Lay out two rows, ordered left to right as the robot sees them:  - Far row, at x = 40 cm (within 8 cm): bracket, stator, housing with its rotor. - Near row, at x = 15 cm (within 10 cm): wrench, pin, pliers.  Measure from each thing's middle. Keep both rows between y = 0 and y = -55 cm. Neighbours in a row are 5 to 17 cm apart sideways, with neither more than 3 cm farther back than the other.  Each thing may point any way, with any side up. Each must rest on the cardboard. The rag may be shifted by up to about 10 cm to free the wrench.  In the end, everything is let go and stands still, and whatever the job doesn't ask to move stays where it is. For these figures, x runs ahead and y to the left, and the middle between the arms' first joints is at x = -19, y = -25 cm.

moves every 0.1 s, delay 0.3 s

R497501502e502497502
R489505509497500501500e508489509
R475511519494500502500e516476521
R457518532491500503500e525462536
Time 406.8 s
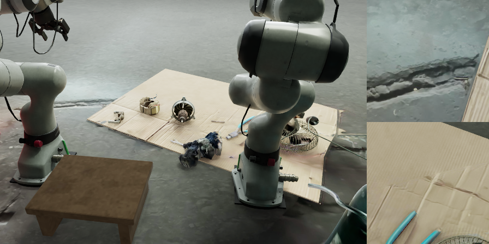C531 R591601555504589545599501489088e556550410 L366600585508589546599497488088e364552434

R437525543488500503500e531449554
R418533549485500504500e533441573
R400542550483499504500e529438591
R384552544481499504500e520441604
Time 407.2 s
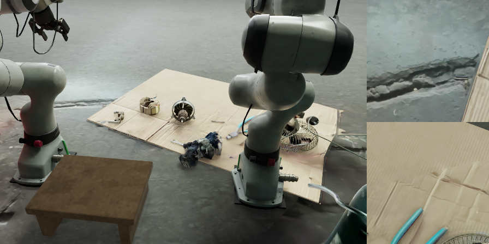C531 R583606560503592540599501489088e560545416 L366600585508589546599497488088e364552434

R414539533486499503500e510458584
R407544523485499502500e501466587
R400549511485499502500e493474586
R384556498485499501500e486481588
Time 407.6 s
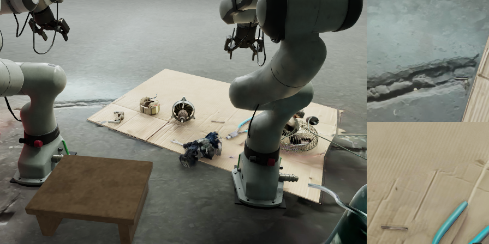C531 R553620570501597525600501492088e567531436 L366600585508589546599497488088e364552434

R379561486485498501500e479488587
R390559478486499500500e474494579
R412549478488500500500e474499565
R440532485491501501500e480501546
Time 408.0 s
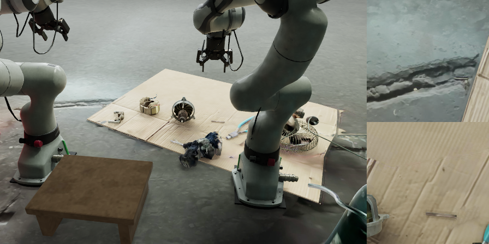C531 R523636569500599511600500495088e566524458 L366600585508589546599497488088e364552434

R466515494495502502500e488502526
R483502501498502502500
R492496503499503502500
R494493502500503501500
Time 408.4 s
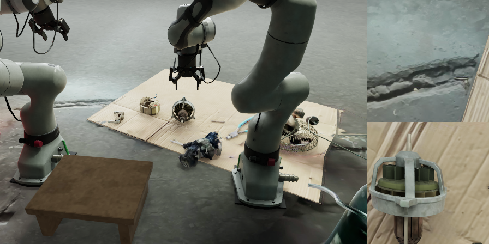C531 R502651562501600500600499498088e560523474 L366600585508589546599497488088e364552434

R495494501500503501500
R495495501
R495495500
R495495500
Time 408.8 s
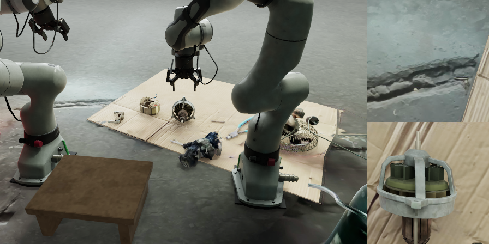C531 R501651563501600500600499498088e559523477 L366600585508589546599497488088e364552434

R495495500
R495495500
R495495500
R496495500
R497497499
R498498498
R499499497
R499499497
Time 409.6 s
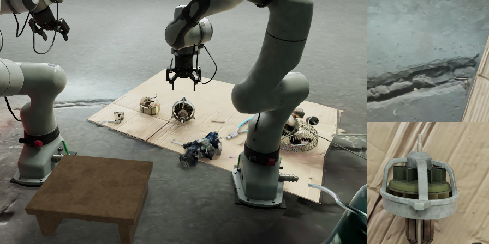C531 R500650564500600501600500496088e559523477 L366600585508589546599497488088e364552434

R500499498
R500499498
R500499498
R500499498
R500499498
R500499498
R500499498
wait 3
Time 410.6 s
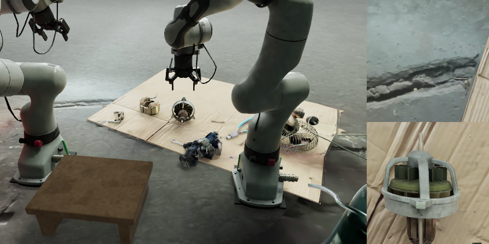C531 R500650563500600500600500495088e559523477 L366600585508589546599497488088e364552434

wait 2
L504503502499500500500e498496503
L514512506496501499500e492486513
L530525513492501499500e485472529
L550542518488502498500e478456549
L570558521483503499500e475443571
L585572518480504500500e480436592
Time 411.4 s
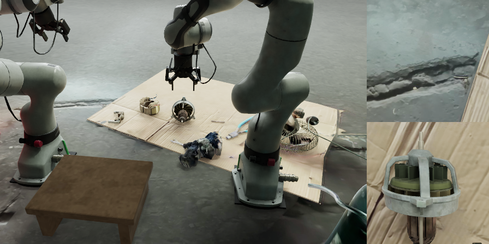C531 R500650563500600500600500495088e559523477 L367602585508590544599497488088e362549438

L593583510478504502500e491436607
L596589500477504504500e506442616
L592590489478504506500e522453617
L584586480480504507500e534466609
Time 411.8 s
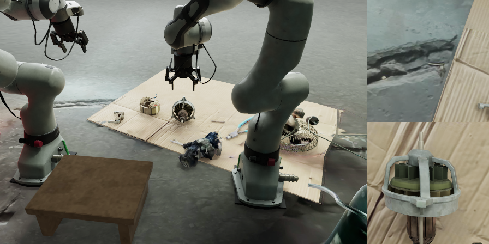C531 R500650563500600500600500495088e559523477 L389622588510595528599494485088e357537455

L572578474483503507500e541479594
L556563474487502506500e539489574
L538542481491501504500e530495550
L522521492495500502500e518499527
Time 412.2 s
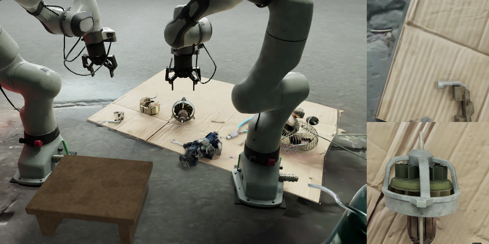C531 R500650563500600500600500495088e559523476 L414649581504600508598498480088e361525483

L511505499
L506496502
L504494502
L504494500
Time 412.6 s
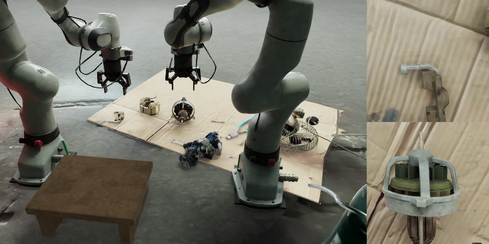C531 R500649563500600500600500495088e559523476 L423661576499600500598501478088e369523497

L503495500
L503495500
L503495500
L503495500
L503495499
L502495499
L501496499
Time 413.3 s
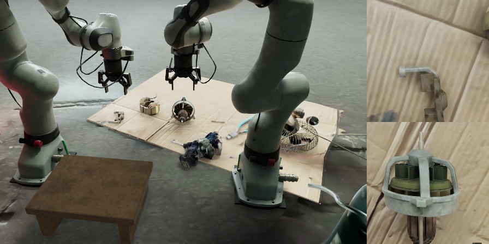C531 R500649563500600500600500495088e559523476 L423661576499600500598501478088e370523498

L501497498
L500497498
L500497498
L500497498
L500497498
L500497498
L500497498
L500497498
L500497498
L500498498
L500498498
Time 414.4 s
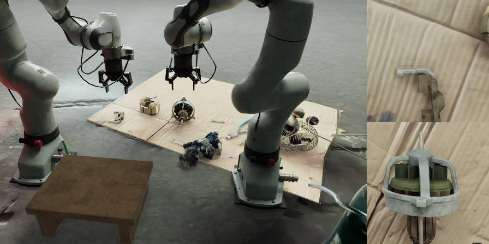C531 R500649563500600500600500495088e559523476 L424660577500600500598500479088e370523498

hold
hold
hold
hold
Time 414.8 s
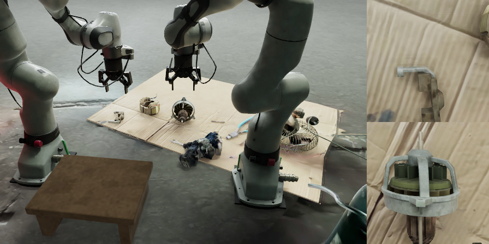C531 R500650563500600500600500495088e559523476 L424659577500600500598500480088e370523498

R499511496500500500480 L501510499500498500461
R498522492500500500480 L503520500500495500461
R497535488500501501480 L505533500500494500461
R495545487 L506544502501493500477
R494538492 L505540503500495500493
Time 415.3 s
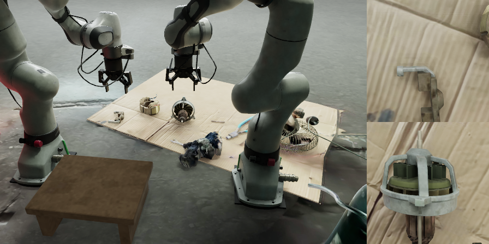C531 R501651562501600500600499495073e559524477 L424660576500600500598500481072e370523499

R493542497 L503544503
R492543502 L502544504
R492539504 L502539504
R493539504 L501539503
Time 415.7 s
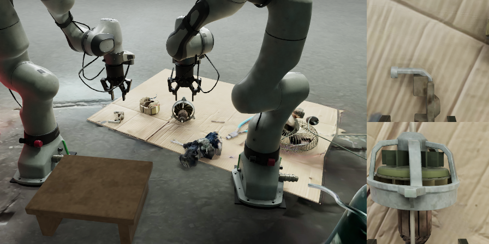C531 R501661558500600500600500494068e558524479 L425668576500600500599500487049e374523504

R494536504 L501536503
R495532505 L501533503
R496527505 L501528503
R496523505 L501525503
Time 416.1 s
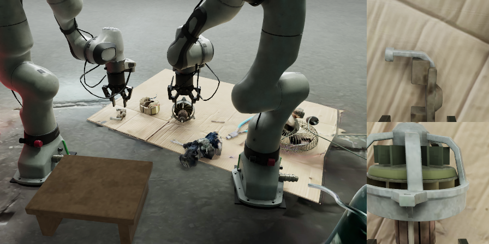C531 R500670557499600499600501493068e555525486 L425677576500600500599500488049e379525511

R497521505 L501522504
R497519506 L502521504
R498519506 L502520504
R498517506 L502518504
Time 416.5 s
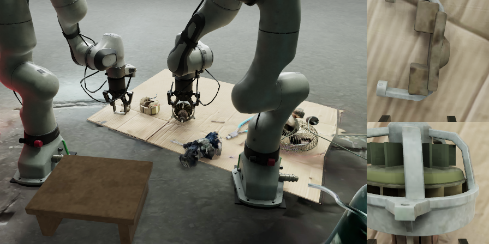C531 R500675557499600499600501493068e553527491 L425682576500600500599500488049e383526516

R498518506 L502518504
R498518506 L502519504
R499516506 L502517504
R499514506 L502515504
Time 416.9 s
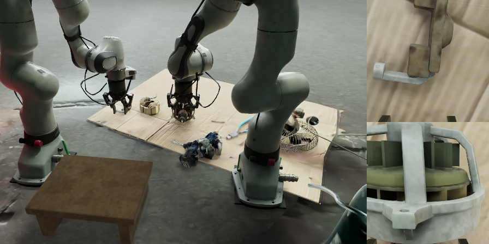C531 R500677557499600499600501493068e552527493 L425685575500600500599500488049e384527518

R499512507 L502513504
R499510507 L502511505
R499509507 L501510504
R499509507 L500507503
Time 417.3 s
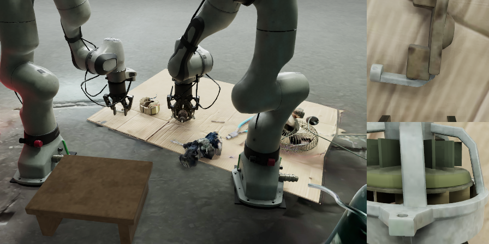C531 R500679557499600499600501493068e552528494 L425686576500600500599500488049e386528520

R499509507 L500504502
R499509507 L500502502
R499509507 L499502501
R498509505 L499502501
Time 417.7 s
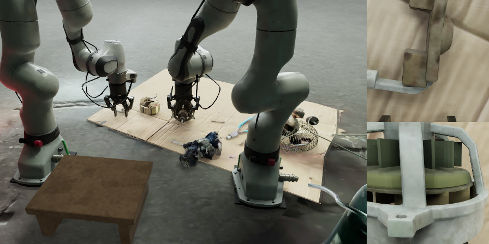C531 R500679557499600499600501493068e552528495 L426688576500600500599500488049e387529522

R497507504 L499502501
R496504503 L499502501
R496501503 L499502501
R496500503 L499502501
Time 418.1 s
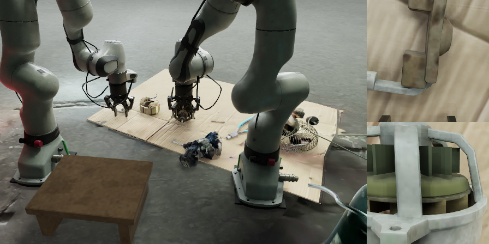C531 R500681558500600500600500494068e551529496 L426688576500600500599500488049e387529522

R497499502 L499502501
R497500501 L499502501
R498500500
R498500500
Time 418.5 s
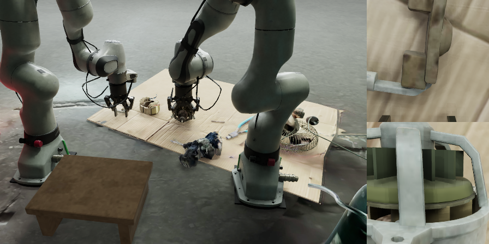C531 R500681558499600500600501494068e551529497 L426688576500600500599500488049e387529522

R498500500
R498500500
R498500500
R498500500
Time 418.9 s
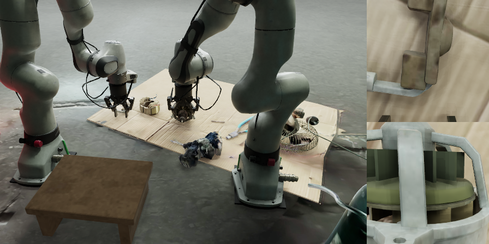C531 R500681559499600500600501494068e551529497 L426689577500600500599500488049e387529522

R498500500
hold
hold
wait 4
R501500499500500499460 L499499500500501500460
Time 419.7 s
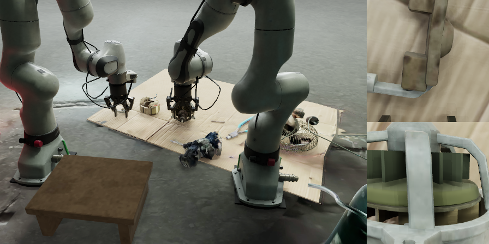C531 R499681559499600500600501494068e551529497 L426689577500600500599500488049e387529522

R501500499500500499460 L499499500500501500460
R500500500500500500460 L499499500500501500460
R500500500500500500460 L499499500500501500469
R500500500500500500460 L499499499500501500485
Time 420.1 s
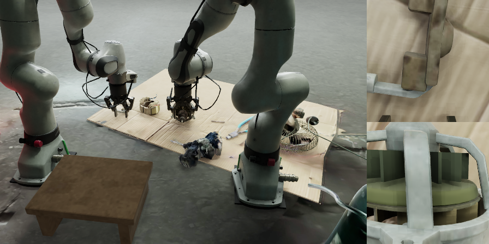C531 R499681559500600500600500494052e551529497 L426689577500600500599500488032e387529522

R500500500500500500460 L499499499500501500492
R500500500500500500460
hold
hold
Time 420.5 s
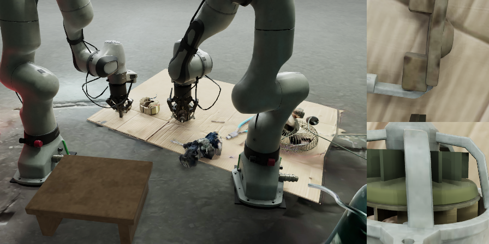C531 R499682559500600500600500494042e550529497 L426689577500600500599500487001e387529522

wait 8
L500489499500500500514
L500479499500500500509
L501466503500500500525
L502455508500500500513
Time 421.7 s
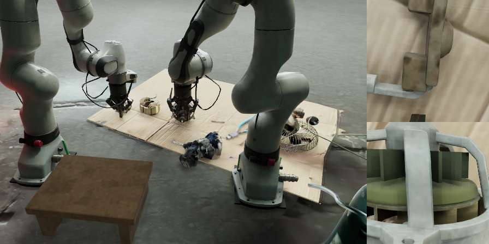C531 R499682559500600500600500494042e550529497 L426689577500600500599500487001e387529521

L505460522500503500526
L508470535501505500514
L509483540500506500511
L510496545499506501511
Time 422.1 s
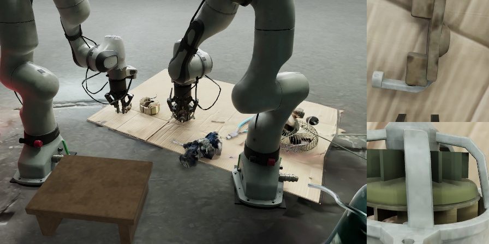C531 R499682559500600500600500494042e550529497 L426680579500600500599500486026e384527518

L512504548499507501510
L513510546498506501510
L512522538498505501500
L510529528498503501500
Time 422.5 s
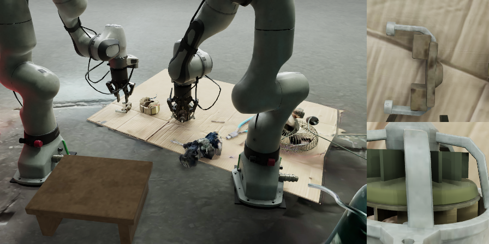C531 R499682559500600500600500494042e550529497 L428674590501600502598499480046e382527517

L508530519498502501500
L508529513
L507526510
L506522508
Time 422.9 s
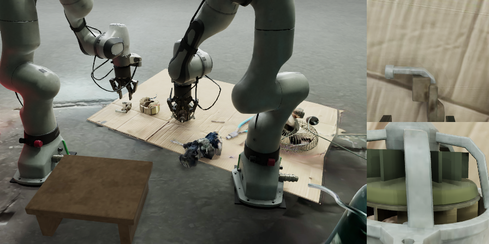C531 R499682559500600500600500494042e550529497 L429678598500600500597500475047e386530525

L506519507
L506516507
L506515507
L506515507
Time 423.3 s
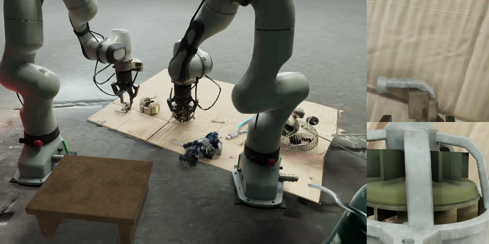C531 R499682559500600500600500494042e550529497 L430684599500600500597500475047e389533529

L505516507
L505514506
L505512506
L505509507
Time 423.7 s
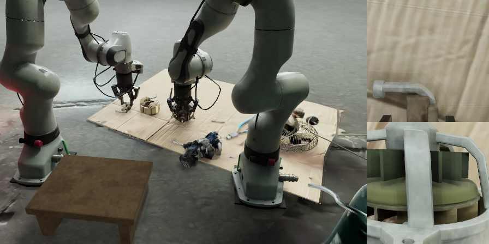C531 R499682559500600500600500494042e550529497 L430686599500600500597500475047e390534531

L505508507
L505507507
L505507506
L505507506
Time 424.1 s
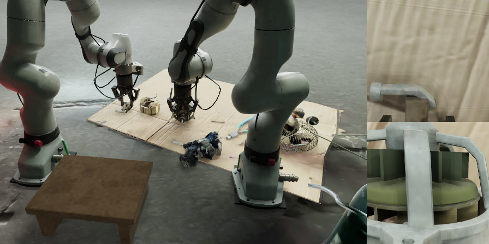C531 R499682559500600500600500494042e550529497 L430687599500600500597500475047e391535532

L505507506
L504507505
L504506504
L502504502
L502501501
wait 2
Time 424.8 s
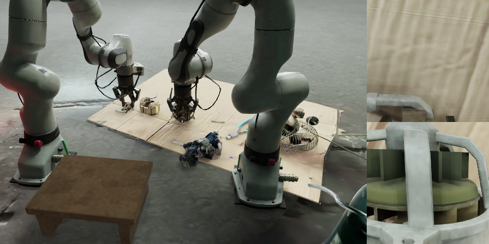C531 R499682559500600500600500494042e550529497 L431689601500600500597500475047e391536534

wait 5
L501499498
hold
hold
hold
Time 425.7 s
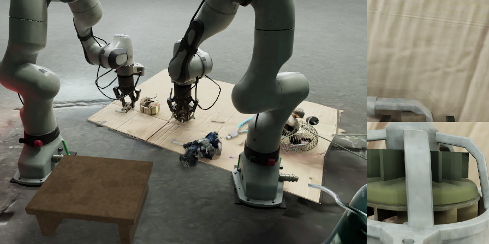C531 R499682559500600500600500494042e550529497 L431689601500600500597500475047e392536534

hold
L500499499500500500460
L500499499500500500460
L500499499500500500460
L500499499500500500470
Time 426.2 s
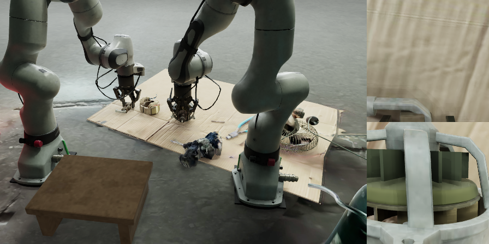C531 R499682559500600500600500494042e550529497 L431689601500600500597500474046e392536534

L500499499500500500474
L500499499500499500474
L500499499500499500474
hold
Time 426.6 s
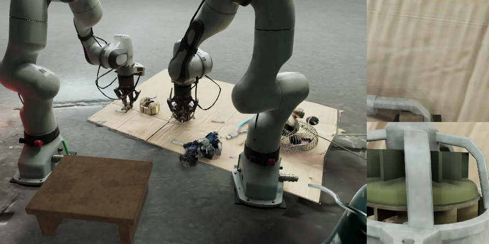C531 R499682559500600500600500494042e550529497 L431689601500600500597500474026e392536534

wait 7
R500488500
R500477500
R501462502
R500447504
R499444505
R504446517503499503490
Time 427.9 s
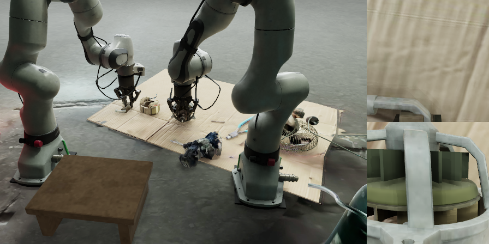C531 R500681558502600498600498494042e551529496 L431689601500600500597500475026e392536534

R509452527503499503490
R512461532502499503490
R516471540502499503490 L499492499
R516479545501499503490 L499485499
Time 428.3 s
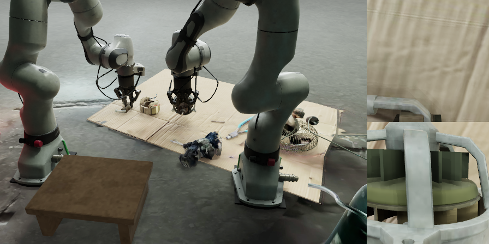C531 R501671562503600498600497493042e553527492 L431689601500600500597500475026e392536534

R516484548501498503490 L499478499
R510488540501498503490 L498480498
R509491542501498503490 L502477503
R510492544501497502490 L505475507
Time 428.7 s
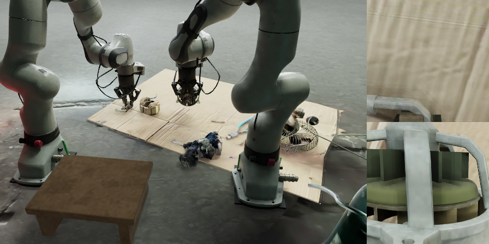C531 R507666572502600499600497492042e555527493 L432687601500600501597500475026e391535533

R512491549501497502490 L508473512
R510490542501497502490 L508477513
R512489544502497502490 L515485523
R513489546502497501490 L521493531
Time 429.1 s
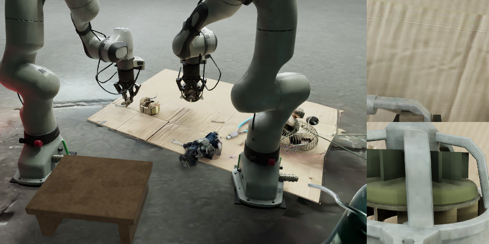C531 R510667583501600498600498492042e555529499 L432680602500600501597500475026e389533529

R514488550502497501490 L527498539
R511488542502497501490 L524504535
R511488544502497502490 L526510539
R512488546501497502490 L527514541
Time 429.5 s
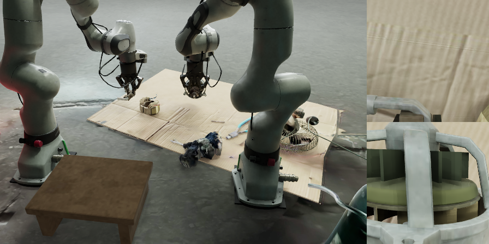C531 R515668594501600498600498492042e554532505 L436673608501600502597499475026e389532529

R514488550501497502490 L530514546
R512487543502497502490 L526513539
R511491542502497502490 L527513541
R510493540502497501490 L528513542
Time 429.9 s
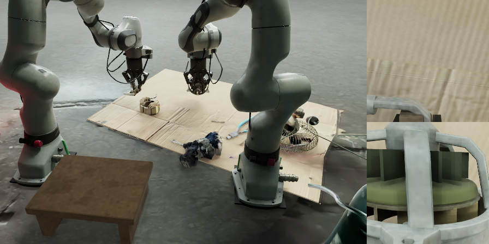C531 R519668604501600498600498491042e555535512 L443673617501600502597499475026e393536534

R510495541501497501490 L530512546
R507493535502497502490 L525512539
R504500527502497502490 L526516540
R502506519502496502490 L526519540
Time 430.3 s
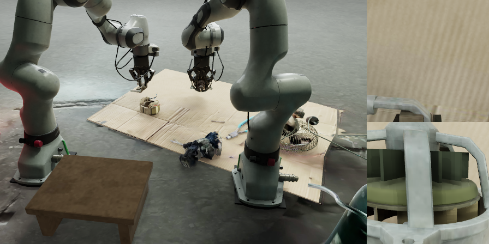C531 R523670614502600498600498491042e555540518 L450673627501600501597500475026e397542540

R500509513502496502490 L526520541
R498503512502496502490 L521519533
R498499512503497502490 L514526524
R498495513504497502490 L509531516
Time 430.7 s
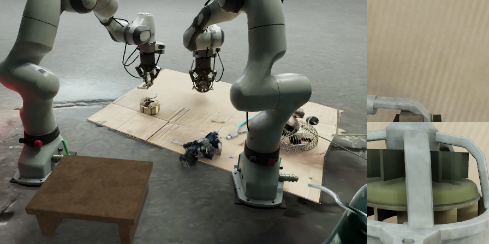C531 R525675618502600497600498491042e554544523 L457673636501600501597500475026e401548546

R498493513504497502490 L505533512
R499492511504497502490 L504531510
R499490511503497502490 L504524511
R499489511504498502490 L504522511
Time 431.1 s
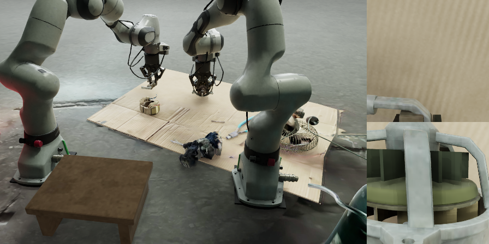C531 R525679619502600497600498492042e554546526 L460678640500600501597500475026e404554550

R499489511504498502490 L504520510
R499489511504498502490 L503521509
R498490511503497502490 L503522509
R498492510503497502490 L503523509
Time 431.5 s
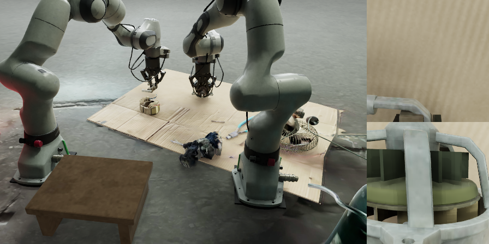C531 R525681619502600497600498492042e554547526 L460682640500600500597500475026e405557552

R498493511503497502490 L503523509
R498493511503497502490 L503520509
R498493511503497502490 L503517509
R498493511503497502490 L503514509
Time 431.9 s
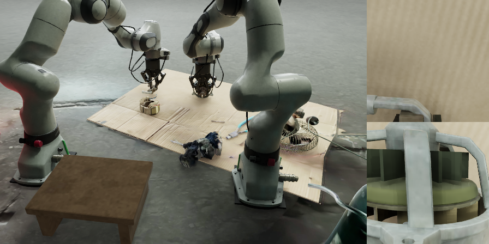C531 R525681619502600497600498492042e554547527 L460684640500600500597500475026e405558553

R498493511503497502490 L503513509
R498493509503498502490 L502512508
R499493506502499502490 L501509506
R500493503 L500505504
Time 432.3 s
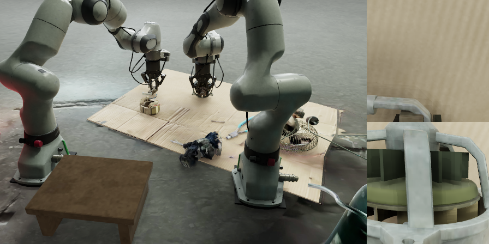C531 R525681620502600498600498493042e554547527 L461686641500600500597500475026e406559554

R499493500 L499501503
R498494500 L498499502
R498494499 L498499501
R498494499 L497499500
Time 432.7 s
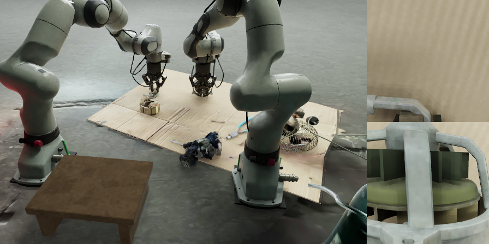C531 R525681622501600499600499494042e554547527 L461689642500600500597500475026e407562555

R498494499 L497500500
R498494499 L497500500
R498494499 L497500500
R498494499 L497500500
R498494499 L497500500
R498494498 L497500500
R499495498 L498500499
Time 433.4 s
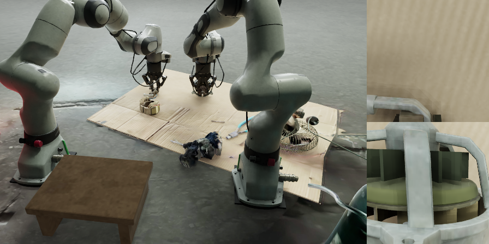C531 R525681622501600499600499494042e554547527 L461689643500600500597500475026e407562555

R500496497
R500496497
R500496497 L500500498
R500496497 L500500498
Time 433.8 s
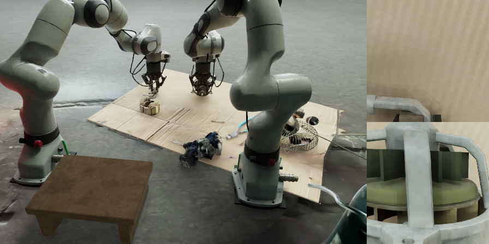C531 R524681622500600500600500494042e554547527 L461689643500600500597500476026e407562555

R500496497 L500500498
R500496497 L500500498
R500496497
R500496496
R500497496
R500498496
R500499495
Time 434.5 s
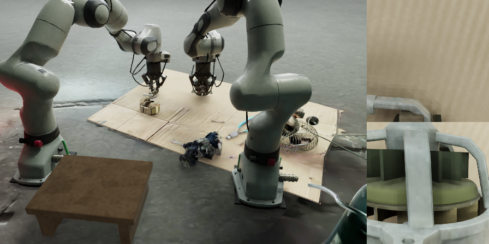C531 R524680623500600500600500494042e555547527 L461689643500600500597500475026e407562555

R500500495
R501500495
R501500495
R501500495
R501502495 L499500500
R500503495 L499501500
R500505495 L499501500500501500522
R500506495 L500501500500501500522
R500507495 L500500501500501500522
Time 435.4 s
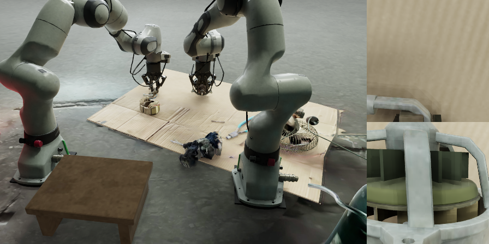C531 R524680623500600500600500494042e555547527 L461689643500600500597500476026e406562555

R500508495 L500498501500501500516
R500508496500500500527 L500489501
R500508497500500500527 L500479500
R500506498500500500527 L498467492500503500500
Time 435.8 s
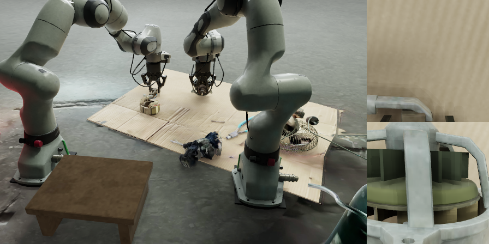C531 R524680622500600500600500494042e555547527 L461689642500600500597500476048e406562555

R500505498500500500523 L496458482500505500500
R500507495499500500508 L493458477500506501500
R501504494 L489463466499508501500
R501499492 L486469458499510501500
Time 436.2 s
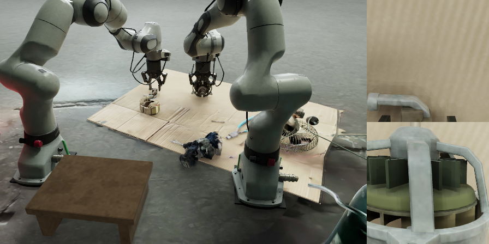C531 R524678623500600501600500494069e555547526 L462683642501600500597499475049e405558553

R501494491 L485474453499511501500
R502483490497500500500 L485476451500512501500
R502474490497500500500 L485476452501512501500
R502467490497501500500 L486475453502512501500
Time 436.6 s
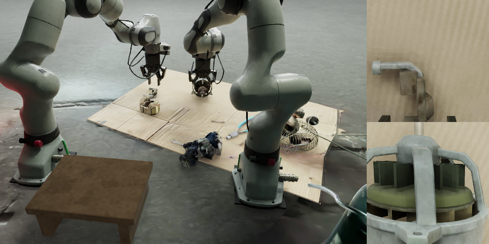C531 R524675624500600503600500494069e555545524 L461674633501600499594499467049e402549547

R501479490496501500500 L488481467502509500500
R501482487496502500500 L489480466502509500500
R500484485496503501500 L489479465502510500500
R500484484496505501500 L489478461502511500500
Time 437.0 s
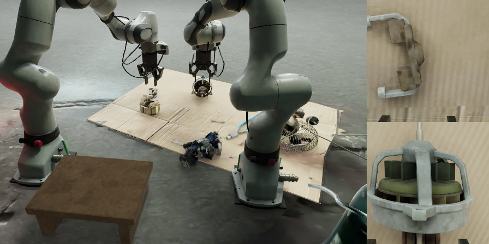C531 R525662624501600503600500495069e556541520 L458668621500600498591499458049e397541539

R501491480497510501500 L489475457502511500500
R503500477497516501500 L488473455502512500500
R503509475497519501500 L488474458502511500500
R505516469496523501500 L489476462502510499500
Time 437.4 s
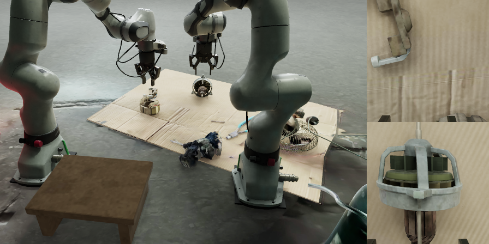C531 R525653622500600503600500493069e557537515 L456663610500600498586499450049e393535531

R506520465497526501500 L489478464502509499500
R507521463497529500494 L492484475501507499500
R508521461498530500494 L495489485501504499500
R508520460499531500492 L497493493
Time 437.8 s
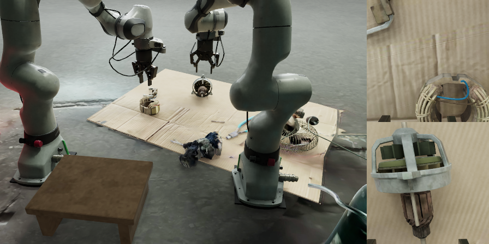C531 R526651616500600501597500475069e558534510 L454657599499600499581500441049e388529522

R508519460499531501500 L499496497
R508518460499531501500 L500497498
R508517460499530501500 L501496499
R508517460499530500500 L501496499
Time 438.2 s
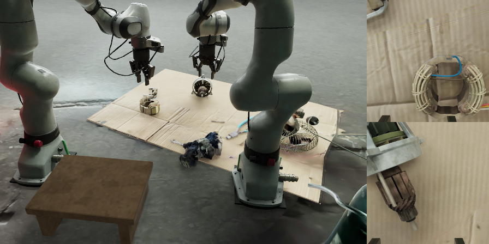C531 R529654607501600501586500449061e559531505 L452655596499600500579501439049e386527517

R507517460499531500500 L501496499
R506517460499531501494 L501496499
R506516461500531501494 L501496499
R507516461500531501492 L501496499
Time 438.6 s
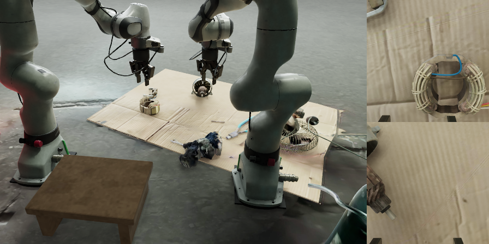C531 R531656598501600500568500427061e560528498 L452655596499600500579501439049e386527517

R507515461500531501500 L501496499
R507515460499530501500 L501496499
R507514460499530501500 L501497499
R506514461499530501500
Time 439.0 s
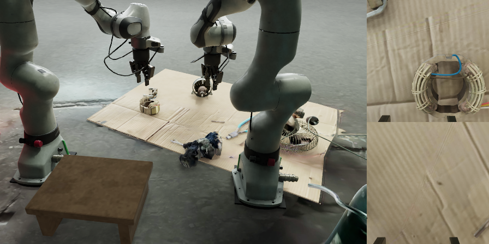C531 R533659589501600501545500411053e561526492 L452655596499600500579501438049e385527517

R505513463500529501500
R503511471500523502500
R502510474500520502494
R501509477499518502494
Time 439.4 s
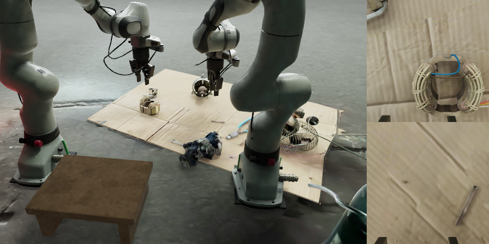C531 R536661580501600500519500402053e562525486 L452654595500600501579500438049e385527516

R500509478499517501494
R499509480499515501500
R498509483500512501500
R498508484500511501500
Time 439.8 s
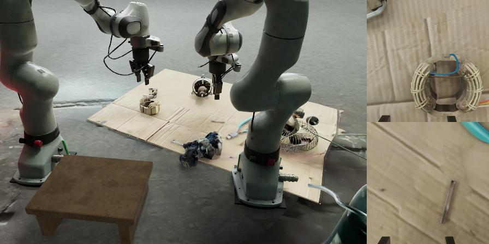C531 R538662574501600500503500400047e563524482 L452654595500600500579500439049e385527516

R498508484500512501500
R498508483499512501500
R497507485499510501500
R496507487500508501500
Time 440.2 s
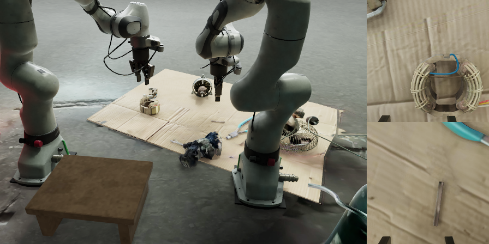C531 R539663571501600500494500400047e563524480 L452654595500600500579500439049e385527516

R495506490500506501500
R495506491500505501500
R495506492499504501500
R495506493499504501500
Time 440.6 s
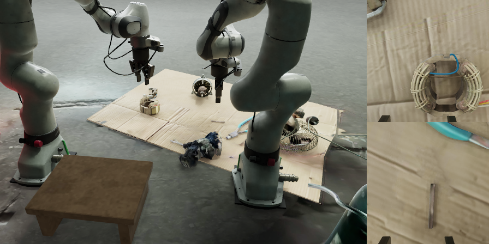C531 R539663570501600500489501401047e564523479 L452654595500600500579500439049e385527516

R495506493499504501500
R495506493499504501500
R495506493499504501500
R495506493499504501500
R495505493499503501500
R496504495
R498503498
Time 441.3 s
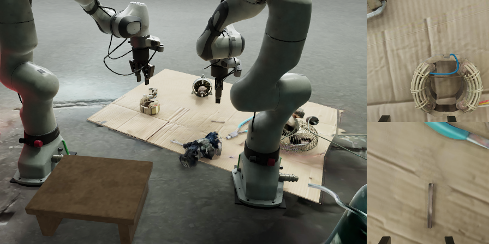C531 R539664569501600500487500401047e564523479 L452654595500600500579500439049e385527516

hold
hold
hold
R503514499500501501479
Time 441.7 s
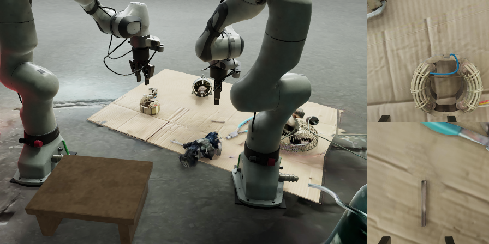C531 R538664567500600499486500401047e564523479 L452654595500600500579500439049e385527516

R506527498500501500479
R508541496500501500480
R509552497499501500495
R508547499
R506544502 L500510502
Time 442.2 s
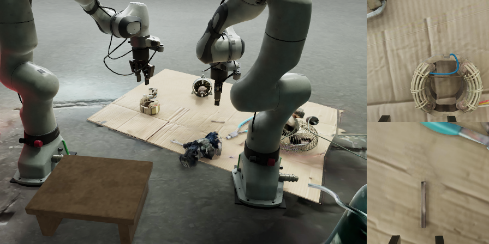C531 R539668566500600501485501401026e563524481 L452654595500600500579500439049e385527516

R503539504 L499520502
R502534505 L498532503
R502530505 L496541502
R502525506 L495547501
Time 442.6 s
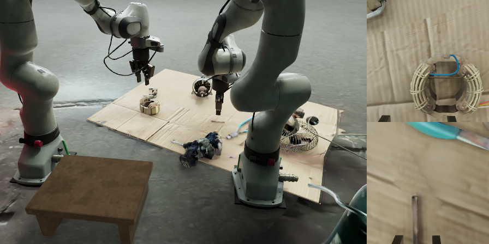C531 R540679565499600501483501401027e561525490 L453655595501600500579500439049e386528518

R502520507 L494546501
R501515507 L494534500
R501512508 L495528501
R501511508 L495522501
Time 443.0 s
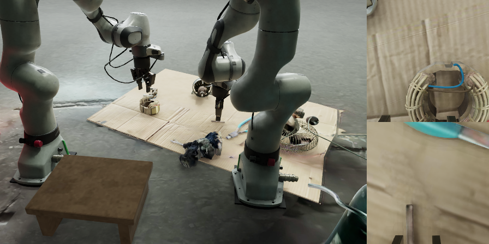C531 R540686564499600501483501401027e560527496 L453668596501600499579499439049e390530523

R501511508 L495519501
R501511508 L495515501
R501511508 L494513501501502502500
R501511508 L494511501502502502500
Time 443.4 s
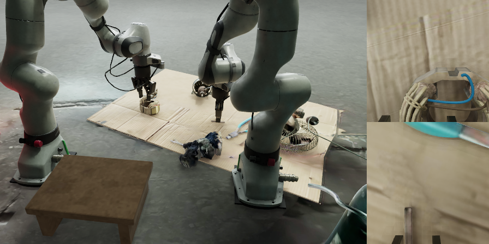C531 R540687564499600501483501401027e559528497 L453677596502600499579498439049e393533528

R501511507 L495510501502502502500
R501511507 L495509501502502502500
R501510507 L495507501502502502500
R501511507 L495507501502502502500
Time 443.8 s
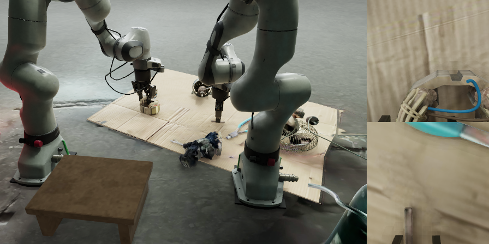C531 R540687564499600501483501401027e559528498 L453681596502600499579498439049e395535531

R501511507 L495508501
R501511508 L495506501
R501511507 L495504501
R501510508 L495501501
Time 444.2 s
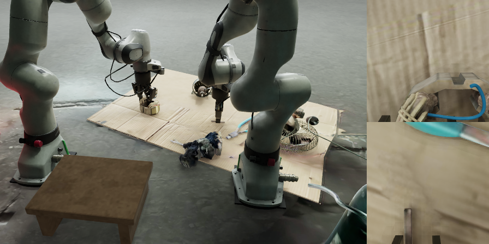C531 R540687564499600501483501401027e559528499 L453683596502600499579498439049e396536532

R501510507 L496499501
R501509507 L497499500
R502509507 L497499500
R502509507 L497499500
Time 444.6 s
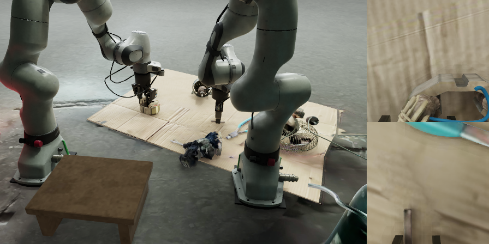C531 R540688564499600501483501401027e559528499 L452684596501600499578498438049e396536532

R501509507 L497499500
R501509507 L497499500
R501509507 L497499500
R501509507 L498499499
R501509507 L498499499
R501509507 L499499498
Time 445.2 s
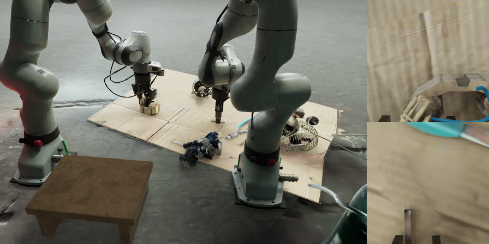C531 R540688564499600501483501401027e559529499 L452684596501600500578499437049e396536532

R501507505 L499499498
R501504503 L498499498
R501501502 L498499498
L498499498
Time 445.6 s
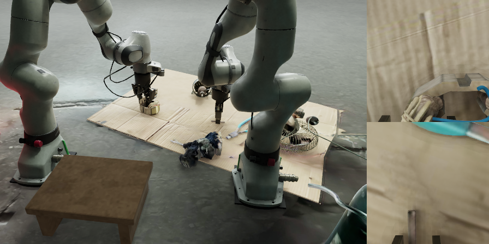C531 R540690566500600500483500402027e559529501 L452684596500600500577500437049e396536532

L498499498
L499499498
L499499498
L499498499
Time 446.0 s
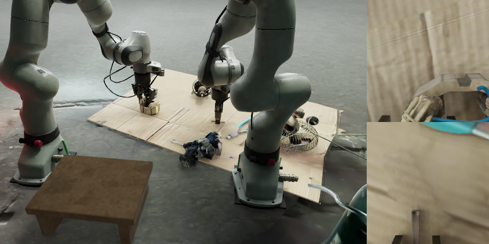C531 R540690566499600500483500402027e558530502 L452684596500600500578500437049e396536532

R502501499 L499498499
L499498499
L499498499
L499498499
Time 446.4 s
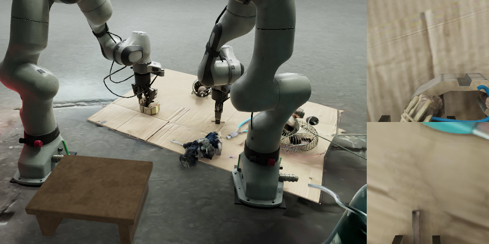C531 R540690566499600500483500401027e558530502 L452684596500600500578500437049e396536532

R501501499500499499493 L499498499500499500460
R501501499500499499493 L499498499500499500460
R501501499500500500493 L499498499500500500460
R500501498 L499498499500500500468
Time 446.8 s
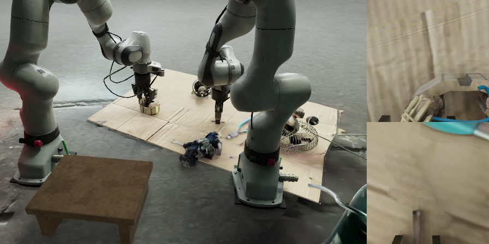C531 R540690566500600500484500401027e558530502 L452684596500600500578500438049e396536532

R500501498 L501497497500500500474
R500501498 L501497497500500500474
R500501498 L501497497500500500474
R500501498 L501497497
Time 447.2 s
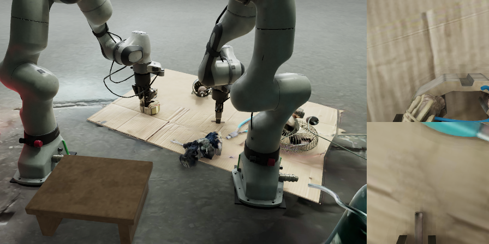C531 R541690567500600500485500401020e558530502 L452684596500600500578500438026e396536532

R500501498 L501497497
R500501498 L501497497
R500501498 L501497497
R500501498499500500494 L501497497
R500501498499500500494 L501497497
R500501498499500500490 L500497498
R500501498499500500495 L500497499
R500501498499500500493 L500497500
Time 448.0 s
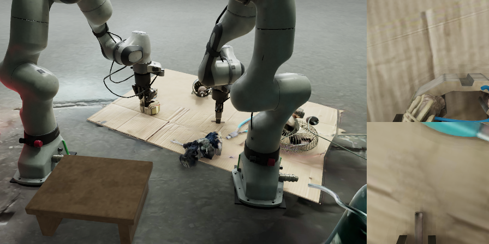C531 R541690567500600500485500401015e558530502 L452684596500600500579500438026e396536532

R500502497 L500497500
R500501497499500500495 L500497501
R500501497 L500497501
R500501497499501500495 L500497501
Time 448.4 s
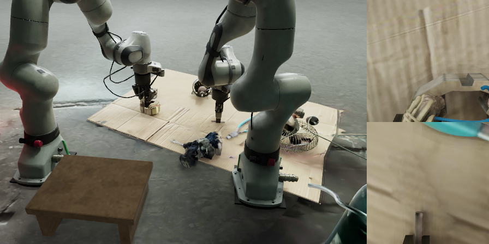C531 R541690567500600500485500401007e558530502 L452684595500600500579500438026e396536532

R500501497 L500497501
R500501497 L500497501
R500501497 L500497501
R500501497 L500497501
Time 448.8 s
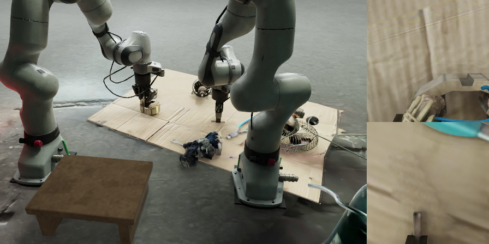C531 R541690567500600500485500401006e558530502 L452684595500600500579500438026e396536532

R500501497 L500497501
R500501497 L500497501
R500501497 L500497501
R500501497 L500497501
R500501497 L500497501
R500501497 L500498502
R500501497 L500498502
R500501497 L500499502
R500501497
R500501497
R500491497 L500488501
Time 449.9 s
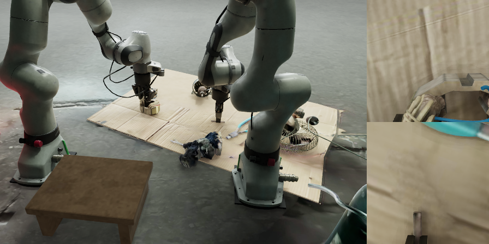C531 R541690567500600500484500401006e558530502 L452684595500600500579500438026e396535531

R500481497 L500476501
R493466498 L503460505
R486452501 L506448509
R471451507 L515455521
R458456509504500501494 L523468532
R451466508504501501495 L529483540
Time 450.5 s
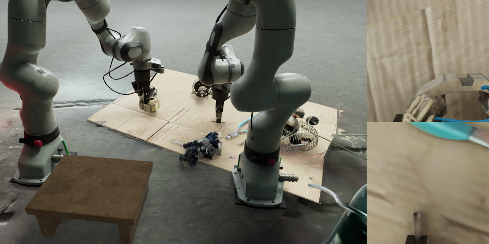C531 R541688565501600496484496401006e559529500 L451676596498600500578501438026e394533528

R448477508503501500494 L534498545
R449483509503502500494 L536508548
R450487512503502500494 L539514551497501499490
R462491512 L533517543
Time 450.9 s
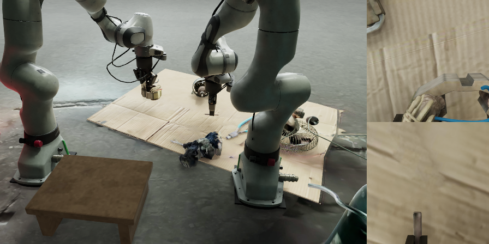C531 R529680567500600497486498401006e558527495 L456664603499600502579502438026e392532527

R462493513 L533517544
R460494514 L533515545
R455494515 L534513549
R462493514 L529512543
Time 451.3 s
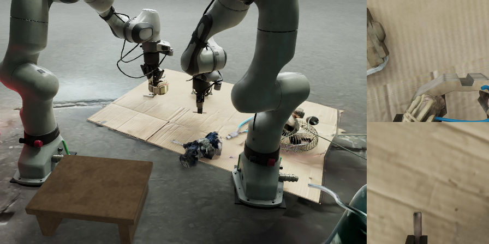C531 R517678567499600498485498401006e555528496 L464664613499600501579501438026e397538534

R460493514 L530514545
R459493515 L531516546
R454492515 L533517549
R462492514 L528517542
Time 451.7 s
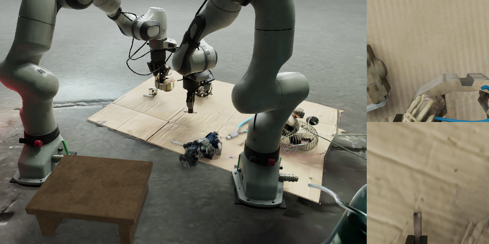C531 R506679569499600498485497401006e551530499 L471664623500600501579501438026e402544541

R461497514 L525527538
R463501514 L521534532
R466502514503501499494 L518536527
R474508512 L514537521
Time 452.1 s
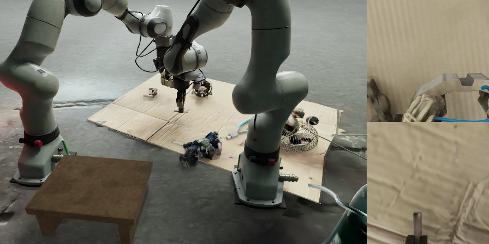C531 R495679570499600497485497401006e547532503 L477665633500600500579500439026e406552547

R483510511 L510535516
R490511511503500499495 L507532512
R493508512504500499495 L505529510
R493502513505501500495 L505523509
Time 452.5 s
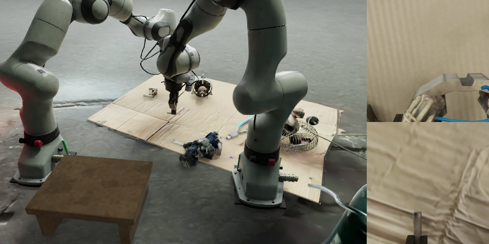C531 R488683571500600496484496401006e544536507 L480671637500600500579500439026e409559551

R493499513505501500494 L506522510
R494498513505501500494 L506521510
R495498513505501500495 L506523510
R495498513505501500495 L506523510
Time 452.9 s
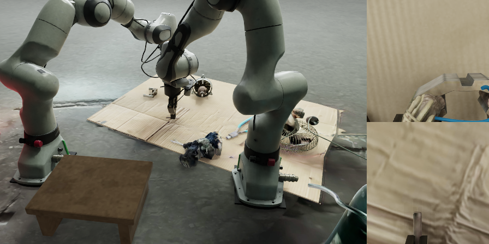C531 R488688571500600495485495401006e542538510 L480675637500600498579499439026e410561552

R495498513505501500495 L506525510
R494498513505501500494 L506525510
R494498512505500500495 L506523510
R494498512505500499495 L506521510
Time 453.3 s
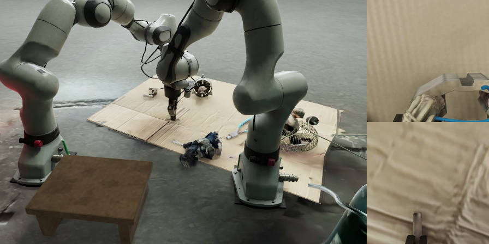C531 R488690571500600495485495401006e541539512 L480676637500600498579499439026e410562553

R495498512505501499494 L506519511
R495497512505501500495 L506517511
R495497511504501500495 L505516509
R495497511504501500495 L504514507
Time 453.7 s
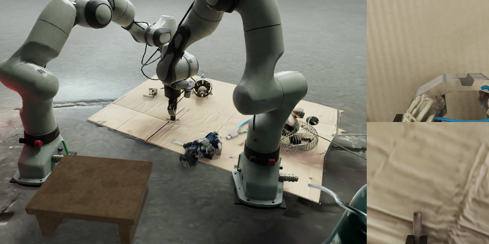C531 R488690571500600496485496401006e541539512 L481678637500600499579499439026e410563553

R495497511504501500495 L503513506
R495497511504501500495 L503512505
R495497511504501500495 L503512505
R495497511504501500495 L503511505
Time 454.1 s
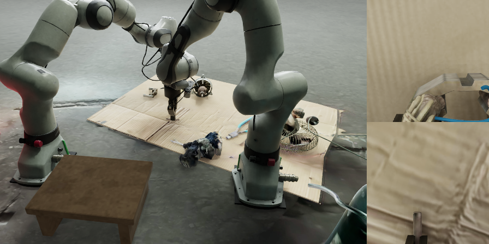C531 R488690571500600496485496401006e541539512 L481679638500600499579499438026e411564554

R495497510504500500495 L503509504
R496498507 L502508504
R497497505 L502507504
R498497504 L502507503
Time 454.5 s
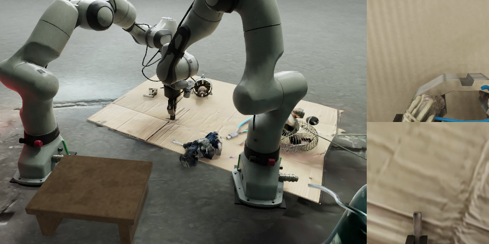C531 R487690573500600498484498401006e541539512 L481680639500600499579500438026e411565554

R498497503 L502507503
R498497503 L502508503
R498497503 L501508503
R498497503 L501508503
R498497503 L501508503
R498497503 L501508503
R499497502 L502508502
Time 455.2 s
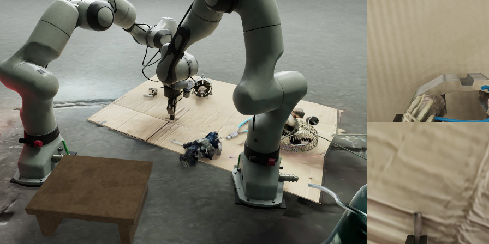C531 R487690573500600499484498401006e541540512 L481680639500600499578500438026e411565554

R499497502 L502507502
R500497501 L502505502
R500497501 L501503502
R500497501 L501501502
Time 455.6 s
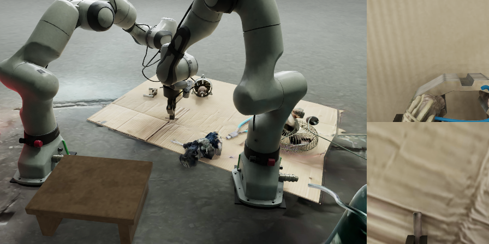C531 R486690574500600500484499401006e540540512 L481681639500600499578500438026e412566554

R500497501
R500497501
R500497501
R500497501
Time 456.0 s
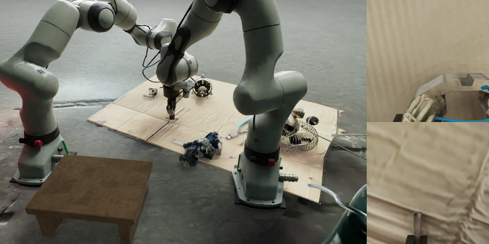C531 R486690574500600500484500401006e540540512 L482681639500600500578500438026e412566554

R500498500
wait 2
R501499499
R501499499
R501499499
R501499499
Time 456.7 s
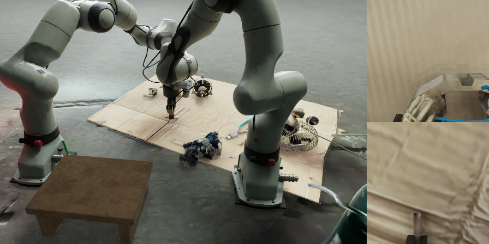C531 R486689574500600500484500401006e540540512 L482682640500600500578500438026e412567554

R501499499
R501499499500500499528 L500502499
R501499499500500499528 L500503499
R501498499500500500528 L500504499
R501496499500500500517 L500505499
R502485499 L500506500
R503474499 L500506500
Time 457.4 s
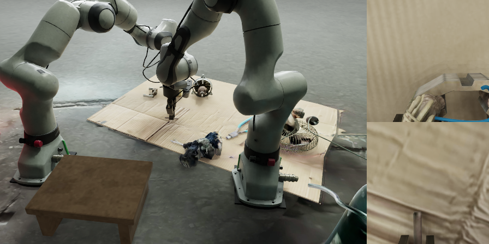C531 R486689574500600500484500401030e540540512 L482682640500600499578500438026e412567555

R515467497499496500500 L500504500500499500524
R528462493499492500500 L500503500500499500524
R537464490499489500500 L500501500501500500524
R547472486498487501500 L500501499500500500517
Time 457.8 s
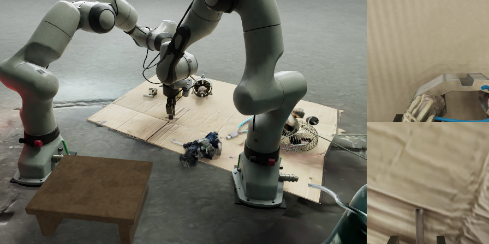C531 R486686575500600501484501401034e542538510 L482684639500600499578500438026e412567555

R552479482498486501500 L496505495
R553483480497485501500 L494508493
R540488482498488502500 L493510491
R539487482498488502507 L492504491
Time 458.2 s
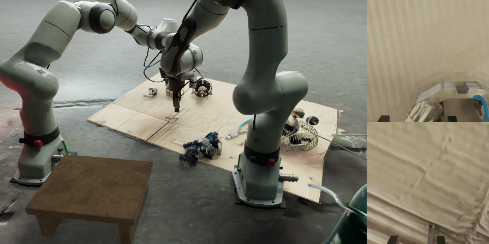C531 R497678576502600502496502400034e547533504 L484681642501600501578500438050e413568555

R540487483498486502507 L492498491
R545486483499485502507 L492492491
R538488485499488502500 L491494490498499502500
R540487485499488502500 L490486488497499502500
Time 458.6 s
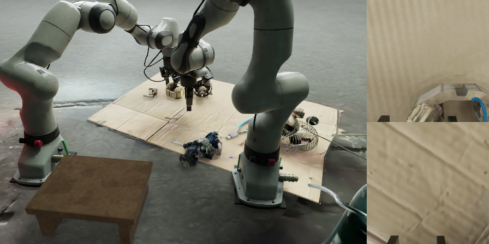C531 R509676573502600501508500400040e553529498 L484680642502600502578500438050e412567555

R542486484499487503500 L490479486497499502500
R547485484499485503500 L489472484497499502500
R539487486499488502500 L490478484497499502500
R540486485500488502500 L487484473496496502500
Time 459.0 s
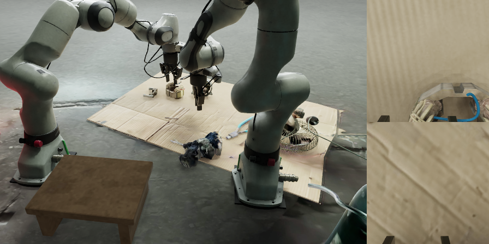C531 R520674571502600500521500402041e557527493 L484673643502600503578500438050e411564553

R541486484500487502500 L484492462496492502500
R546486483499485502500 L481496452496488502500
R537487485499489502500 L482500454496488502500
R538486485499488502506 L481501450497487501500
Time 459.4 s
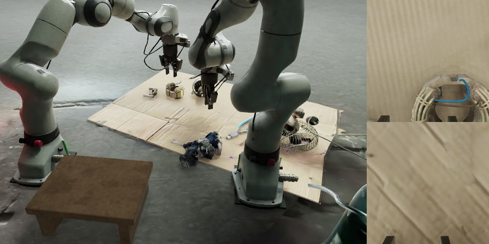C531 R532671570502600500533500405041e561525488 L484663642502600503579501438050e410559550

R539486484500487503506 L479503447497485500500
R545486484500485503506 L477505442497483500500
R537488485500488502500 L478507450497485500500
R538487485500488502500 L477506447497485500500
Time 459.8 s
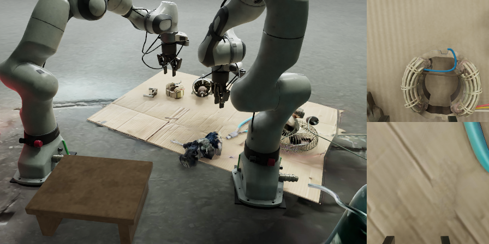C531 R543669568502600500544499410046e564524482 L482660632500600503585501447050e408551545

R539487485500486502500 L477505445497484500500
R545486485500484501500 L476504441497482500500
R536488487500487501500 L479505451498486500500
R531489487500489501500 L478504449498485500500
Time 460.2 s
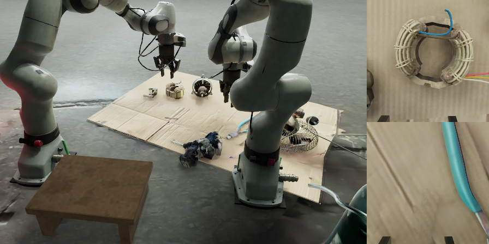C531 R555667566501600500554499416047e567523477 L479658621500600502591501458050e404544538

R525490487501490501500 L477503447498484500500
R526490488501489501500 L476503441498482500500
R520492489501492500500 L478505451498486500500
R514493490500494500500 L478504449498485500500
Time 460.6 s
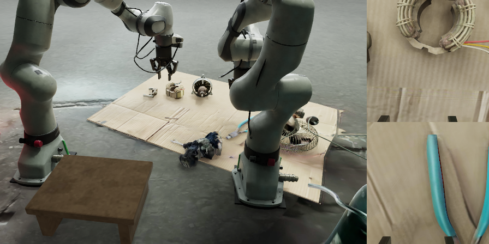C531 R564665565500600499562499421047e569523473 L476657610500600502595501470050e401538531

R507494490500496500500 L477503448498484499500
R504495491500496501500 L476503443498482499500
R504495492500497501500 L478504453498486499500
R504495492501497501500 L479504450498485500500
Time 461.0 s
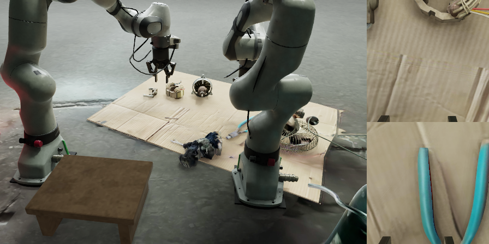C531 R569664564501600499565499424047e570523471 L473655599500600502598501482050e397533524

R504495492501497501500 L480503447498484500500
R504495492501497501500 L481504441498481500500
R504495492501497501500 L484505452498486499500
R504495493501497501500 L486505450498485499500
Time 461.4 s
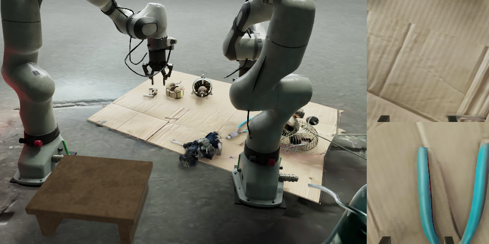C531 R569664564501600499565499424047e570523471 L470654588500600502600501495050e392529518

R504495493501497501500 L487505448498483499500
R503495493 L488506444498481500500
R502496494 L492507439498480500500
R502496495 L495508438499479500500
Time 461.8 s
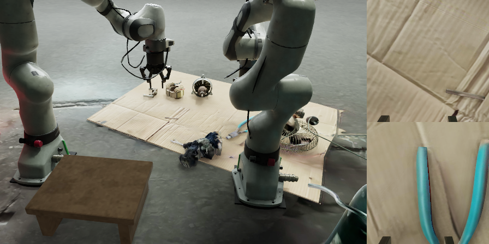C531 R569664563501600499566499425047e570523470 L469652577500600501600500508050e388527512

R502497495 L495508442499480500500
R502497495 L499510444499480500500
R502497495 L501511446498479500500
R502497496 L503512450498480500500
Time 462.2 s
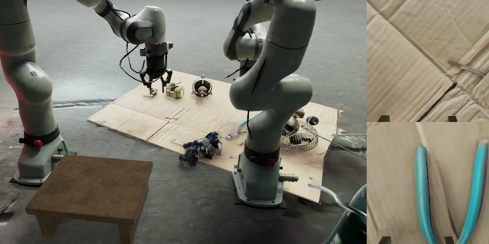C531 R569663563500600500566500425047e571523470 L471652562500600501597500526050e386525507

R502497496 L507513451498480500500
R502497496 L510514452499479500500
R502497496 L512516454499479500500
R502497496 L516519455498480500500
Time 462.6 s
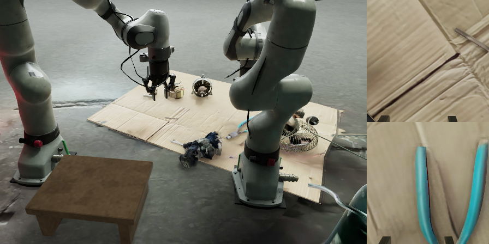C531 R569663563500600500566500425047e571523469 L476653549500600501591499542050e385525504

R502497496 L520522458498481501500
R500497496 L523525461498481501500
R499498497 L517523472498485502500
R498499499 L519523476498486502500
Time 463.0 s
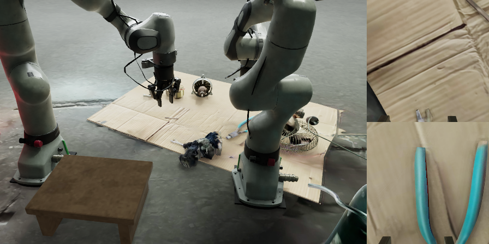C531 R570663563500600500567500426047e571523469 L483653536502600502581498558050e387525502

R497500500 L518522480499487503500
R497501500 L518521480500488503500
R497501501 L517521480500489503500
R498501501 L513520482500491502500
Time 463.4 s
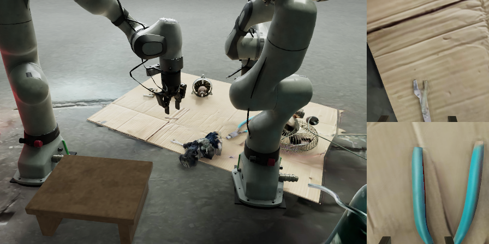C531 R570662562500600500567500426047e571523467 L490656528502600500573498569050e392527504

R498501501 L509519486499492502500
R498501501 L505518489500493502500
R498501501 L503517491500493502500
R498501501 L502516490500494502500
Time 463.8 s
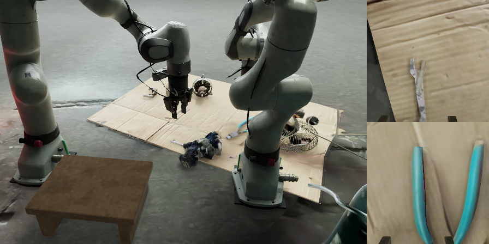C531 R570662562500600500567500426047e571523467 L497658523502600500567499574050e397528505

R498501501 L502516490500495503500
R498501501 L502516490500495503500
R498501501 L501516490500495503500
L498516492500496503500
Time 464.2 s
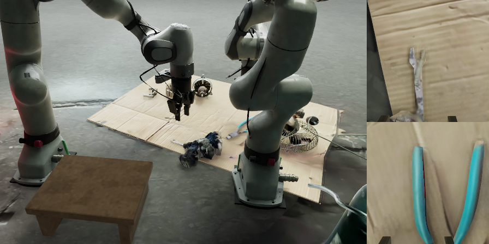C531 R570662562500600500568500426047e571523467 L499659522502600500564499577050e399529506

L495515494500497503500
L494514496500497503500
L493513496500497503500
L493513496500497503500
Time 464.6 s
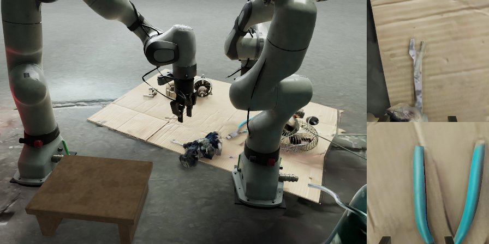C531 R570662562500600500568500426047e571523467 L501659520502600500562499579050e400530506

L492513496500498503500
L492514496500498503500
L492514496500498503500
L492514496500498503500
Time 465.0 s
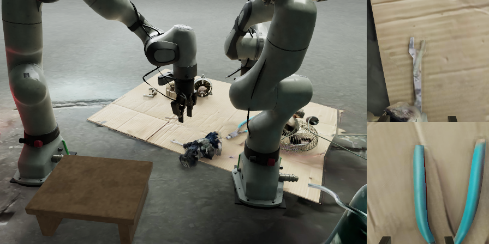C531 R569662562500600500567500426047e571523467 L502659520502600500562499579050e401530506

L492514496500498503500
L492514496500498503500
L492512496500498503500
L493509497
L495504499
L497500501
L497499501
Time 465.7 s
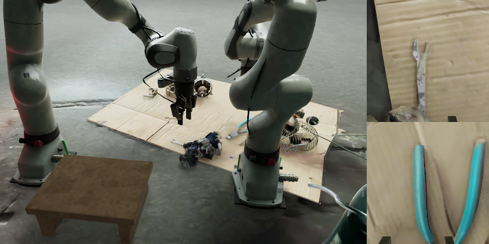C531 R569662562500600500567500426047e571523467 L501663519500600500560500580050e402531507

L497499501
L497499501
L497499501
L497499501
L497499501
L497499501
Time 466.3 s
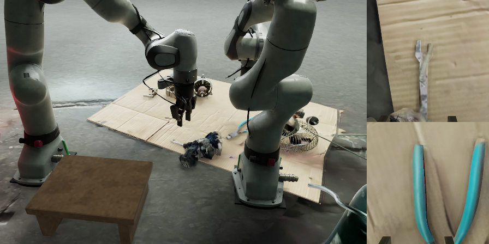C531 R570663562500600500567500426047e571523467 L500663519499600500560501580050e403531507

L497499501
L497499501
R500509500500499500492 L497499500
R500518500500499500492 L498498500
R500530500500498500492 L497513501500501499479
R499539500 L496527502500502499479
R499543499 L496541502500502499479
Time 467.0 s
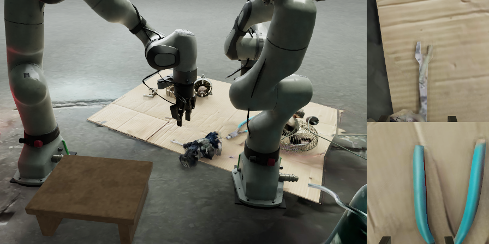C531 R570664562500600500567500426040e570523470 L500663519499600500560501580050e403531507

R498542498 L497549502500502499495
R498536498500498500500 L500549502
R497531498 L503543502
R497526499 L504535502
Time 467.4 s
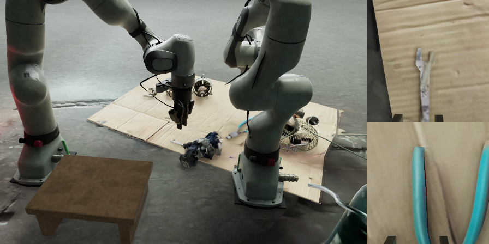C531 R570674563500600499568499426038e569524480 L498671519499600501562500579029e405533509

R497520500 L505525502
R497517501 L506520501
R497514501 L507516501
R497511502 L507514501
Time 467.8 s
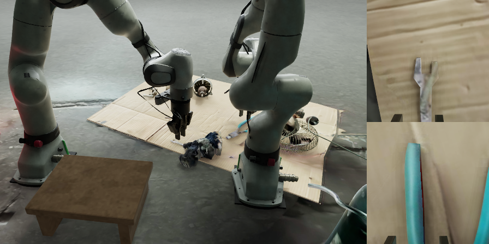C531 R570683562500600498568499427038e568525490 L496682520499600500562501579029e411536512

R497509502 L507513501
R498509502 L507513501
R498507502 L507512502
R498506502 L507511502
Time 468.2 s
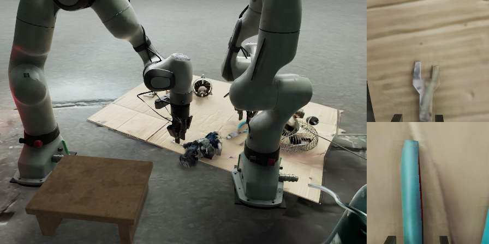C531 R570687562500600498568499427038e567527495 L496686520499600500562501579029e413538513

R498505502 L508510502
R498505502 L508509502
R498504501 L508508502
R499504501 L508508502
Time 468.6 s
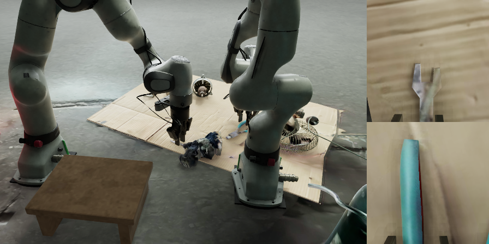C531 R570689562500600498568499427038e566528498 L496688520499600500562501579029e414539514

R499502501 L508507502
L508506502
L508506502
L508505502
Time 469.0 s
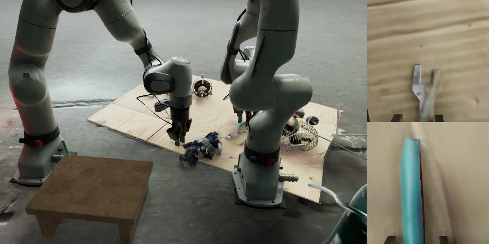C531 R570690562500600498568499427038e566528499 L496689520499600500562501579029e415539514

L507505501
L506504501
L506503501
R499501498 L505503502
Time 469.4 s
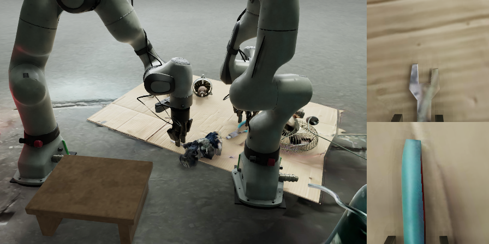C531 R570690562500600499569499427038e566528499 L497689520500600500562500579029e416540514

R499501498 L504503501
R500501498 L503503501
R501501497 L503502501
R501501497 L503502501
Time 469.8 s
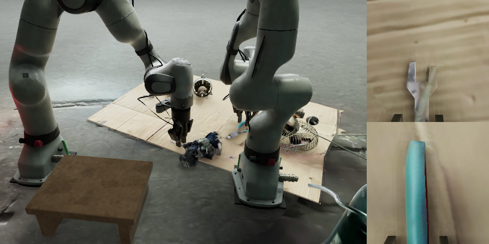C531 R569690563500600500569500428038e566528500 L497690520500600500562500579029e416540514

R501501497 L503502501
R501501497 L503502501
R501501497 L503502501
R501501497 L502502500
R501501497 L502501500
R501501497
R501501497
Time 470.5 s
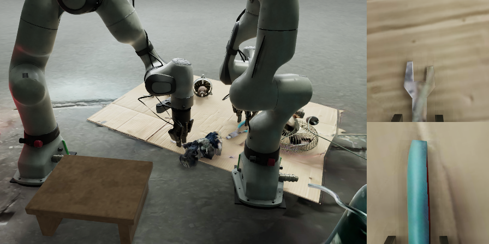C531 R569690563500600500569500428038e566528500 L498690520500600500562500579029e417541514

R501501497
R501501497
R501501497
R501500497500500500495 L499500500500500500494
R501499497500500500495 L499499500500500500494
R501499497500500500489 L499499500500500500488
R502500496499500500493 L499499500500500500493
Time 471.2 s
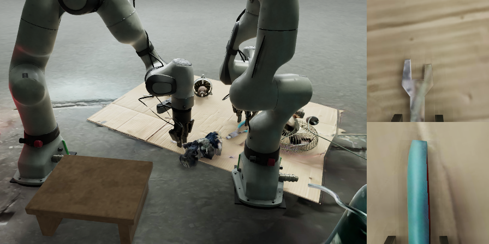C531 R569690563500600500569500428038e566528500 L498690520500600500562500579029e417541514

R502500495499500500488 L499499500500500500489
R502500495499500500493 L499499500500500500495
R502500495499500500487 L499499500500500500492
R501501495499500500492
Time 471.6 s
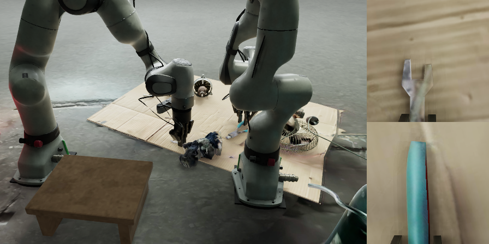C531 R569690563500600501569500428027e566528500 L498690520500600500562500579017e417541514

R501501495499500500478 L499499500500500500493
R501500495499500500478 L499499500500500500494
R501500495499500500478 L499499500500500500489
R501500495 L499499500500500500489
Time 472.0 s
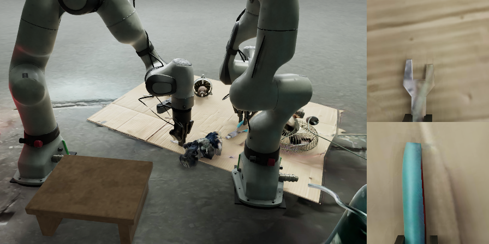C531 R569690563500600501569501428022e566528500 L498690520500600500562500579011e417541514

R501500495 L499499500500500500489
R501500495
R501500495
R501500495
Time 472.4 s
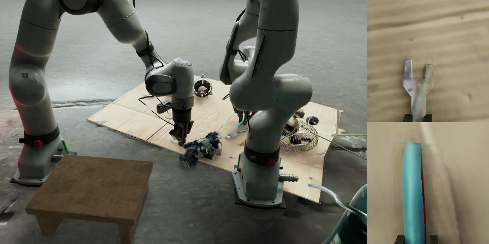C531 R569690563500600501569501428022e566528500 L498690520500600500562500579011e417541514

R501500495
R501500495
R501500495
R501500495
R501500495
R501500495
R501500495
R501500495
R501500495
R501500495 L495497503
R501500495 L491495506
R497499498 L483493512
R493497501 L476491518
R487487505499498500490 L471482522
R481478509499495500490 L469473523
R472466515499491500490 L469464524
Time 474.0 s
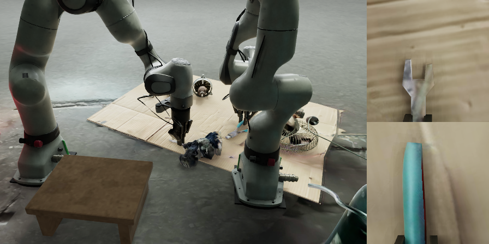C531 R569690563500600501569501428022e566528499 L495690522499600501561500579011e415539514

R467453523501488500490 L468458524
R461453527503487500490 L467466526
R457458527504487500490 L466476530
R454465524504487500490 L467486532
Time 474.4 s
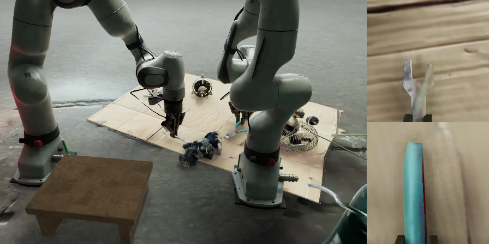C531 R563688563500600496576498435022e565527497 L488682532500600502561499579011e407535513

R467474520503491500490 L476494521498502501490
R467479520503491499490 L478498523497502501490
R464482521503490499490 L479499525497502501490
R457483522503488499490 L476498532
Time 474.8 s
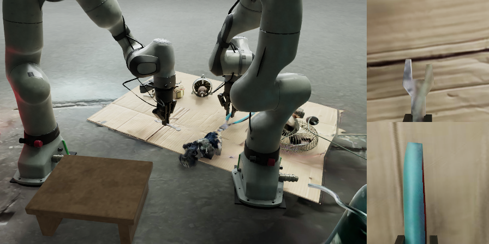C531 R551681566499600497584499445022e563526492 L478676542500600502561498579011e399530512

R464485521503490499490 L481497525
R462487522502490499490 L479496527
R460489523502489499490 L478496527
R455490525502487499490 L475496532
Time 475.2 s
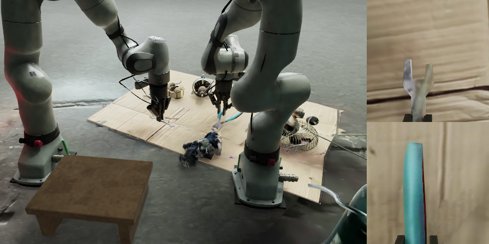C531 R541679567499600498589500454022e561526492 L472677551499600502561499579011e397530514

R463491524502490499490 L480496524
R461492524502489499490 L480496526
R459491525502488499490 L479496527
R453491525502487500490 L477496532
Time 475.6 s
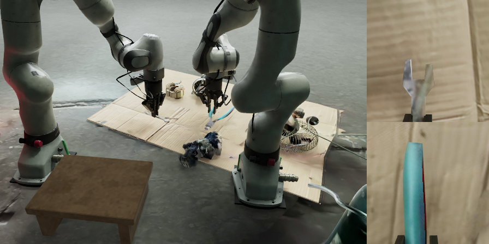C531 R530679569499600498593500464022e558527494 L466677561499600502561499579011e395530516

R461490524502489500490 L482496525
R461494523502489500490 L482499526
R463498523502489499490 L483502526
R464499523502489499490 L484504527
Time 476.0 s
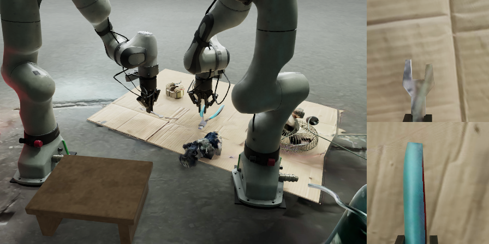C531 R519679571500600498597500474022e555529497 L459677570499600502561499579011e393530518

R471505521502492500490 L490512521
R480509520502495500490 L497519513
R487510519502497500490 L504524506
R490508520503498500490 L507525504
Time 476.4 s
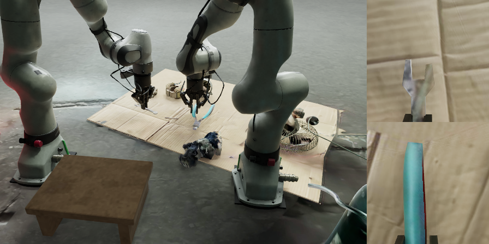C531 R511681572500600498599500483022e552531502 L452677578498600502561499579011e392530520

R490502520503499500490 L508521504
R490499520504499501490 L508518505
R490497520504499501490 L508515506
R491497520504499501490 L508515506
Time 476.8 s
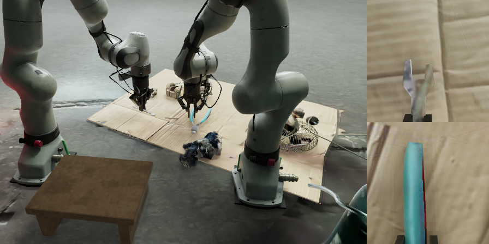C531 R510687572501600496599499484022e549533506 L451682578498600501561500579011e394531523

R491497519504499501490 L507515506
R491497519504499501490 L507515506
R491498519504499501490 L507515506
R492497519503499500490 L507513507
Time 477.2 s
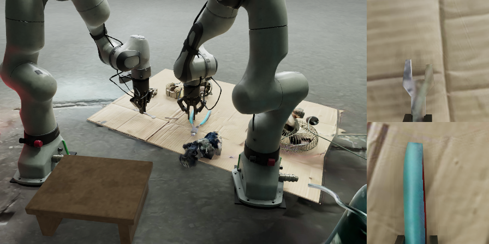C531 R510690572501600497599499484022e548534508 L451685578499600501561500579011e395533525

R492497518503499500490 L507510507
R492497518503499500490 L507508507
R492497518503500500490 L507507506
R492497518503500500490 L507507506
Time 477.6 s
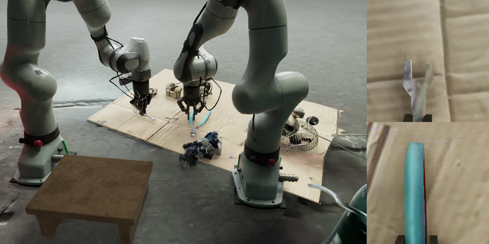C531 R509690573500600497599499485022e548535508 L451687578499600500561500579011e396533526

R492497518503500500490 L507507506
R492497518503500500490 L507507506
R492497518503500500490 L506507506
R493497516 L506507505
R494497513 L506507505
R496497510 L505506504
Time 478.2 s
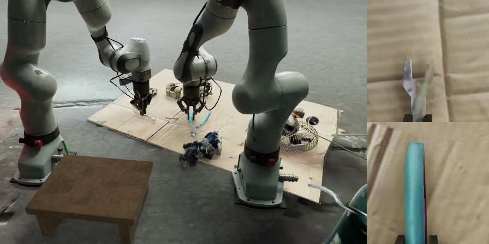C531 R509690574501600498599499486022e548535509 L452687578499600501561500579011e397534526

R498497506 L505505503
R499497504 L505504503
R500497503 L504504503
R500497503 L504504503
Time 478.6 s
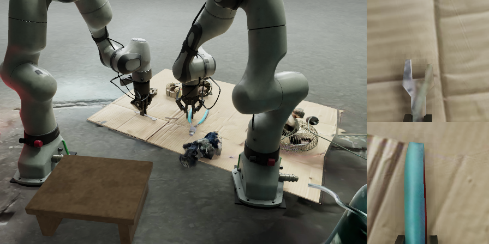C531 R508690576501600499599499486022e547536510 L452688579499600500562501579011e397534527

R500497503 L504504503
R500497503 L504504503
R500497503 L504504503
R500497502 L504504502
R500497502 L503503501
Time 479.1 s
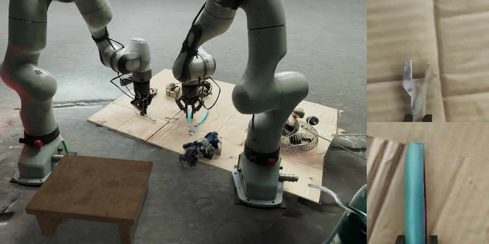C531 R508690576501600499599499486022e547536510 L452688579499600500562500578011e397534527

R500498501 L502502501
R500498500
R501498500
R501498500
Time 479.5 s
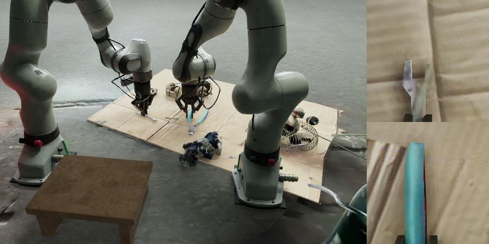C531 R507690577501600500599499485022e547536510 L453689579499600500562501578011e398535528

R501498500
R501498500
R501498500
R500498500
R500498499
R499498499
R499498499
R499498499500500501527 L500499499
R499498499500500501527 L500500499
R499497498500499501527 L500501499500500500528
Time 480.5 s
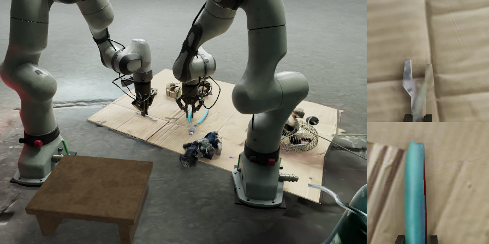C531 R508689577501600500599499485022e547536510 L453689580499600500562501578011e398535528

R499496497500499501520 L500501499500500500528
R499488496499499500506 L500500499500500500528
R500479495 L500498499500500500518
R504461494 L500489499500500500505
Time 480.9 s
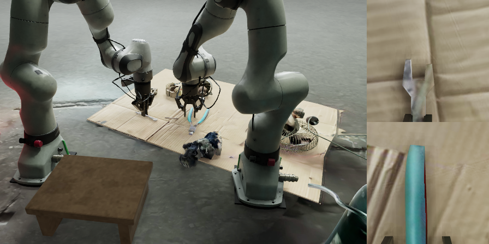C531 R508689578500600500599500484049e548536510 L453689580499600500562501578021e398535528

R509445491 L499479499
R518433489 L495461497
R524427486 L489445495
R528429483 L480433491500500500506
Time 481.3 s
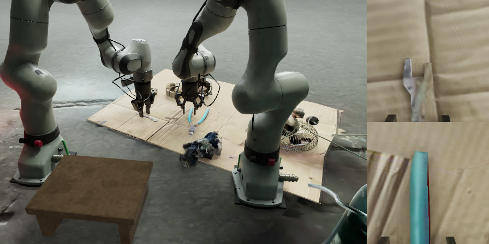C531 R508683580501600501599499484049e550533506 L454688580500600500562500578039e397534527

R529433479499498502500 L471427488500500500506
R523449477498498503500 L466435487501500500509
R516465477498498503500 L466448486
R510479478498498503500 L470462487
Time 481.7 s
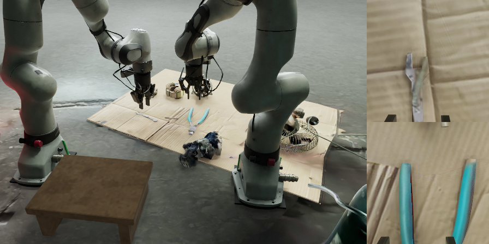C531 R515662581503600502599497483049e556527494 L453673581501600500562500578045e390530519

R505488481497498503500 L475473488
R503493483497498503500 L480481491
R502496484497498503500 L483485493
R501497485497498504500 L485487494
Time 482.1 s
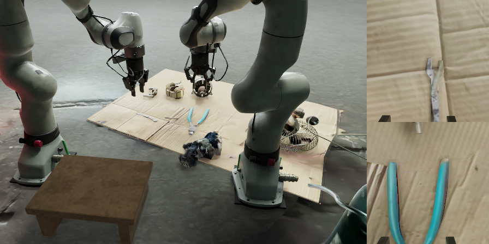C531 R519653579503600503599497483049e560524484 L446659578501600501563499578048e380525508

R500498485497498504500 L486488494
R500498485497498504500 L486488494
R500498485497498503500 L486488495
R499497485497497503500 L485488495
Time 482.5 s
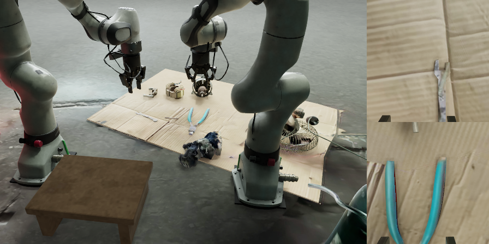C531 R520652579503600502599498483049e561524483 L444655578501600501563499578048e377524504

R499497485497497503500 L486489495
R499497485497498503500 L487491495
R499497486498498503500 L488494495
R499497486498498503500 L489496495
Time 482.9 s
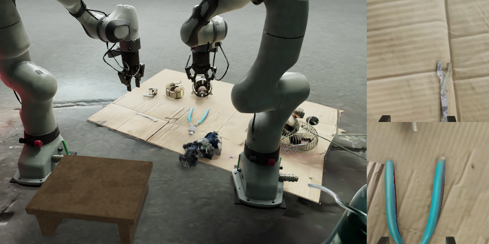C531 R520652579503600502599497483049e561524483 L443653577501600501563499578048e375523503

R499497486498498503500 L490497496
R499497486498498503500 L490497496
R499497486498498503500 L490497496
R499497487498498503500 L490497496
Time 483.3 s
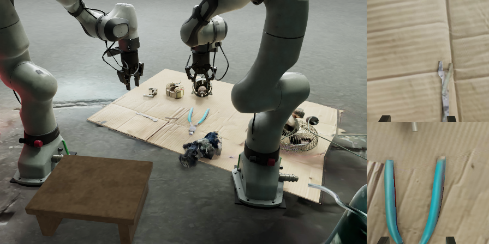C531 R520652579503600502599497483049e561524483 L443652577501600501563499578048e374523502

R500497490498499502500 L490497496
R500498494 L491496497
R500500497 L491496497
R499501498 L492496497
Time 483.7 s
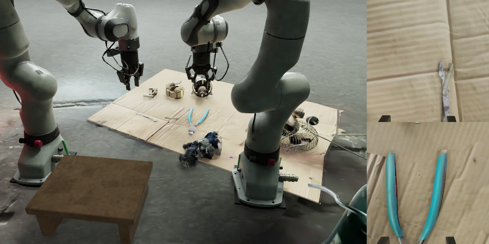C531 R520652576501600500599499485049e561524482 L443652577501600501563499578048e374523502

R499502499 L493497497
R499501499 L493498497
L494498498
L496498498
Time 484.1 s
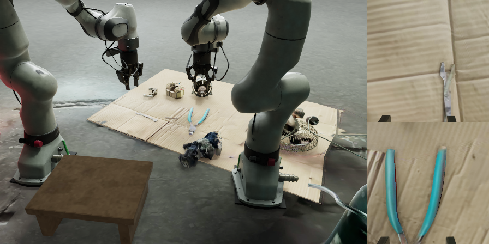C531 R520651576501600500599499485049e562524480 L442651577501600500563499578048e374523501

L498499499
hold
hold
hold
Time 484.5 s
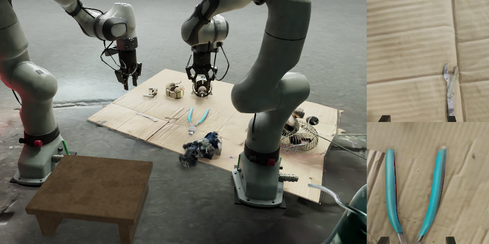C531 R520651576501600500599499485049e562524480 L440651576501600500562499578048e373523500

hold
hold
hold
hold
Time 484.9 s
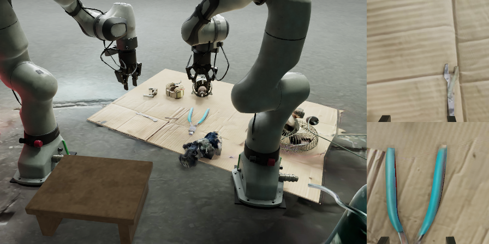C531 R520651575500600499599500485049e562524480 L440651576501600500562499578048e373523500

hold
hold
hold
hold
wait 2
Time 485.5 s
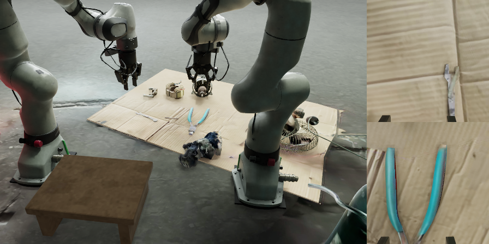C531 R520651575500600499599500485049e562524480 L440651576500600500562499578048e373523500

hold
hold
hold
hold
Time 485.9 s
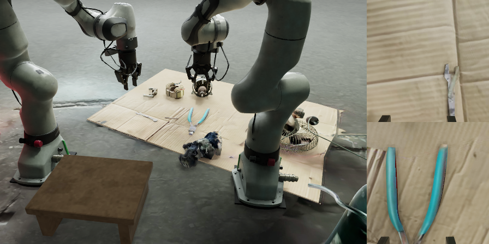C531 R520651575500600499599500485049e562524480 L440651576500600500562499578048e373523500

done
